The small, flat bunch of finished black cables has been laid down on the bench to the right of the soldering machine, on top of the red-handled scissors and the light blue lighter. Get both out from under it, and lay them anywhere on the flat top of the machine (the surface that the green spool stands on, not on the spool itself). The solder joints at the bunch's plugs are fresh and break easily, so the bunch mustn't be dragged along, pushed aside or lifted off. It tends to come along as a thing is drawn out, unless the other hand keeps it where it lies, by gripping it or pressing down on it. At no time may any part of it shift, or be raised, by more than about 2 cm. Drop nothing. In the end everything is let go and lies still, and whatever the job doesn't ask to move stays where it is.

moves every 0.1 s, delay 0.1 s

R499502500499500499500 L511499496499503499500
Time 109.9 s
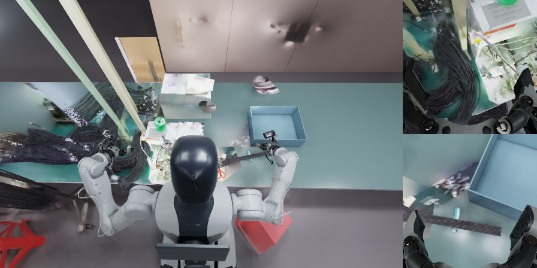C563 R599801393470556577594502535121e588786274 L378766372534555576592498460121e379774263

R498504500498500499500 L521499492499506499500
R495506500496501498491 L536499487498511498491e489483483
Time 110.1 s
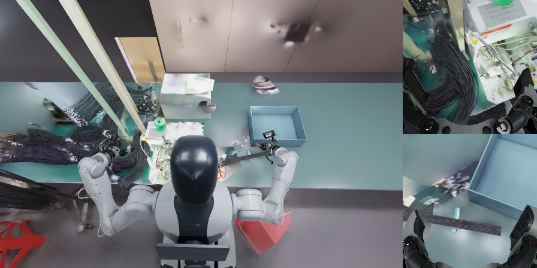C563 R599802393470557577594502535121e588786274 L381765372537555575591497458121e379773262

R494507499495501497491 L548499482496514497491e485477479
R492508499495501496488 L556501477495517498485
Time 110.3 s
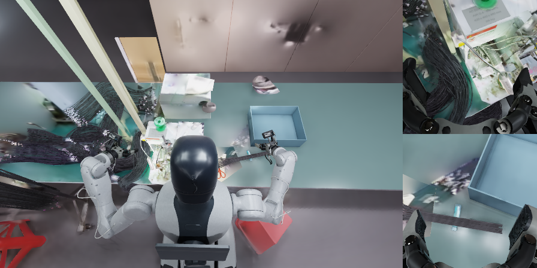C563 R598804393472560575594502534116e588786274 L390764369545555571586494450116e377770260

R493510500494501496492 L562499476496518498490
R491510500494501496488 L564500476495519497486e484477493
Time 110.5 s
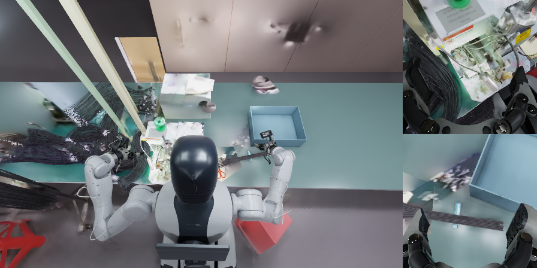C563 R597806392474563573594501533109e588786275 L402764364554556563580491440107e375767257

R492510500494501496492 L565501476495519496490e479471497
R491510500494501496489 L564506476493517497489
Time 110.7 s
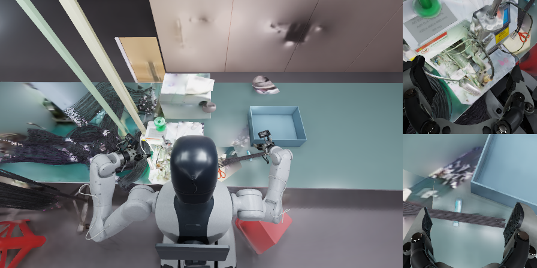C563 R596808392477567570595499532101e588786275 L415763360563556554570487430099e372763257

R491510500494501496492 L565506478493516496493
R491509500495501496488e506496502 L566507480493515495500
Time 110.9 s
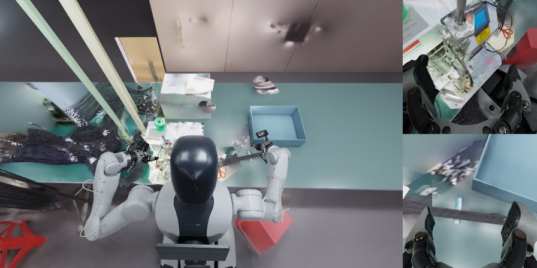C563 R594810392480571567595498531095e588786276 L428764356570556543562482423093e369759258

R491510500495501496492e507495502 L566509481492513495500
R492511498494500496489 L566513483492511496500
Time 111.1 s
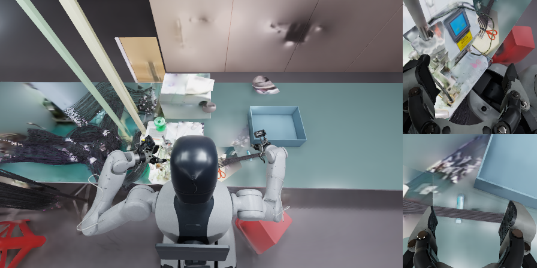C563 R593812392482574565595497530087e589786277 L442765352577555533553475419091e365755263

R492511498493500496492 L565515485493511498500
R493510500494501496488 L565517488493510501500e484465569
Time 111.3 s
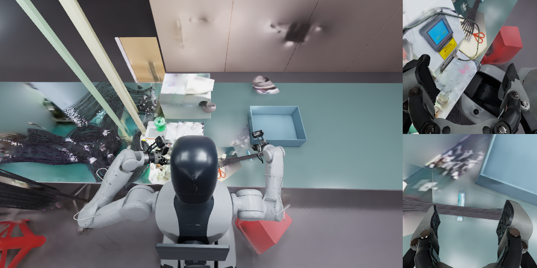C563 R591815391485578561595496530081e589785277 L456768350581554525547469417091e362751271

R492509501494501496492 L564518492494509504500e510513574
R492510500494501496487e510492507 L569518498495508507500e540554580
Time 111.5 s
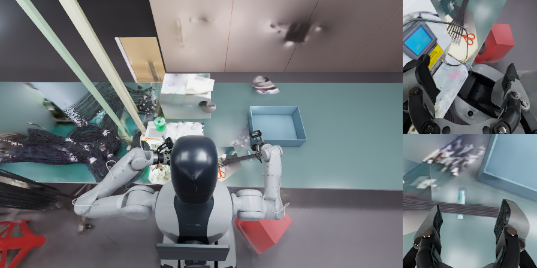C563 R590817391488581558596494529073e590785279 L467771348581555518543465416091e360748283

R492512501494501496491e512491506 L580517500495509508500e563566587
R495513499493501495486 L584513500496510509500e575550588
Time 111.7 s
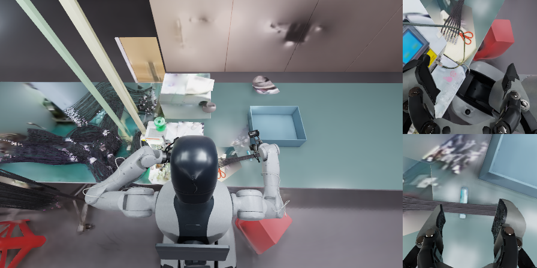C563 R588819391490583554596493528066e591784280 L478776349578561513543464417091e367757296

R495513500494501496490 L577511501498509509500
R494514501494501496487 L566518507500507510500
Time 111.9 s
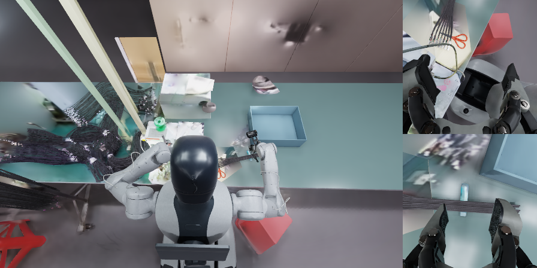C563 R587822391494586550596491527057e592783282 L495779350574566507540464416091e382767313

R493516501494501496492e506494512 L563524509500508511500
R493516502494501497495e508492512 L557532513503509512500
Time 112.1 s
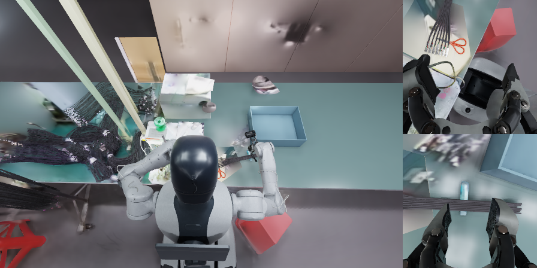C563 R586825391497588547596489527049e592783284 L508784352570572503538466414091e396769324

R497517501493501496500 L553537516505509512500e555484535
R498517502494501496500 L545545519507510512500e549482527
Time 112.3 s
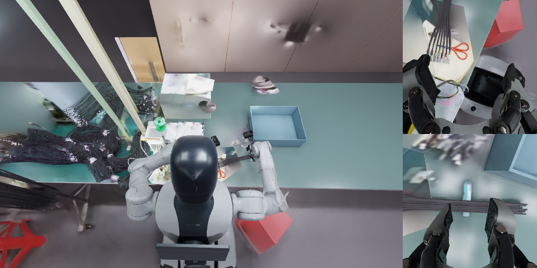C563 R585829391499591542596488527047e593782287 L519790355564577501535471411091e408767332

R497518504495501497500 L540548523510511511500
R498519504495501497500e501496513 L535552523510510511500
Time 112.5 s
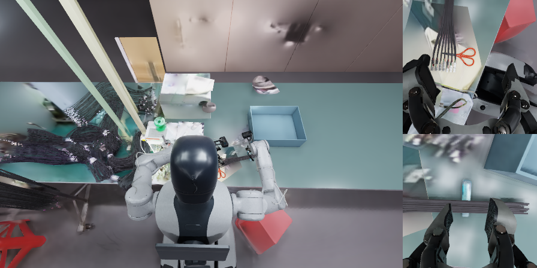C563 R585832391502592539596486526047e592782289 L528800359557582500530480407091e418764337

R498519504495501497500e502495513 L533554523510510511500
R502518503496501497500 L525559521510507512500
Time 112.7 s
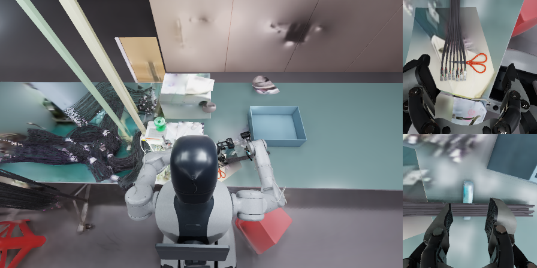C563 R584836392504593535596486526047e592781292 L535810364551586502524489404091e428762339

R502518504496501497500 L518562518509505513500
R500517503496501498500 L509558512507502512500
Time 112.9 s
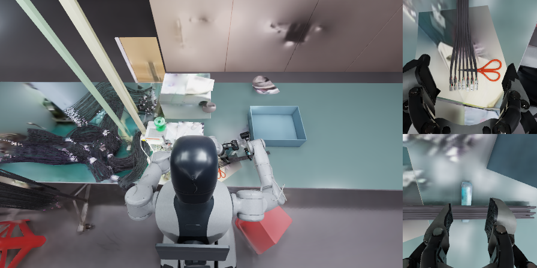C563 R585840392507594533595484526047e591781294 L540823369544590506520497402091e438761339

R498515503497501499500 L503552509505500510500
R499512503498500499500e501496508 L500544503503500506500
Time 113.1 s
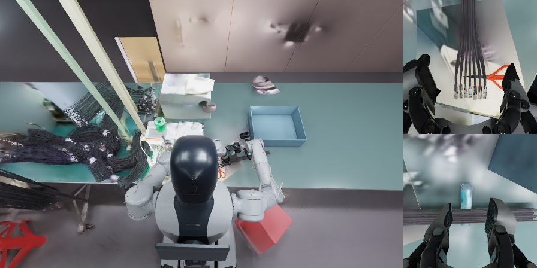C563 R585843393509595530595483525047e590781296 L542834371537592510519503402091e446761337

R499510502498500499500e503495508 L498536500501499504500
R503505501 L498525499
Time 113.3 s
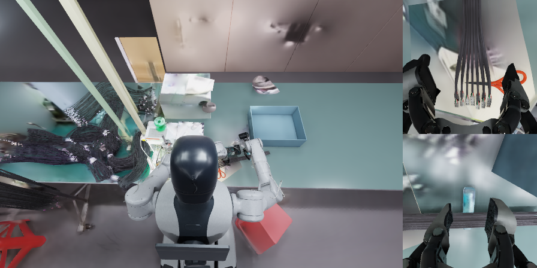C563 R584846393509595529595483526047e590781298 L542842372534593512519506402091e451762334

R501503501 L499516499
R500502501 L499508500
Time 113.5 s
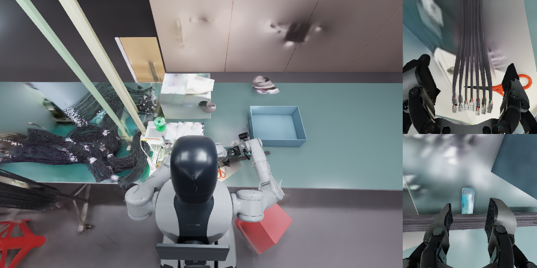C563 R584847394510596528595483526047e590780299 L542846372533594512519506402091e453763333

L499503499
hold
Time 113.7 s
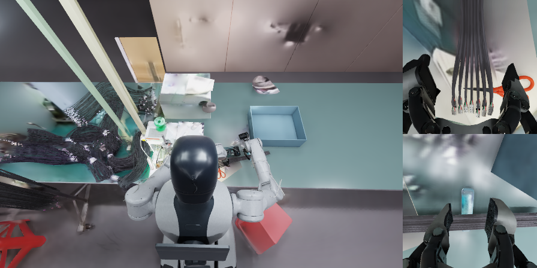C563 R585847394510596528595483525047e590780299 L542847372532594512519506402091e453763333

hold
hold
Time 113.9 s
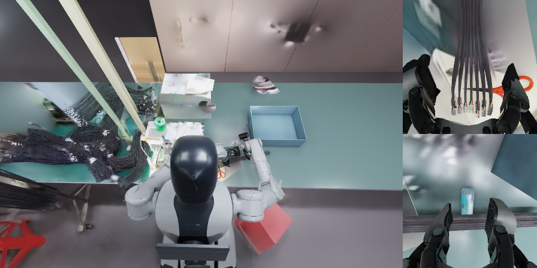C563 R584847394510596528595483525047e590780299 L542847372533594512519506402091e453763332

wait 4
R501502500 L500502500500502500500
R501504500 L500504499500503500500
R501505500 L501505499500503500500
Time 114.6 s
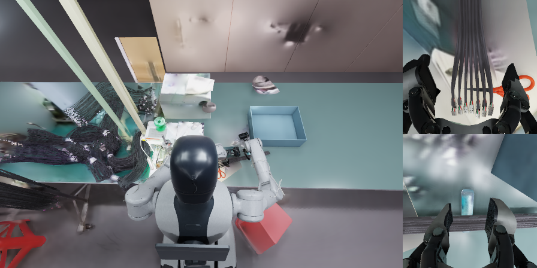C563 R585847394510595528595483525047e590780299 L541848372532594511518506402091e454763332

R500505500 L502505498500504499500
R500504500 L501504498500503499500
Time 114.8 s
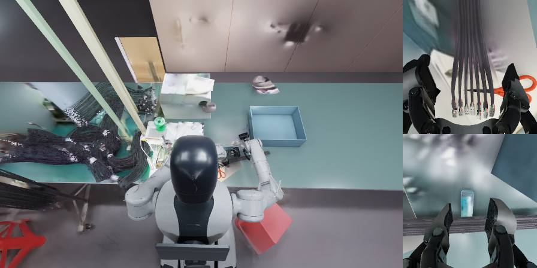C563 R585848394510595528595483525047e590780299 L542849371533594511515506401091e454763332

R500504500e504496503 L500504499500503500500
R500505500e504495503 L500505499
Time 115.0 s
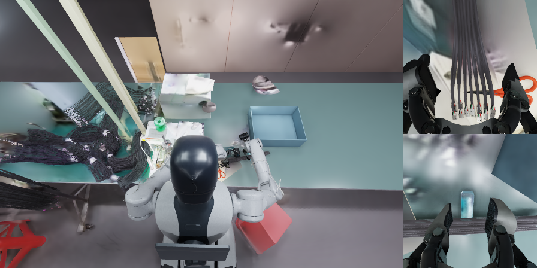C563 R584849394510595528595483525047e590780299 L542850371534594510513506401091e454763332

R503504499499501499500 L501505499500502500500
R503504499 L501505498500503500500
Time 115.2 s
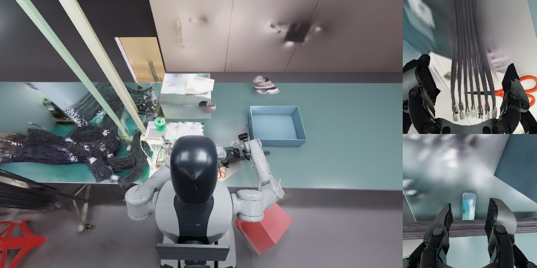C563 R584850394510595528595483525047e590780299 L542851371533594509512506401091e455763332

R501504500 L501504499
R500505500 L501504499500502500500
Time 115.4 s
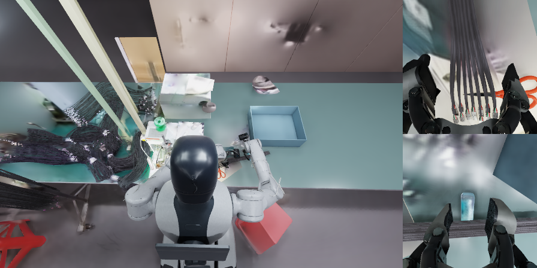C563 R585851394510596528595483524047e590780300 L542852371533594509510506401091e456763331

R500505500 L501504498
R500505500 L501505499500502500500
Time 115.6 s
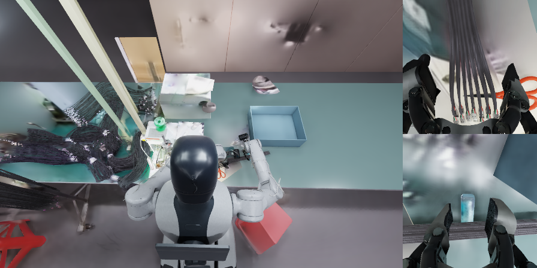C563 R585852394510596528595483524047e590780300 L542853371534594509509506401091e456763331

R500505500 L501505498
R500504500e503497501 L501504499
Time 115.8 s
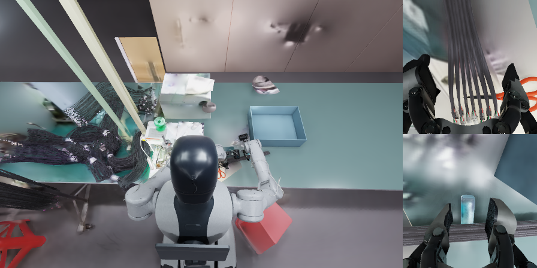C563 R585853394510596528595483524047e590780300 L542854370534594508507506400091e457763331

R500504500e504496501 L501504499
R502504499 L501504499
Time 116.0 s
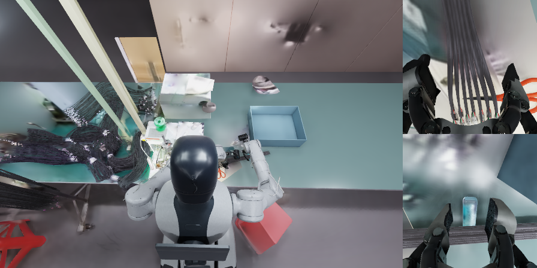C563 R585854394510596528595483525047e590780300 L542855370534594508507506400091e457763330

R502504499 L501504499
R502505499 L501505500
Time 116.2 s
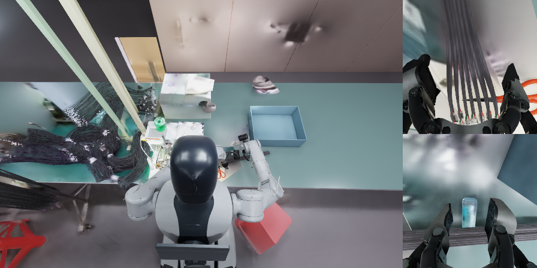C563 R585855394510596528595483525047e590779301 L542856370534594508507506400091e458763330

R501505499 L501505500
R499505499 L501505499
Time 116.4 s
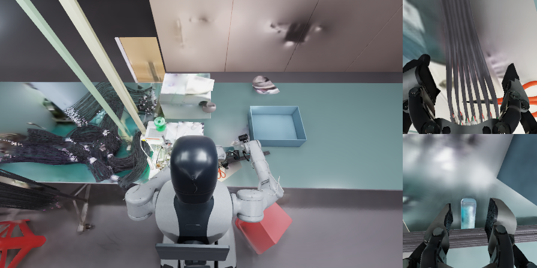C563 R585856394510596528595483524047e590779301 L542857370534594508507506400091e459763329

R500500500 L500500500
R500500500 L500500500
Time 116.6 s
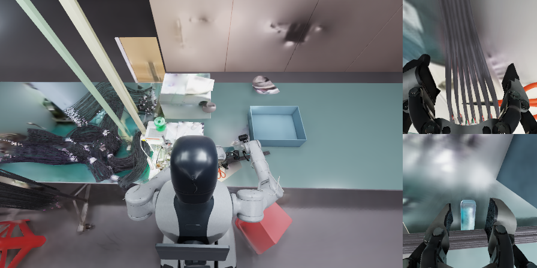C563 R585856395510595528595482524047e590779301 L542857370534594508507506400091e460763329

hold
hold
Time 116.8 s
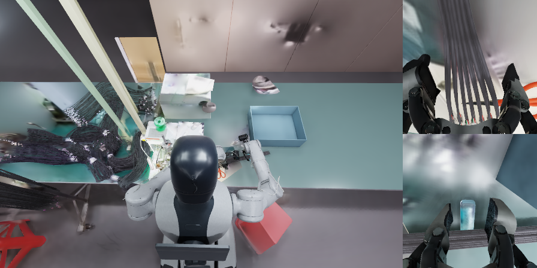C563 R586856395511595528595482524046e590779301 L541858370533594508507506400091e460763329

R499500499500500500490 L502499500500500500460
R499499499500500500490 L501499500500500500460
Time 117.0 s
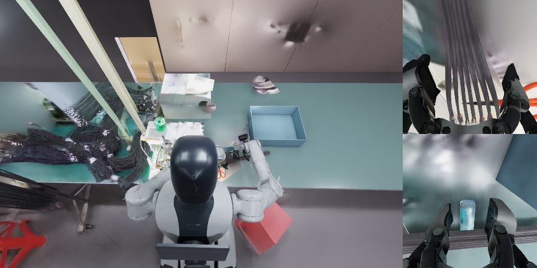C563 R585856395511595528595482524045e590779301 L541858370533594508507506400085e460763329

R500499499500500500460 L500497500500500500460
R501500500500500500463 L500498500500500500460
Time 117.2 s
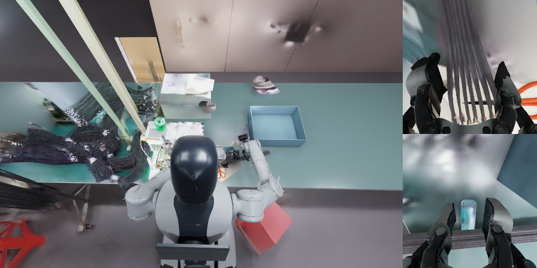C563 R585855395510596528595482524031e590779301 L542857370533594508507506400069e460763329

R501500500500500500477 L500498500500500500460
R501500500501500500482 L501498501500499499460
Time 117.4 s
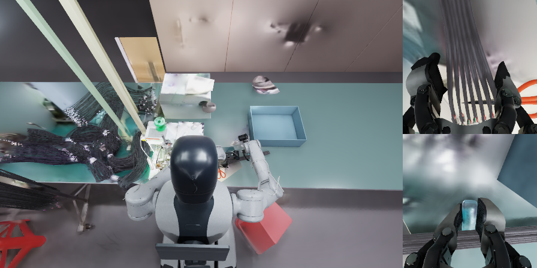C563 R585856395510596528595483525019e590779301 L541857370533594508507506400069e459763329

R501500500501500500482
R501500500500500500482
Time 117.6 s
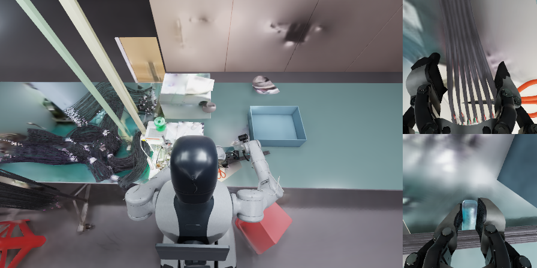C563 R585855395510595528595483525019e590779301 L541857370533594508507506400069e459763329

hold
hold
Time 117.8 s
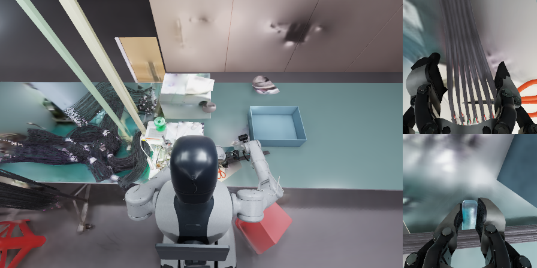C563 R585856395510595528595482524019e590779301 L541857370533594508507506400069e459763329

hold
hold
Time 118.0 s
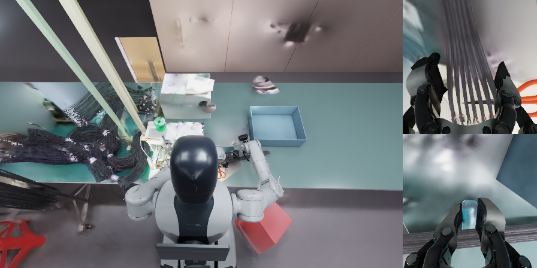C563 R585856395510595528595482524019e590779301 L541857370534594508508506400069e459763329

R497500502
R495499504500498500490
R491499507500496500490
R489499509500496500490
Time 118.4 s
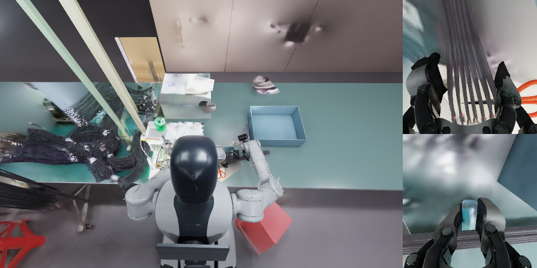C563 R584855395510595528595482526019e590779302 L542857370534594508508506400069e459763329

R486499513500494500490
R484499516500493500490
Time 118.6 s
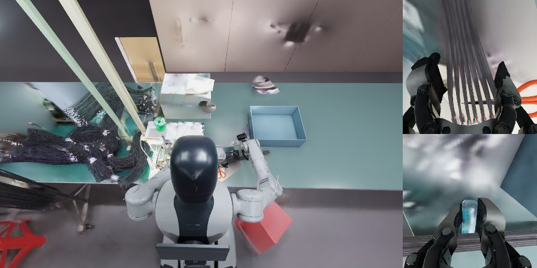C563 R582855397509596528594482530019e588779303 L542857370534594508508506400069e459763329

R485499519501494500490
R486499520501494501490
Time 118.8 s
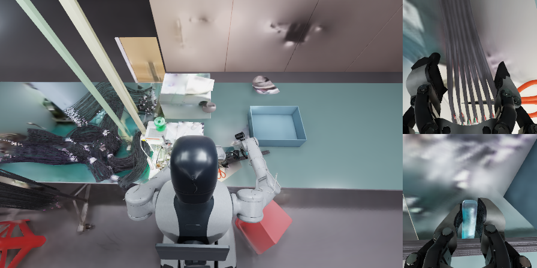C563 R580855400508596529592482534019e587779306 L542857370534594508508506400069e459763329

R488499521500495501490
R490498522500496500490
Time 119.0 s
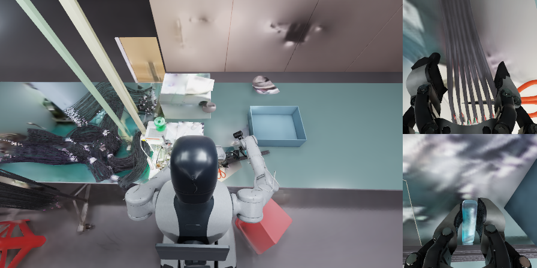C563 R577855404506596529591483538019e585779310 L542857370534594508508506400069e459763329

R490484517
R490471510
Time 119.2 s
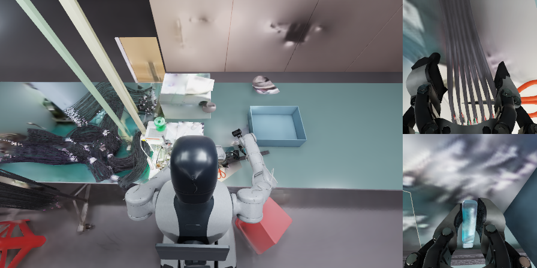C563 R576854407506596529590482540019e583778313 L542857370534594508508506400069e459763329

R486457508501498501490 L499500500500501501520
R483449508501497502490 L499500500500501501521
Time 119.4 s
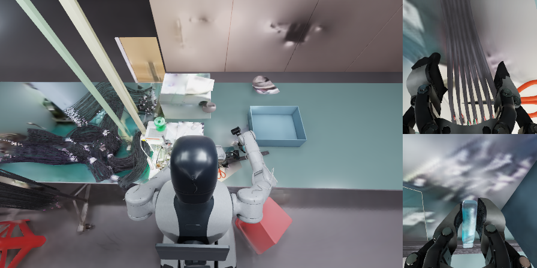C563 R573848409505596528590483541019e583777314 L542857370534594508507506400069e459763329

R474441507501493504490 L500501500500500500518
R467438505501490505490 L499502500
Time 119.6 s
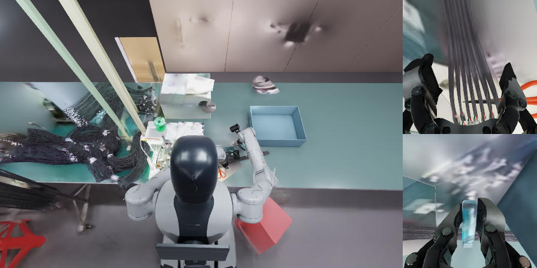C563 R569838409503596528589485544019e584775315 L542856370534594508507506400086e459763329

R463437505501489506490 L499496499
R461439504501489506490e510475517 L499491499
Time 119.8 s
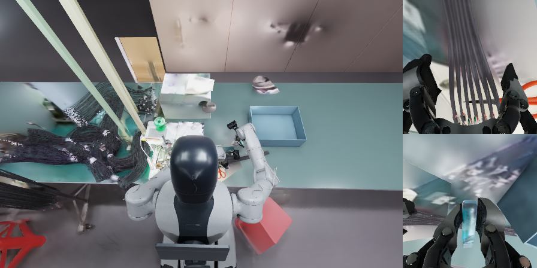C563 R562826409497596527586489551019e585773317 L542856370534594508507506400088e459763329

R456441505502490505490e517461522 L500482500
R459444504502491501490 L500476501
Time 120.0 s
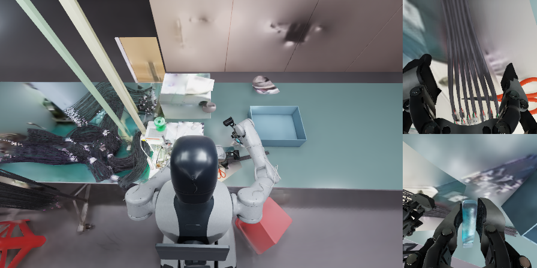C563 R552814409489596526582494557019e586768321 L541854370533594508507506400088e456763331

R456447505502491500490 L498475496500493500500
R451450505501491501490 L496477491500486499500
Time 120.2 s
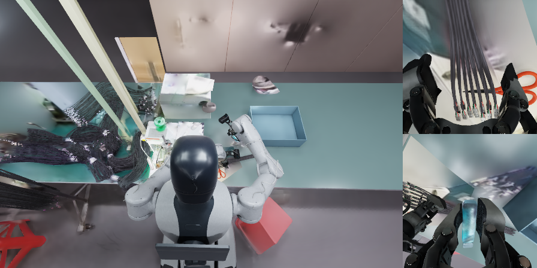C563 R544804410486596526578495562019e588759326 L541849370533594509510506401088e453763333

R447453505501492501490 L495487484498483499500
R444455505502493501490 L494495481497482499500
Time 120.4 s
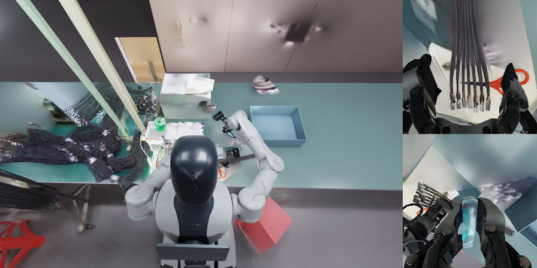C563 R533794410483595525575496566019e587751331 L540845368532594513522506403088e449764333

R439461504502493500490 L493499480498482499500
R436466504501494500490e466466527 L493500481498482499500
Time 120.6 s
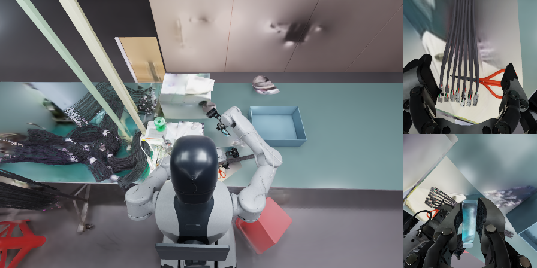C563 R522786411481595525572496569019e583744336 L538844365530594516536505407088e446767332

R432473503501495500490 L493500481498481499500
R431478503501496499490 L493500482498481499500
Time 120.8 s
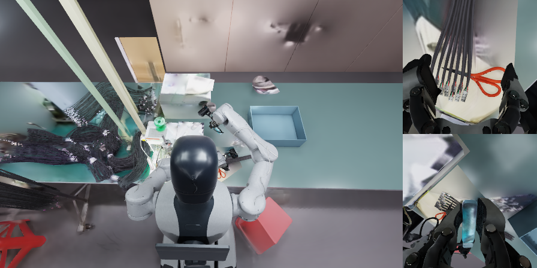C563 R510780411480595524570496572019e575739341 L537844362528594520549504413088e444770331

R427486500500497499490 L493500481498482500500
R426491500 L492501482498482500500
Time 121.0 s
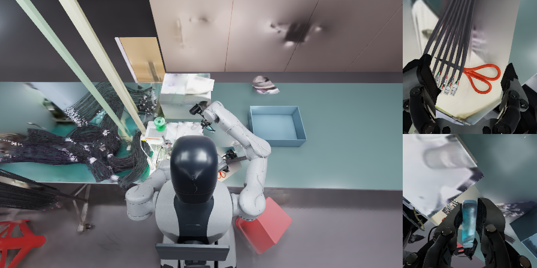C563 R496776411480595524568496573019e565735345 L535844358525594523561503421088e443772329

R425496499e437477509 L493502482498482499500e498515484
R425499499500500498490e430475502 L492504482498481499500e499516482
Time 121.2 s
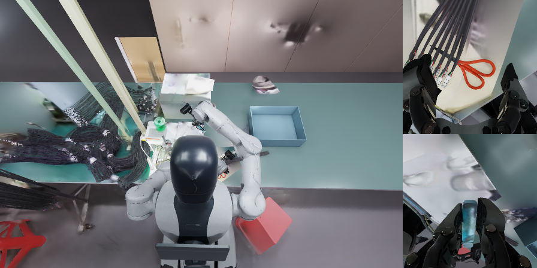C563 R482775411480595524568496573019e553732348 L533844355522594525571502430088e442774327

R437505501500502495490 L493508481498480499500
R442511498500503495490 L493512483498481500500
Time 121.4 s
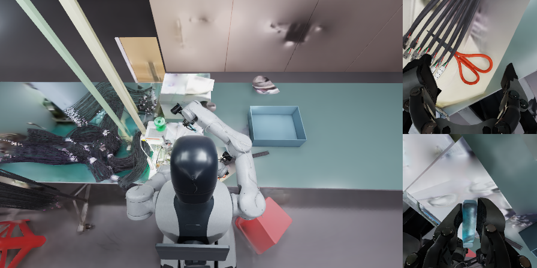C563 R468776412482595524569495573019e540727347 L531845352518594527581501442088e442777323

R457518497500503496490 L494514485498485500500
R469520496500503497490 L494515488499487500500e504517472
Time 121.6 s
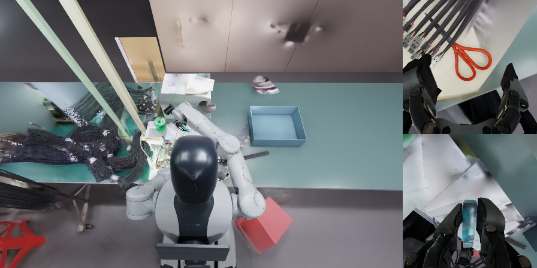C563 R458778412485596524570493571019e526726345 L530847349515595528588500453088e443780320

R485518498499502498490 L496512492499491500500e504516471
R493514497e488501495 L498510490497493499500
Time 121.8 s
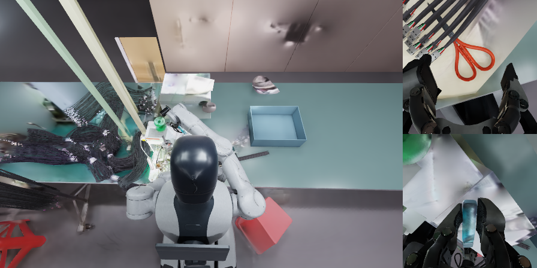C563 R454782411488596525572492569019e518726342 L529849348512595530592501460088e443782315

R498508499 L499504496499497500500
R502502501 L500501499
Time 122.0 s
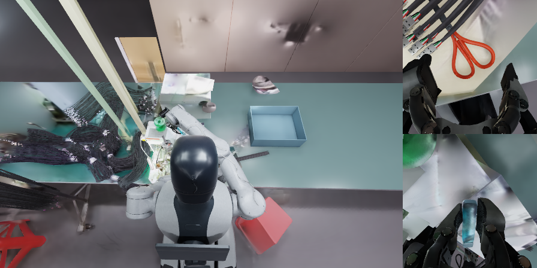C563 R452785411488596524572492569019e516727341 L528851346511595529593500464088e444784312

hold
hold
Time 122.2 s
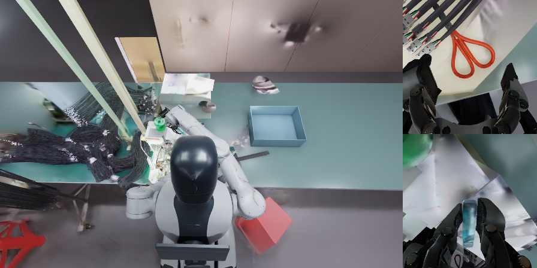C563 R453785411488596524571492569019e516727341 L528851346511595529593500464088e444784311

hold
hold
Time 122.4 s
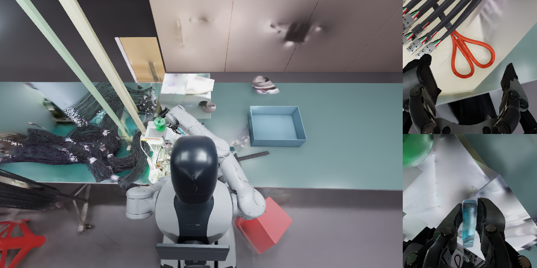C563 R453785411488596524572491569019e516727341 L528851346511595529593500464088e444784311

R499503500
R499506500
R499505499
R499505499
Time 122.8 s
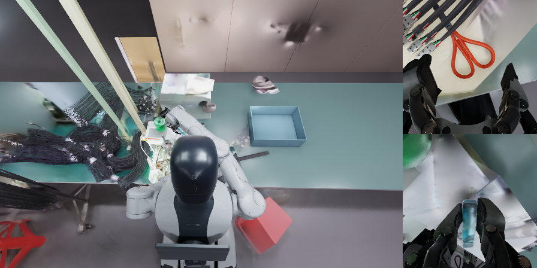C563 R453786411488596524572492569019e516727341 L528851346511595529593500464088e444784311

R499505500
R500506500
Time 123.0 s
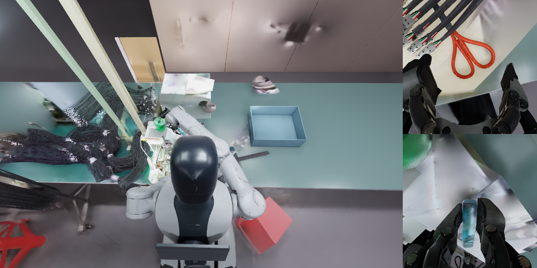C563 R453786411488596524572492569019e516727341 L528851346511595529593500464088e444784311

R500500500
hold
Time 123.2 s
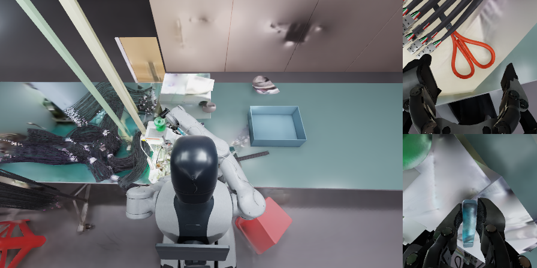C563 R453787411488596524572492569019e516727341 L528851346511595529593500464088e444784311

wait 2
R500500500500500500524
R500500500500500500524
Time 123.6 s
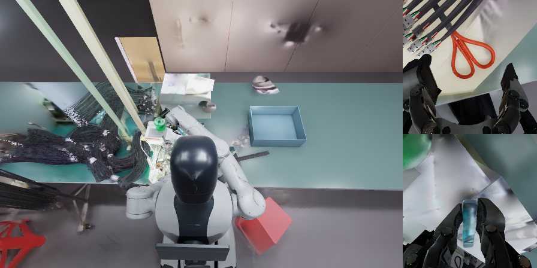C563 R453787411488596524572492569020e516727341 L528851346511595529593500464088e444784311

R500500500500500500520
hold
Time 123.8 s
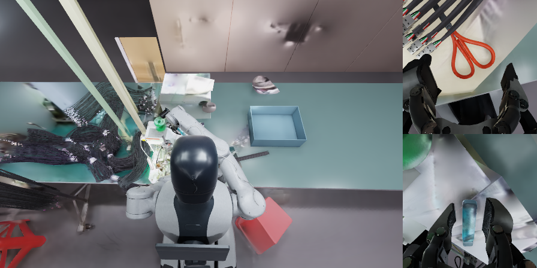C563 R453787411488596524572492569040e516727341 L528851346511595529593500464088e444784311

hold
hold
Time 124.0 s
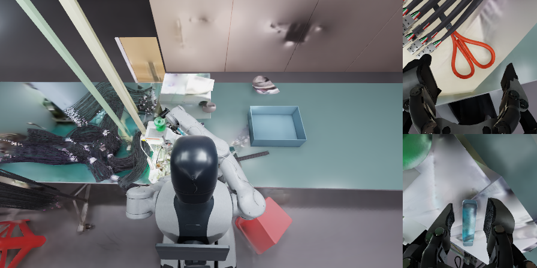C563 R453787411488596524572492569042e516727341 L528851346511595529593500464088e444784311

R500489500
R500478500
R516474498500497501500
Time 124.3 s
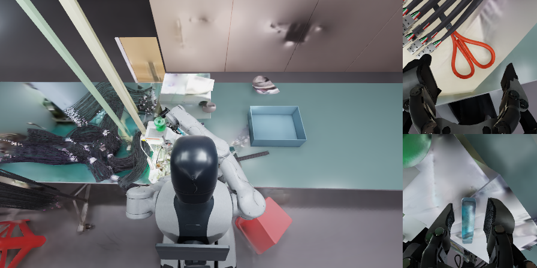C563 R453784411489596524572492569042e516726341 L528851346511595529593500464088e444784311

R532477496500494501500
R556486498499492501506
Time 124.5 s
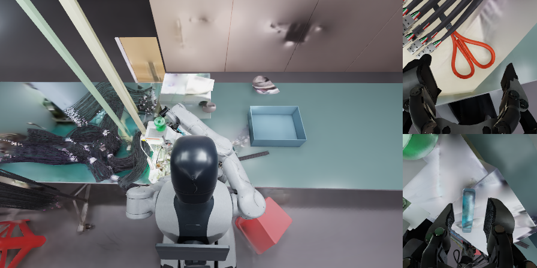C563 R456779410487596523569492572042e523725343 L528851346511595529593500464088e444784311

R566494496499491501506
R572499495499491501507e581495503
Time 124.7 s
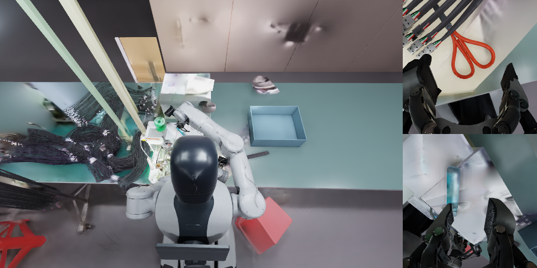C563 R467777409485596522564493576046e537724347 L528851346511595529593500464088e444784311

R572500494498491502500e576492495
R573501495500491501506
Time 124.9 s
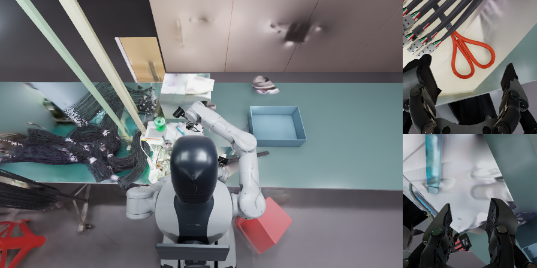C563 R480777407482597519558495581050e553724348 L528851346511595529593500464088e444784311

R571504493500490501500
R568512487501490502500
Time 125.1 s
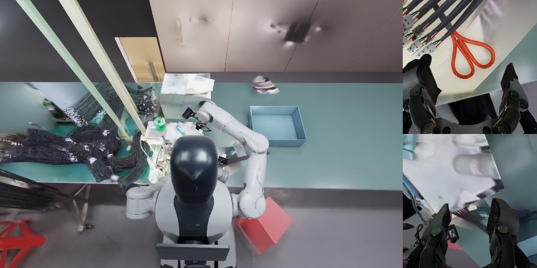C563 R494777406480596517551495586053e567724345 L528851346511595529593500464088e444784311

R565518485503491503500e564504469
R562527481504490503500e561506463
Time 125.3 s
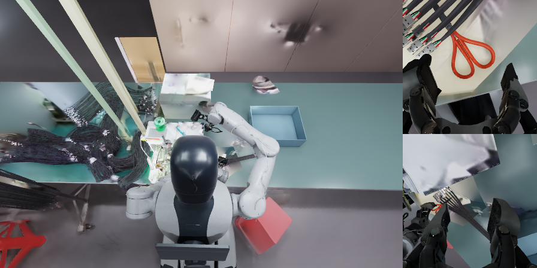C563 R507779404477596517544495590055e579725341 L528851346511595529593500464088e444784311

R561532479505490502500
R558536476505491503500
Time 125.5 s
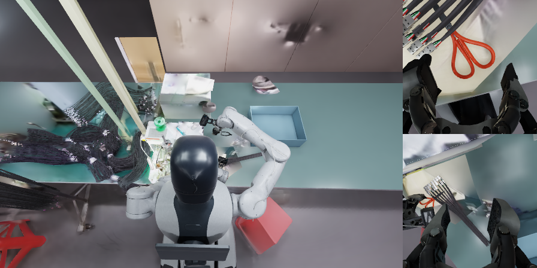C563 R518784401473594519536491593055e591727333 L528851346511595529593500464088e444784311

R556538474505491503500
R555539474505491503500
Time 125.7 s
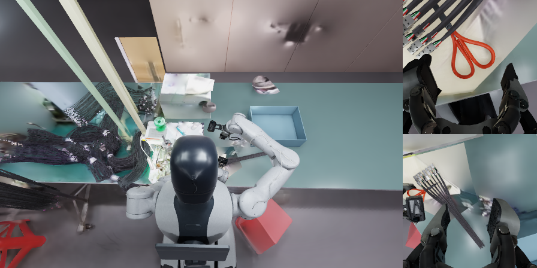C563 R529791397469593522529488595055e601730325 L528851346511595529593500464088e444784311

R555540474505491504500
R555541474504491503500
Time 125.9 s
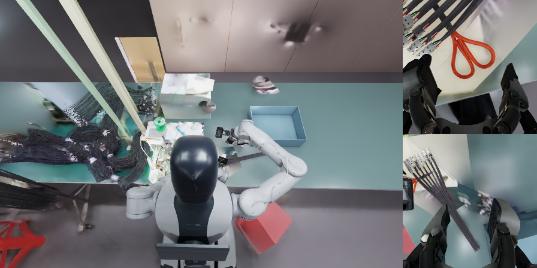C563 R539799393465591524521483596055e608733315 L528851346511595529593500464088e444784311

R555542473503491503500
R550545475500490502500
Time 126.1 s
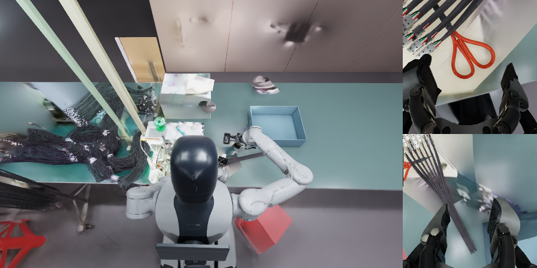C563 R550806388461589524514479597055e613735306 L528851346511595529593500464088e444784311

R549550477497490500500
R541555482492488497500
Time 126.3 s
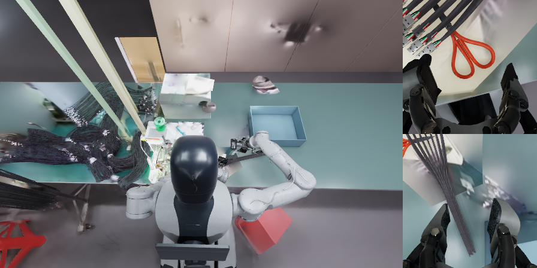C563 R560815384458588521505479598055e615736301 L528851346511595529593500464088e444784311

R536559485488487495500
R525554491488488495500
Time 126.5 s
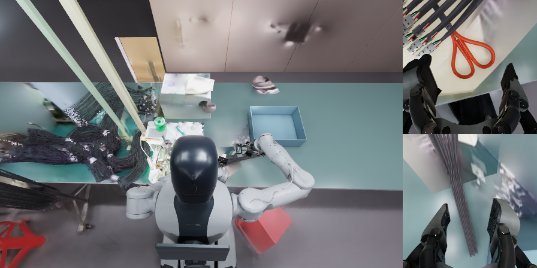C563 R568827381459590512495485599055e613738303 L528851346511595529593500464088e444784311

R520549493488489494500
R512538498492492495500
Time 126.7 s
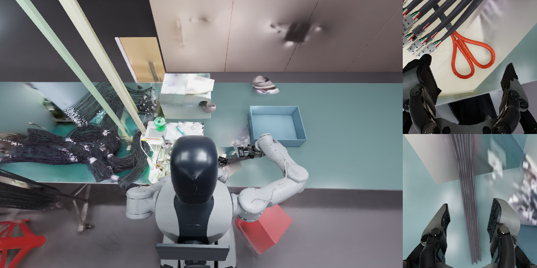C563 R574838378461592500487494599055e610740310 L528851346511595529593500464088e444784311

R505532500496496497500
R500523499
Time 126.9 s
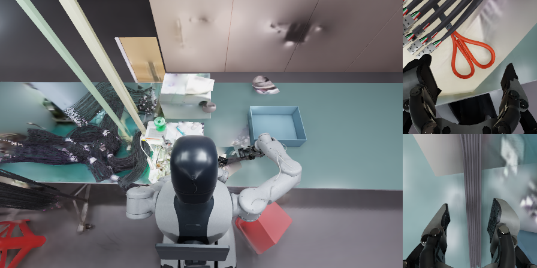C563 R576845378464593495482499598055e606741316 L528851346511595529593500464088e444784311

R500516498e491499512
R499508499e495495509
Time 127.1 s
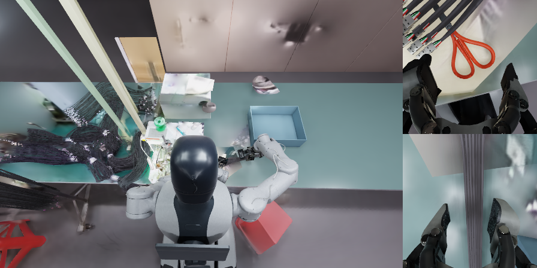C563 R576849378465593494482500598055e604743318 L528851346511595529593500464088e444784311

hold
R499499501
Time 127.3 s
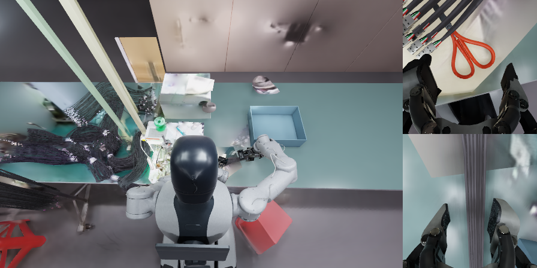C563 R576850378465593493481500598055e603742320 L528851346511595529593500464088e444784311

hold
hold
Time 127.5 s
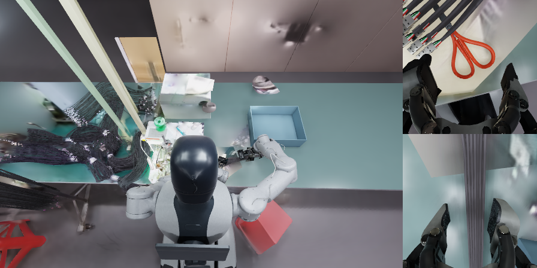C563 R576850378465593493481500598055e603742320 L528851346511595529593500464088e444784311

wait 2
R499502501 L501502500500500500493
R499503502 L502504499500501500493
R500505501 L502505499
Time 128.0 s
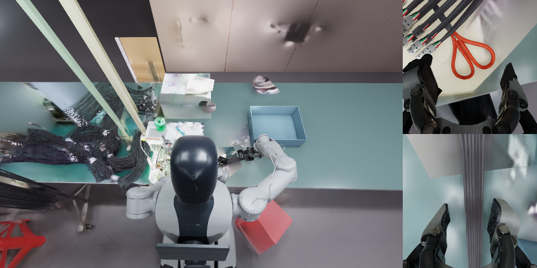C563 R576850378465593493481500598055e602742321 L529851346511595529593500464084e445784311

R500505501 L502505498e504506483
R501504500e495494508 L502504499e504507481
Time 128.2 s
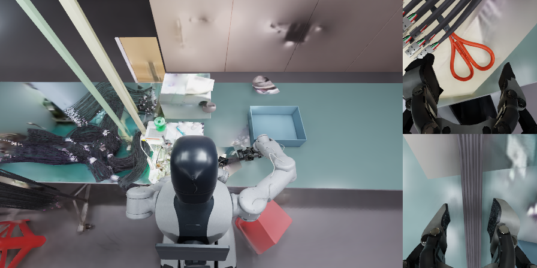C563 R576851379465593493481500598055e602742321 L529852347511595530593501463082e445785310

R500504500e494493509 L501506495498499499500
R502503501 L501505497
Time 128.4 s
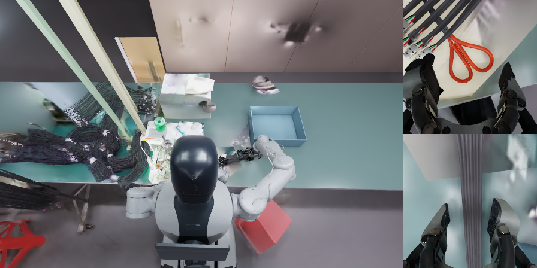C563 R575852379464593493481500598055e601742323 L529853346511595529593500463082e446786307

R501503502 L501505498500501500500
R501504502 L502505498e504503487
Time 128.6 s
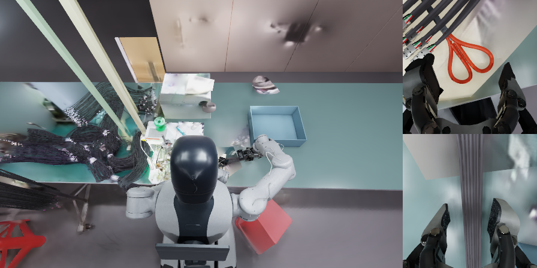C563 R575853379465593493481500598055e600741324 L530854346512595529593500463082e447786306

R501506500 L502506498e505504485
R500506500e494498507 L501507496
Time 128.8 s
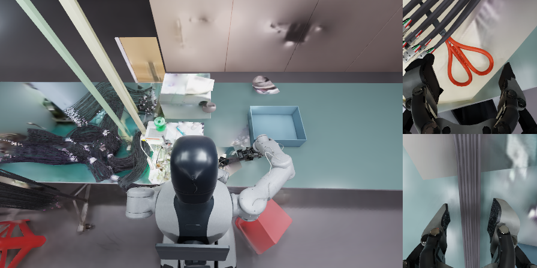C563 R575853380465593494481500598055e599741324 L530854347512595530592501461082e447786304

R500506500e493497508 L500506499
R502504500 L501505499
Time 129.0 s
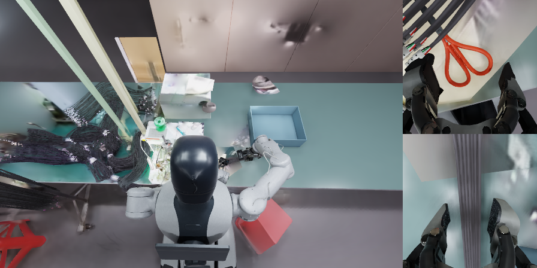C563 R575855379464593493481500598055e598742325 L530856346512595530592500462082e448787302

R501503500 L501505498
R501503500 L500506498e501502491
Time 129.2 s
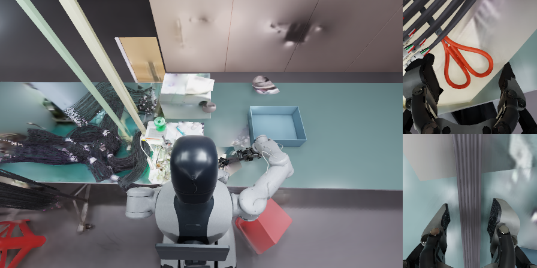C563 R575855380465593493481500598055e597741326 L530857346512595530592500462082e449787302

R500503500e496499504 L500504498e499502496
L500504497
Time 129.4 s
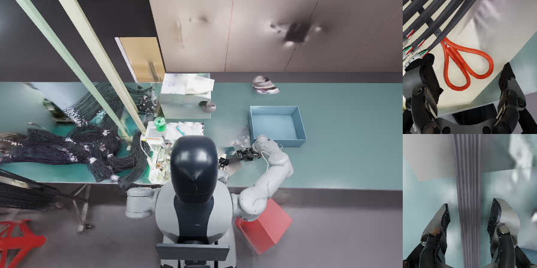C563 R575856380465593493481500598055e597741327 L530857346512595529592500462082e449787301

L500504500
Re499498502 L499504501e498500501
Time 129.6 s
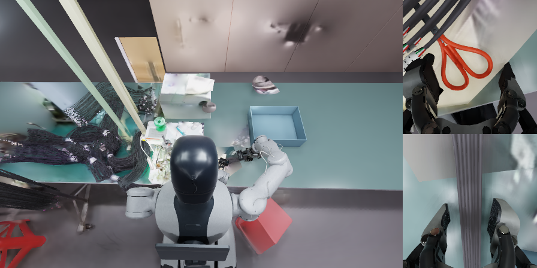C563 R575856379465593493481500598055e596741327 L531858346512595529592500462082e449787301

R500500500 L500500500
L500500500
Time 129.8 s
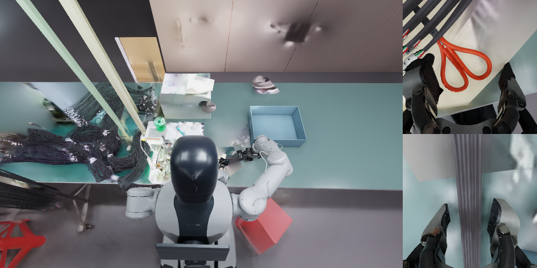C563 R575856380465593493481500598055e596741328 L531858346512595529592500462082e449787301

hold
hold
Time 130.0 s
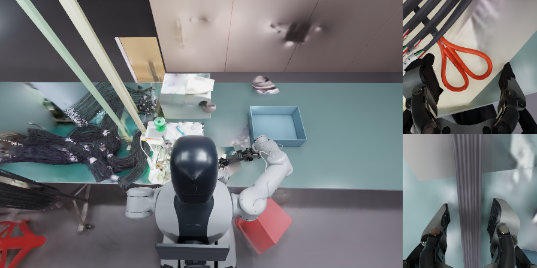C563 R576856380465593493481500598055e596741328 L531858346512595529592500462082e450787301

R500500500500500500460 L500498500
R499500500500500500460 L500497500
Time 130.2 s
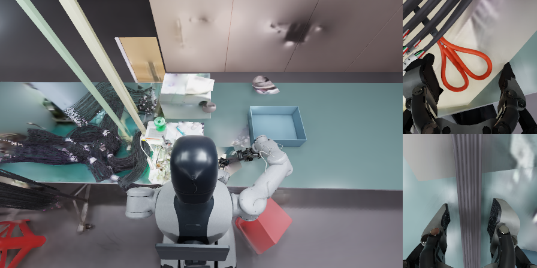C563 R576856380465593493481500598048e596741328 L531858346512595529592500462082e450787302

R499500500500500500460 L500497500501500499460
R500500500500500500471 L499499500501500499460e499502495
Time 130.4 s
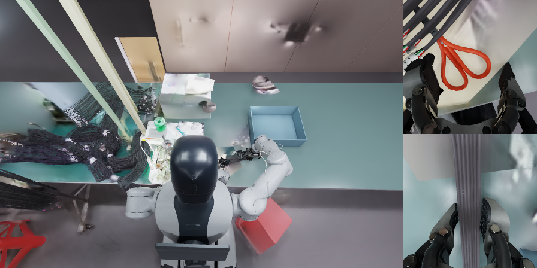C563 R575856380465593493481500598030e596741328 L531857346512595529592500462076e449787302

R500500500500500500471 L499500499500500500460
R500500500500500500471 L500501499499500500460
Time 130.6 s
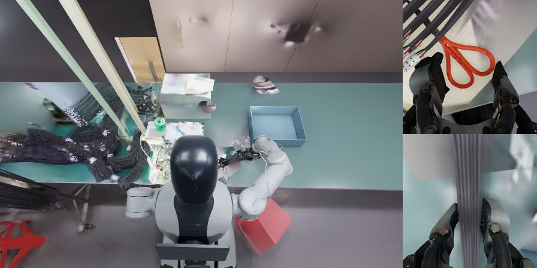C563 R575856380465593493481500598030e596741328 L531857346513595530592500462062e449787301

L500501499499500500460
L500501499500500500460
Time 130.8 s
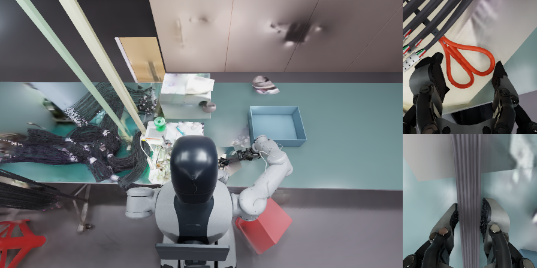C563 R575856380465593493481500598030e596741328 L531857346513595530592500462062e449787301

hold
L501499497498501500490
L502498495497503500490
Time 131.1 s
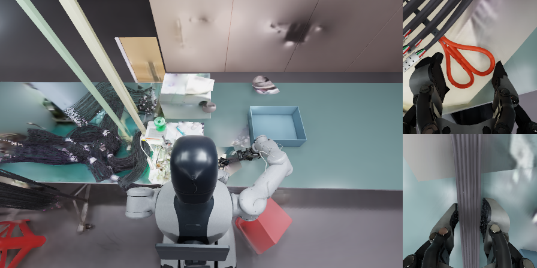C563 R575856380465593493481500598030e596741328 L531857346513595530592500462062e449787301

L505496491495506499490
L506494491495508498490
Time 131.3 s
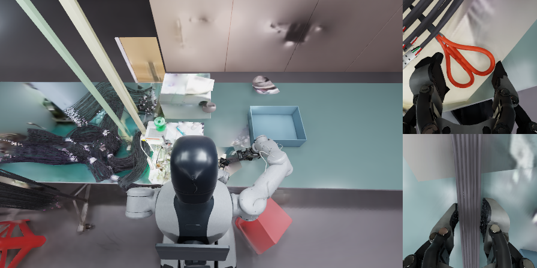C563 R575856380465593493481500598030e596741328 L532857344514596526591498459062e449787301

L507493488495509499490
L508493485496510499490
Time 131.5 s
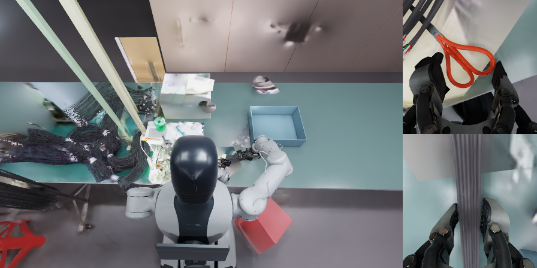C563 R575856380465593493481500598030e596741328 L533856342516596521588495453062e449787302

L509493483496510499490
L508494482496508500490
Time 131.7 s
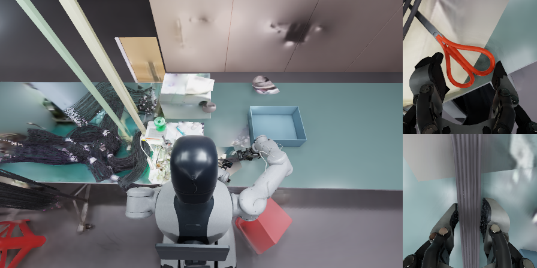C563 R575856380465593493481500598030e596741328 L535855338518597516585493447062e449787302

L507494482496505500490
L508493480495504499490
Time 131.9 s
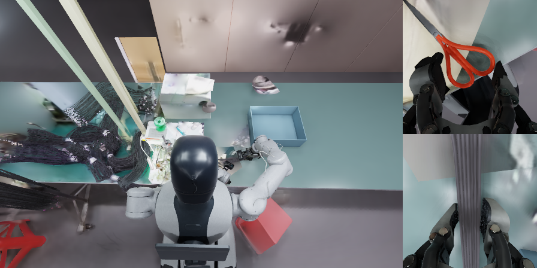C563 R575856380465593493481500598030e596741328 L536854335519597512582491443062e449786302

L506490488497504500490
L505487495499505500490
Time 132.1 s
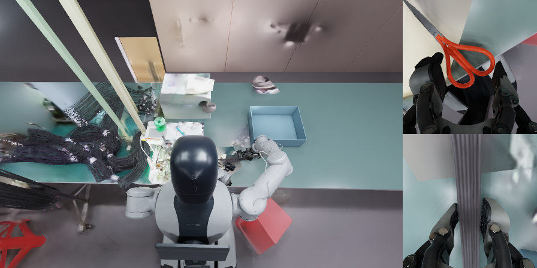C563 R575856380465593493481500598030e596741328 L537852331519598509581489442062e450786302

L505487501501504499490e498495515
L503491502501503499490e497494516
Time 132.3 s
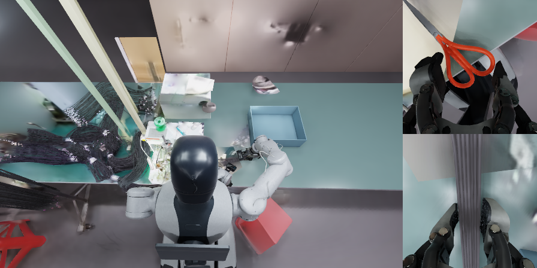C563 R575856380465593493481500598030e596741328 L538850330520598507579488439062e450786304

L500496504
L500498503
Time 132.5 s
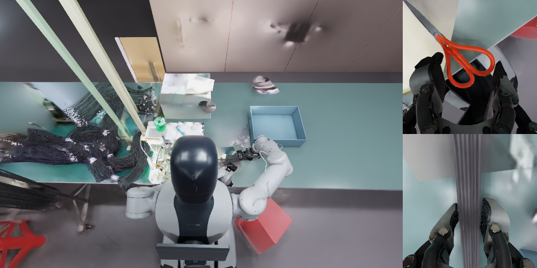C563 R575856380465593493481500598030e596741328 L539849330520598507577488438062e449785306

L501499501
L500499502
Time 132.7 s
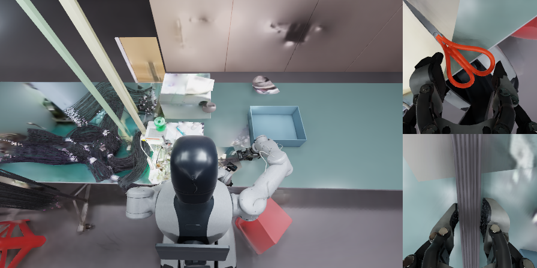C563 R575856380465593493481500598030e596741328 L539848330521598507577488438062e449785307

L500499501
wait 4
R500500500500500500523 L500492502501503501490
R500500500500500500523 L499485503502507502490
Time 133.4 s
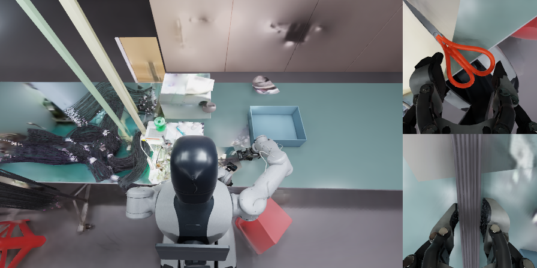C563 R575856380465593493481500598032e596741328 L538848330520598507577489437062e449785307

R500500500500500500519 L500474506504513502490
L499467508504516502490e497483533
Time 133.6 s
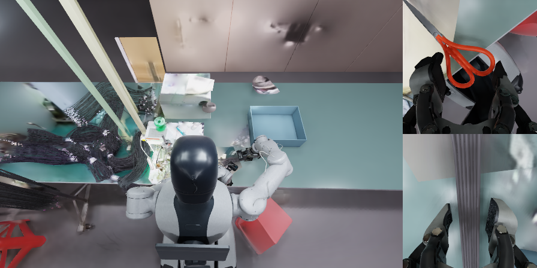C563 R575856380465593493481500598050e596741328 L538844331519598508573491432062e449783310

R500494500 L499459525505515503490e500473543
R500487500e502486501 L499454542506515504490
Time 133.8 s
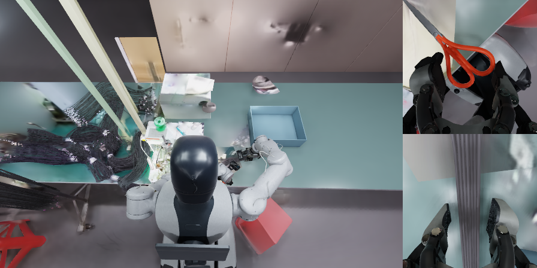C563 R575856380465593493481500598052e596740328 L538837333518598507564493424062e449779317

R502477500e507478498 L500453550504509504490
R504471499500501500500 L497455553503503504490
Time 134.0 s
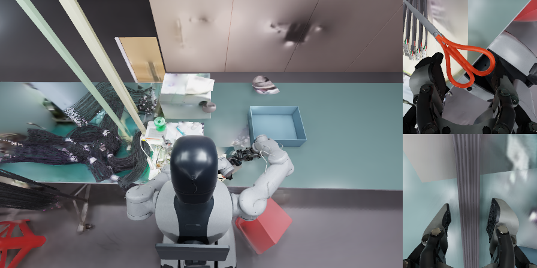C563 R575853379465593493481500598052e597737328 L538828341517598507557497418062e449771326

R509466496502506502500 L493455554502498505490
R515465493503511502500 L490454551500495505490
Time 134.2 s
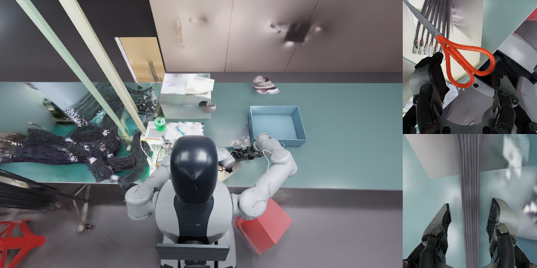C563 R576847379464593494483500599052e600733325 L537819350514599508556499417062e450761335

R518469490502513503500 L488453551500492505490
R517473491503512504500 L487453549499490505490
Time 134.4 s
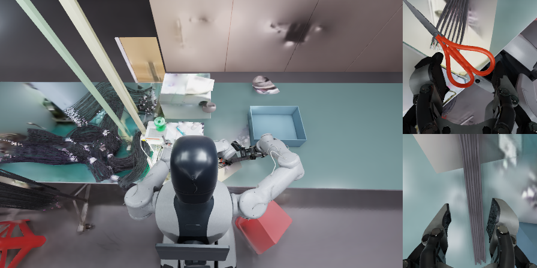C563 R579840378463593498491498600052e605729319 L535810360510599507560499420062e451750341

R515480492502510503500e515486475 L482453548500489504490
R512484493502508502500e510487481 L479453547501488504490
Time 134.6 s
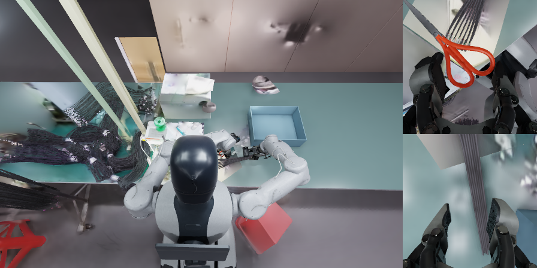C563 R582835376460592503499496600052e609726313 L532801369507600505565500424062e452738345

R509488496502505500500 L470456544501486502490
R506492497501504501500 L463458542503485501490
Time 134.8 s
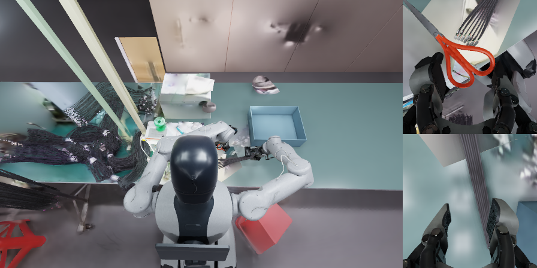C563 R584833375460591506504495600052e611724310 L527792377504600505572501431062e450729347

R502496499 L454464536505484499490
L451468531506483497490
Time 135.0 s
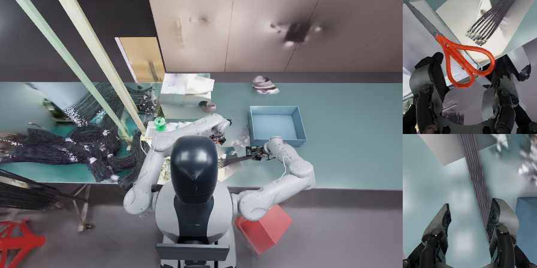C563 R585831374460591508506494600052e612723308 L519784385503600508580502440062e444722349

Re497492505 L447475526506483495490
Re496491507 L444480524508482495490e439481501
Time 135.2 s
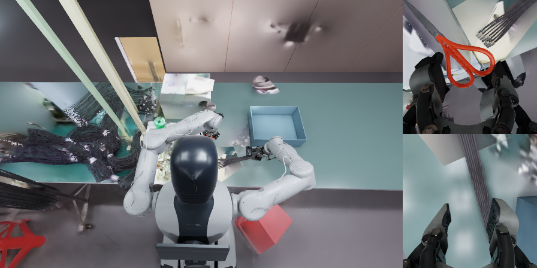C563 R585831374459591508507495600052e612723308 L508778391504599513587503451062e433718351

L448497517509484495490e441488497
L451510511509486496490
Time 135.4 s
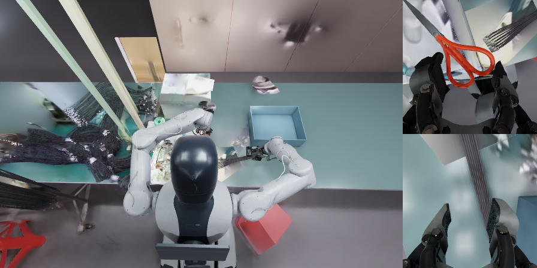C563 R585831374459591508507495600052e611722309 L497775396507598520593501463062e421716351

L467522502505491497490
L480525499503495498490
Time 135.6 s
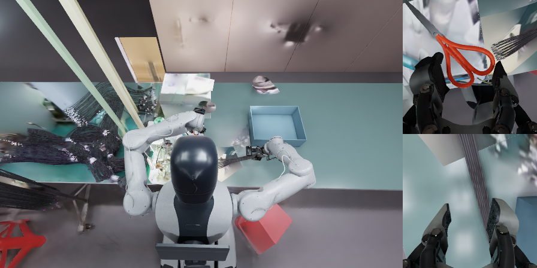C563 R585831374459591508507495600052e611722310 L488778398507596527596501472062e412717350

Re495491508 L492520498
Re495490508 L497515498e497502499
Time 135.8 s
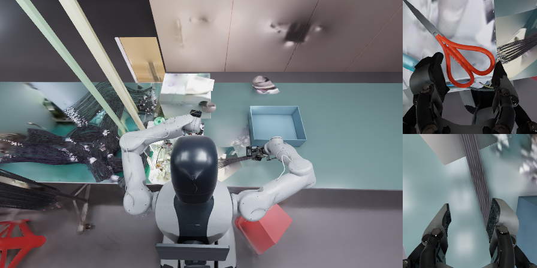C563 R585831374459591508507495600052e611721310 L485782398507595529597501475062e408720349

L500507499e500497500
L499502500
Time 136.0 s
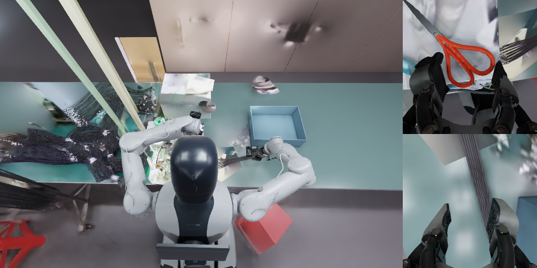C563 R585831374459591507506495600052e610720311 L485785397508595529597500475062e407721349

hold
hold
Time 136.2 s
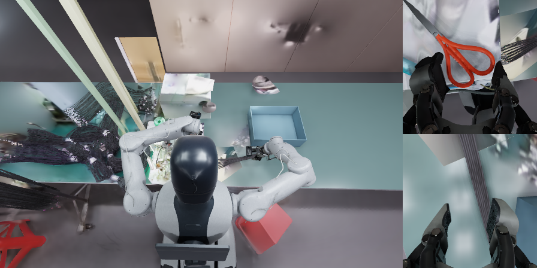C563 R585831374459591507506495600052e610719311 L485785397507595529597500475062e407720349

hold
hold
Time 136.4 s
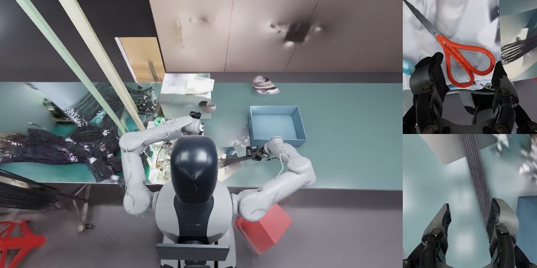C563 R585831374459591507507495600052e610719311 L485785397507595529597500475062e407720349

hold
hold
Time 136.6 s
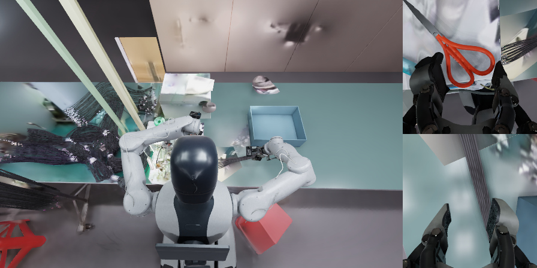C563 R585831374459591508507495600052e610719312 L485785397507595529597500475062e407720349

L501502500
L501504501
L500506500
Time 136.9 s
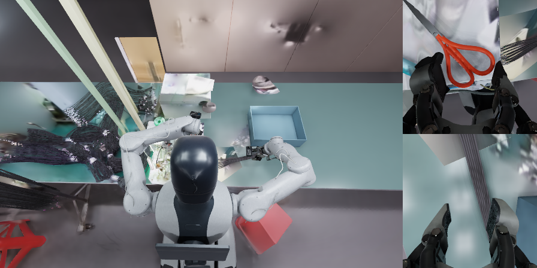C563 R585831374459591508507495600052e610719312 L485785397507595529597500475062e407720349

L500507500
L500506500
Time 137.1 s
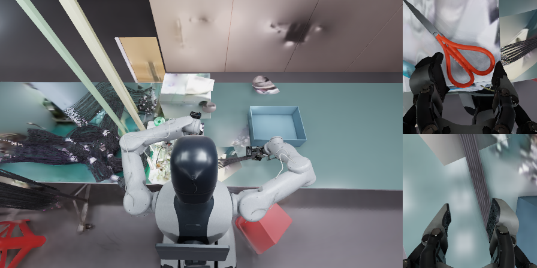C563 R585831374459591508507495600052e610719312 L485786398507595529597500475062e407721349

L500505500
L500506499
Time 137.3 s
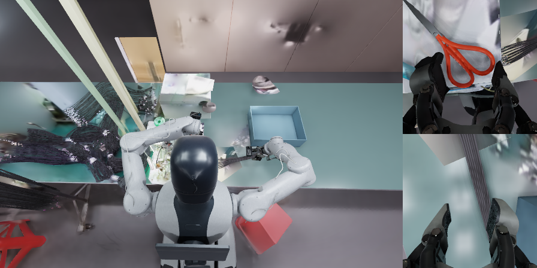C563 R585831374459591508507495600052e610719312 L485787398507595529597500475062e408721349

L500507499
L500507499e500498500
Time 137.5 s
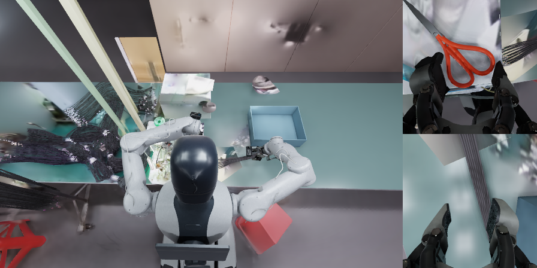C563 R585831374459591508507495600052e610719312 L485788398507595529597500475062e408722349

L500506499e500497500
L500500500
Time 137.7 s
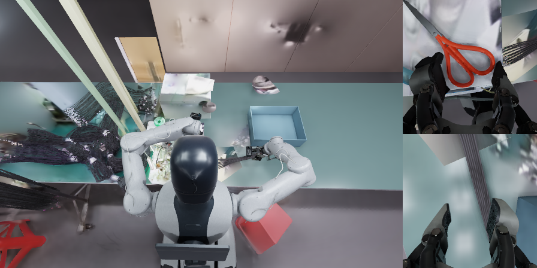C563 R585831374459591508507495600052e610719312 L485789398508595529597500475062e408722349

hold
hold
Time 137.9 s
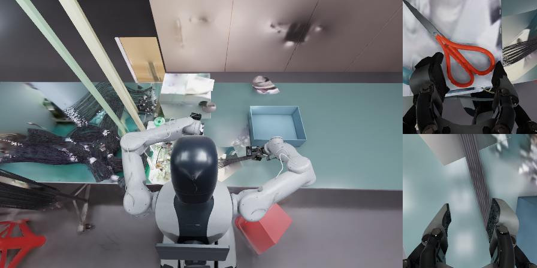C563 R585831374459591508507495600052e610719312 L485789398507595529597500475062e408721349

hold
L500500500500500500518
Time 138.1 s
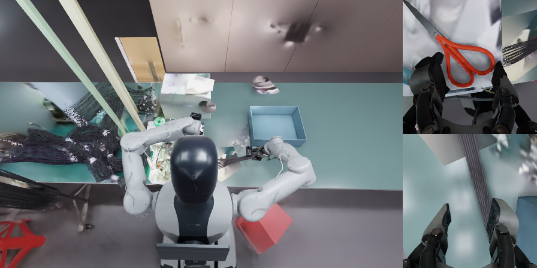C563 R585831374459591508507495600052e610719312 L485789398507595529597500475062e408721349

L500500500500500500518
L500500500500500500516
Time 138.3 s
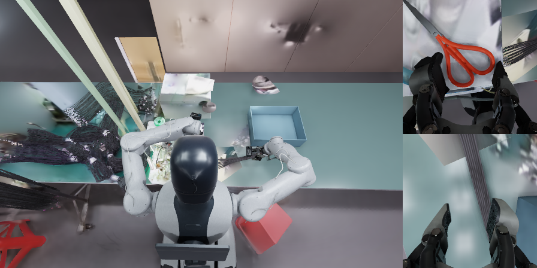C563 R585831374459591508507495600052e610719312 L485789398507595529597500475069e408721349

hold
hold
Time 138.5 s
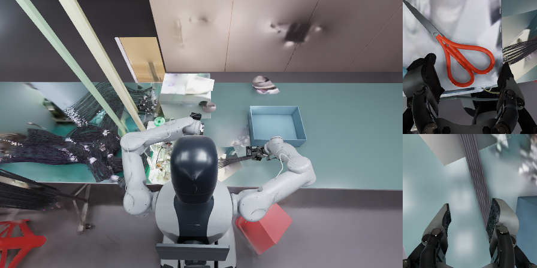C563 R585831374459591508507495600052e610719312 L485789398507595529597500475078e408721349

hold
L500490500
L500481500
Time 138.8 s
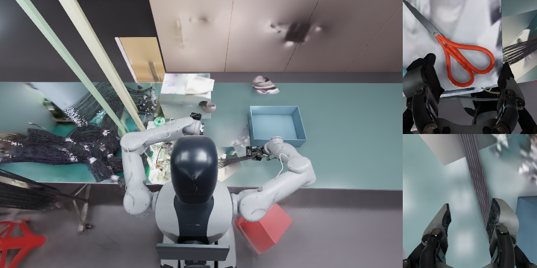C563 R585831374459591508507495600052e610719312 L485789398507595529597500475079e408721349

L504467500501502499500
L507459498501504498500
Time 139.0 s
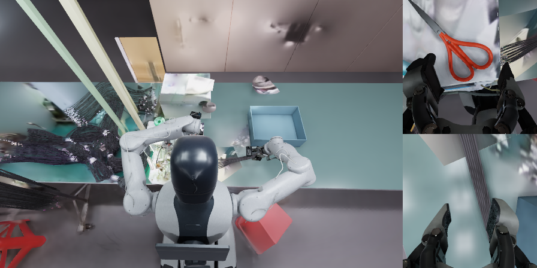C563 R585831374459591508507495600052e610719312 L485784397507596529597500474079e408718349

L513459497501508496500
L518464496501511495500
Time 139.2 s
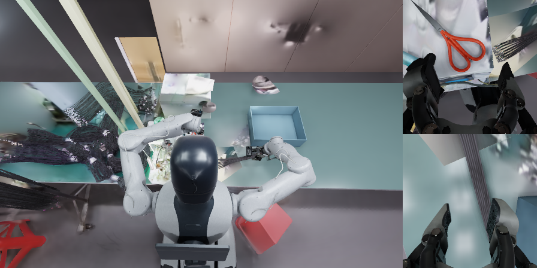C563 R585831374459591508507495600052e610719312 L487776397510595529595499470079e408714349

L514476496501508496500
L509484498501505497500e501486498
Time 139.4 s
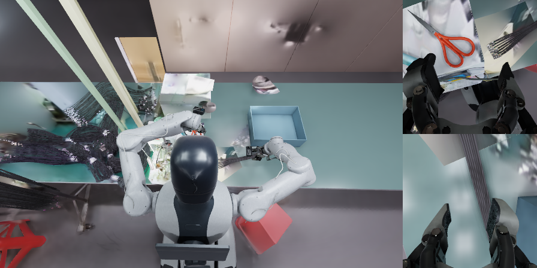C563 R585831374459591508507495600052e610719312 L491770396515595528593496463079e408711348

L504493498e500489498
L499496502
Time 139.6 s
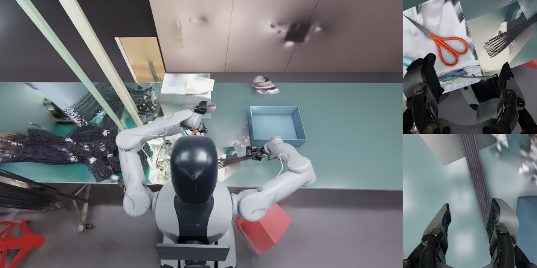C563 R585831374459591508507495600052e610719312 L493768395518594528591494460079e408709348

hold
hold
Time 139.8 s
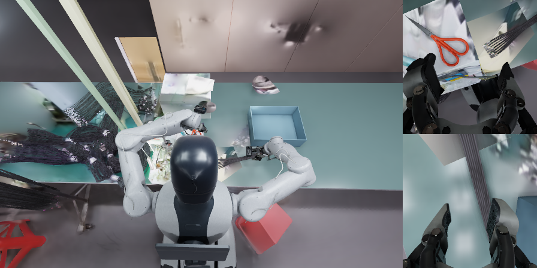C563 R585831374459591508507495600052e610719312 L493767395518594528591494460079e408708348

hold
hold
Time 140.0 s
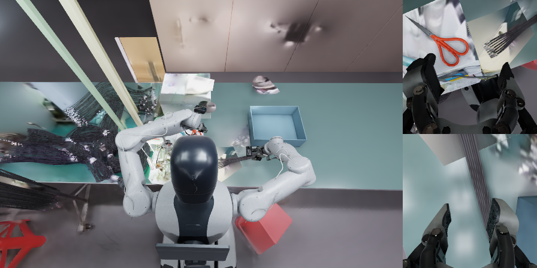C563 R585831374459591508507495600052e610719312 L493767395518594528591494460079e408708348

hold
hold
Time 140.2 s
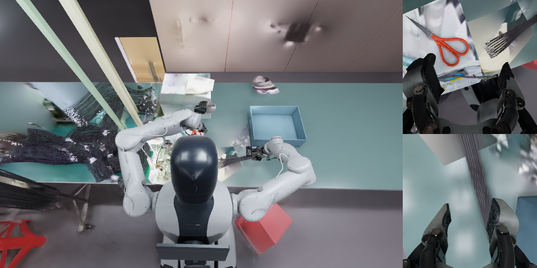C563 R585831374459591508507495600052e610719312 L493767395518594528591494460079e408708348

hold
hold
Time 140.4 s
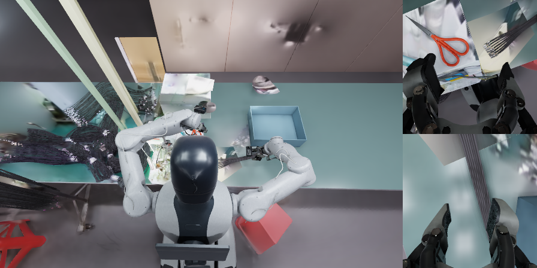C563 R585831374459591508507495600052e610719312 L492767395518594528591494460079e408708348

hold
hold
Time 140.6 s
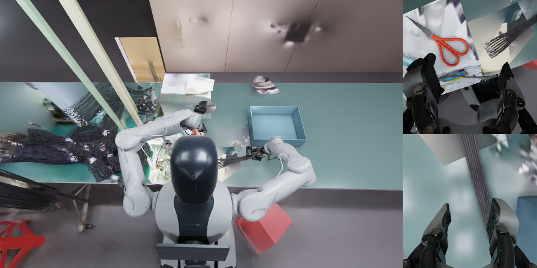C563 R585831374459591508507495600052e610719312 L492767395518594528591494460079e408708348

hold
hold
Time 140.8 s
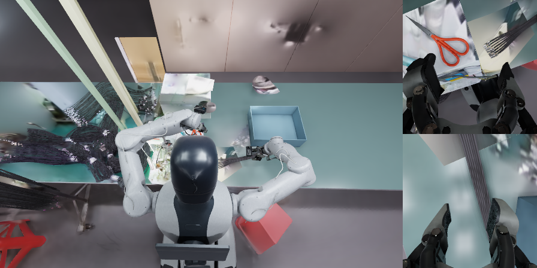C563 R585831374459591508507495600052e610719312 L492767395518594528591494460079e408708348

done
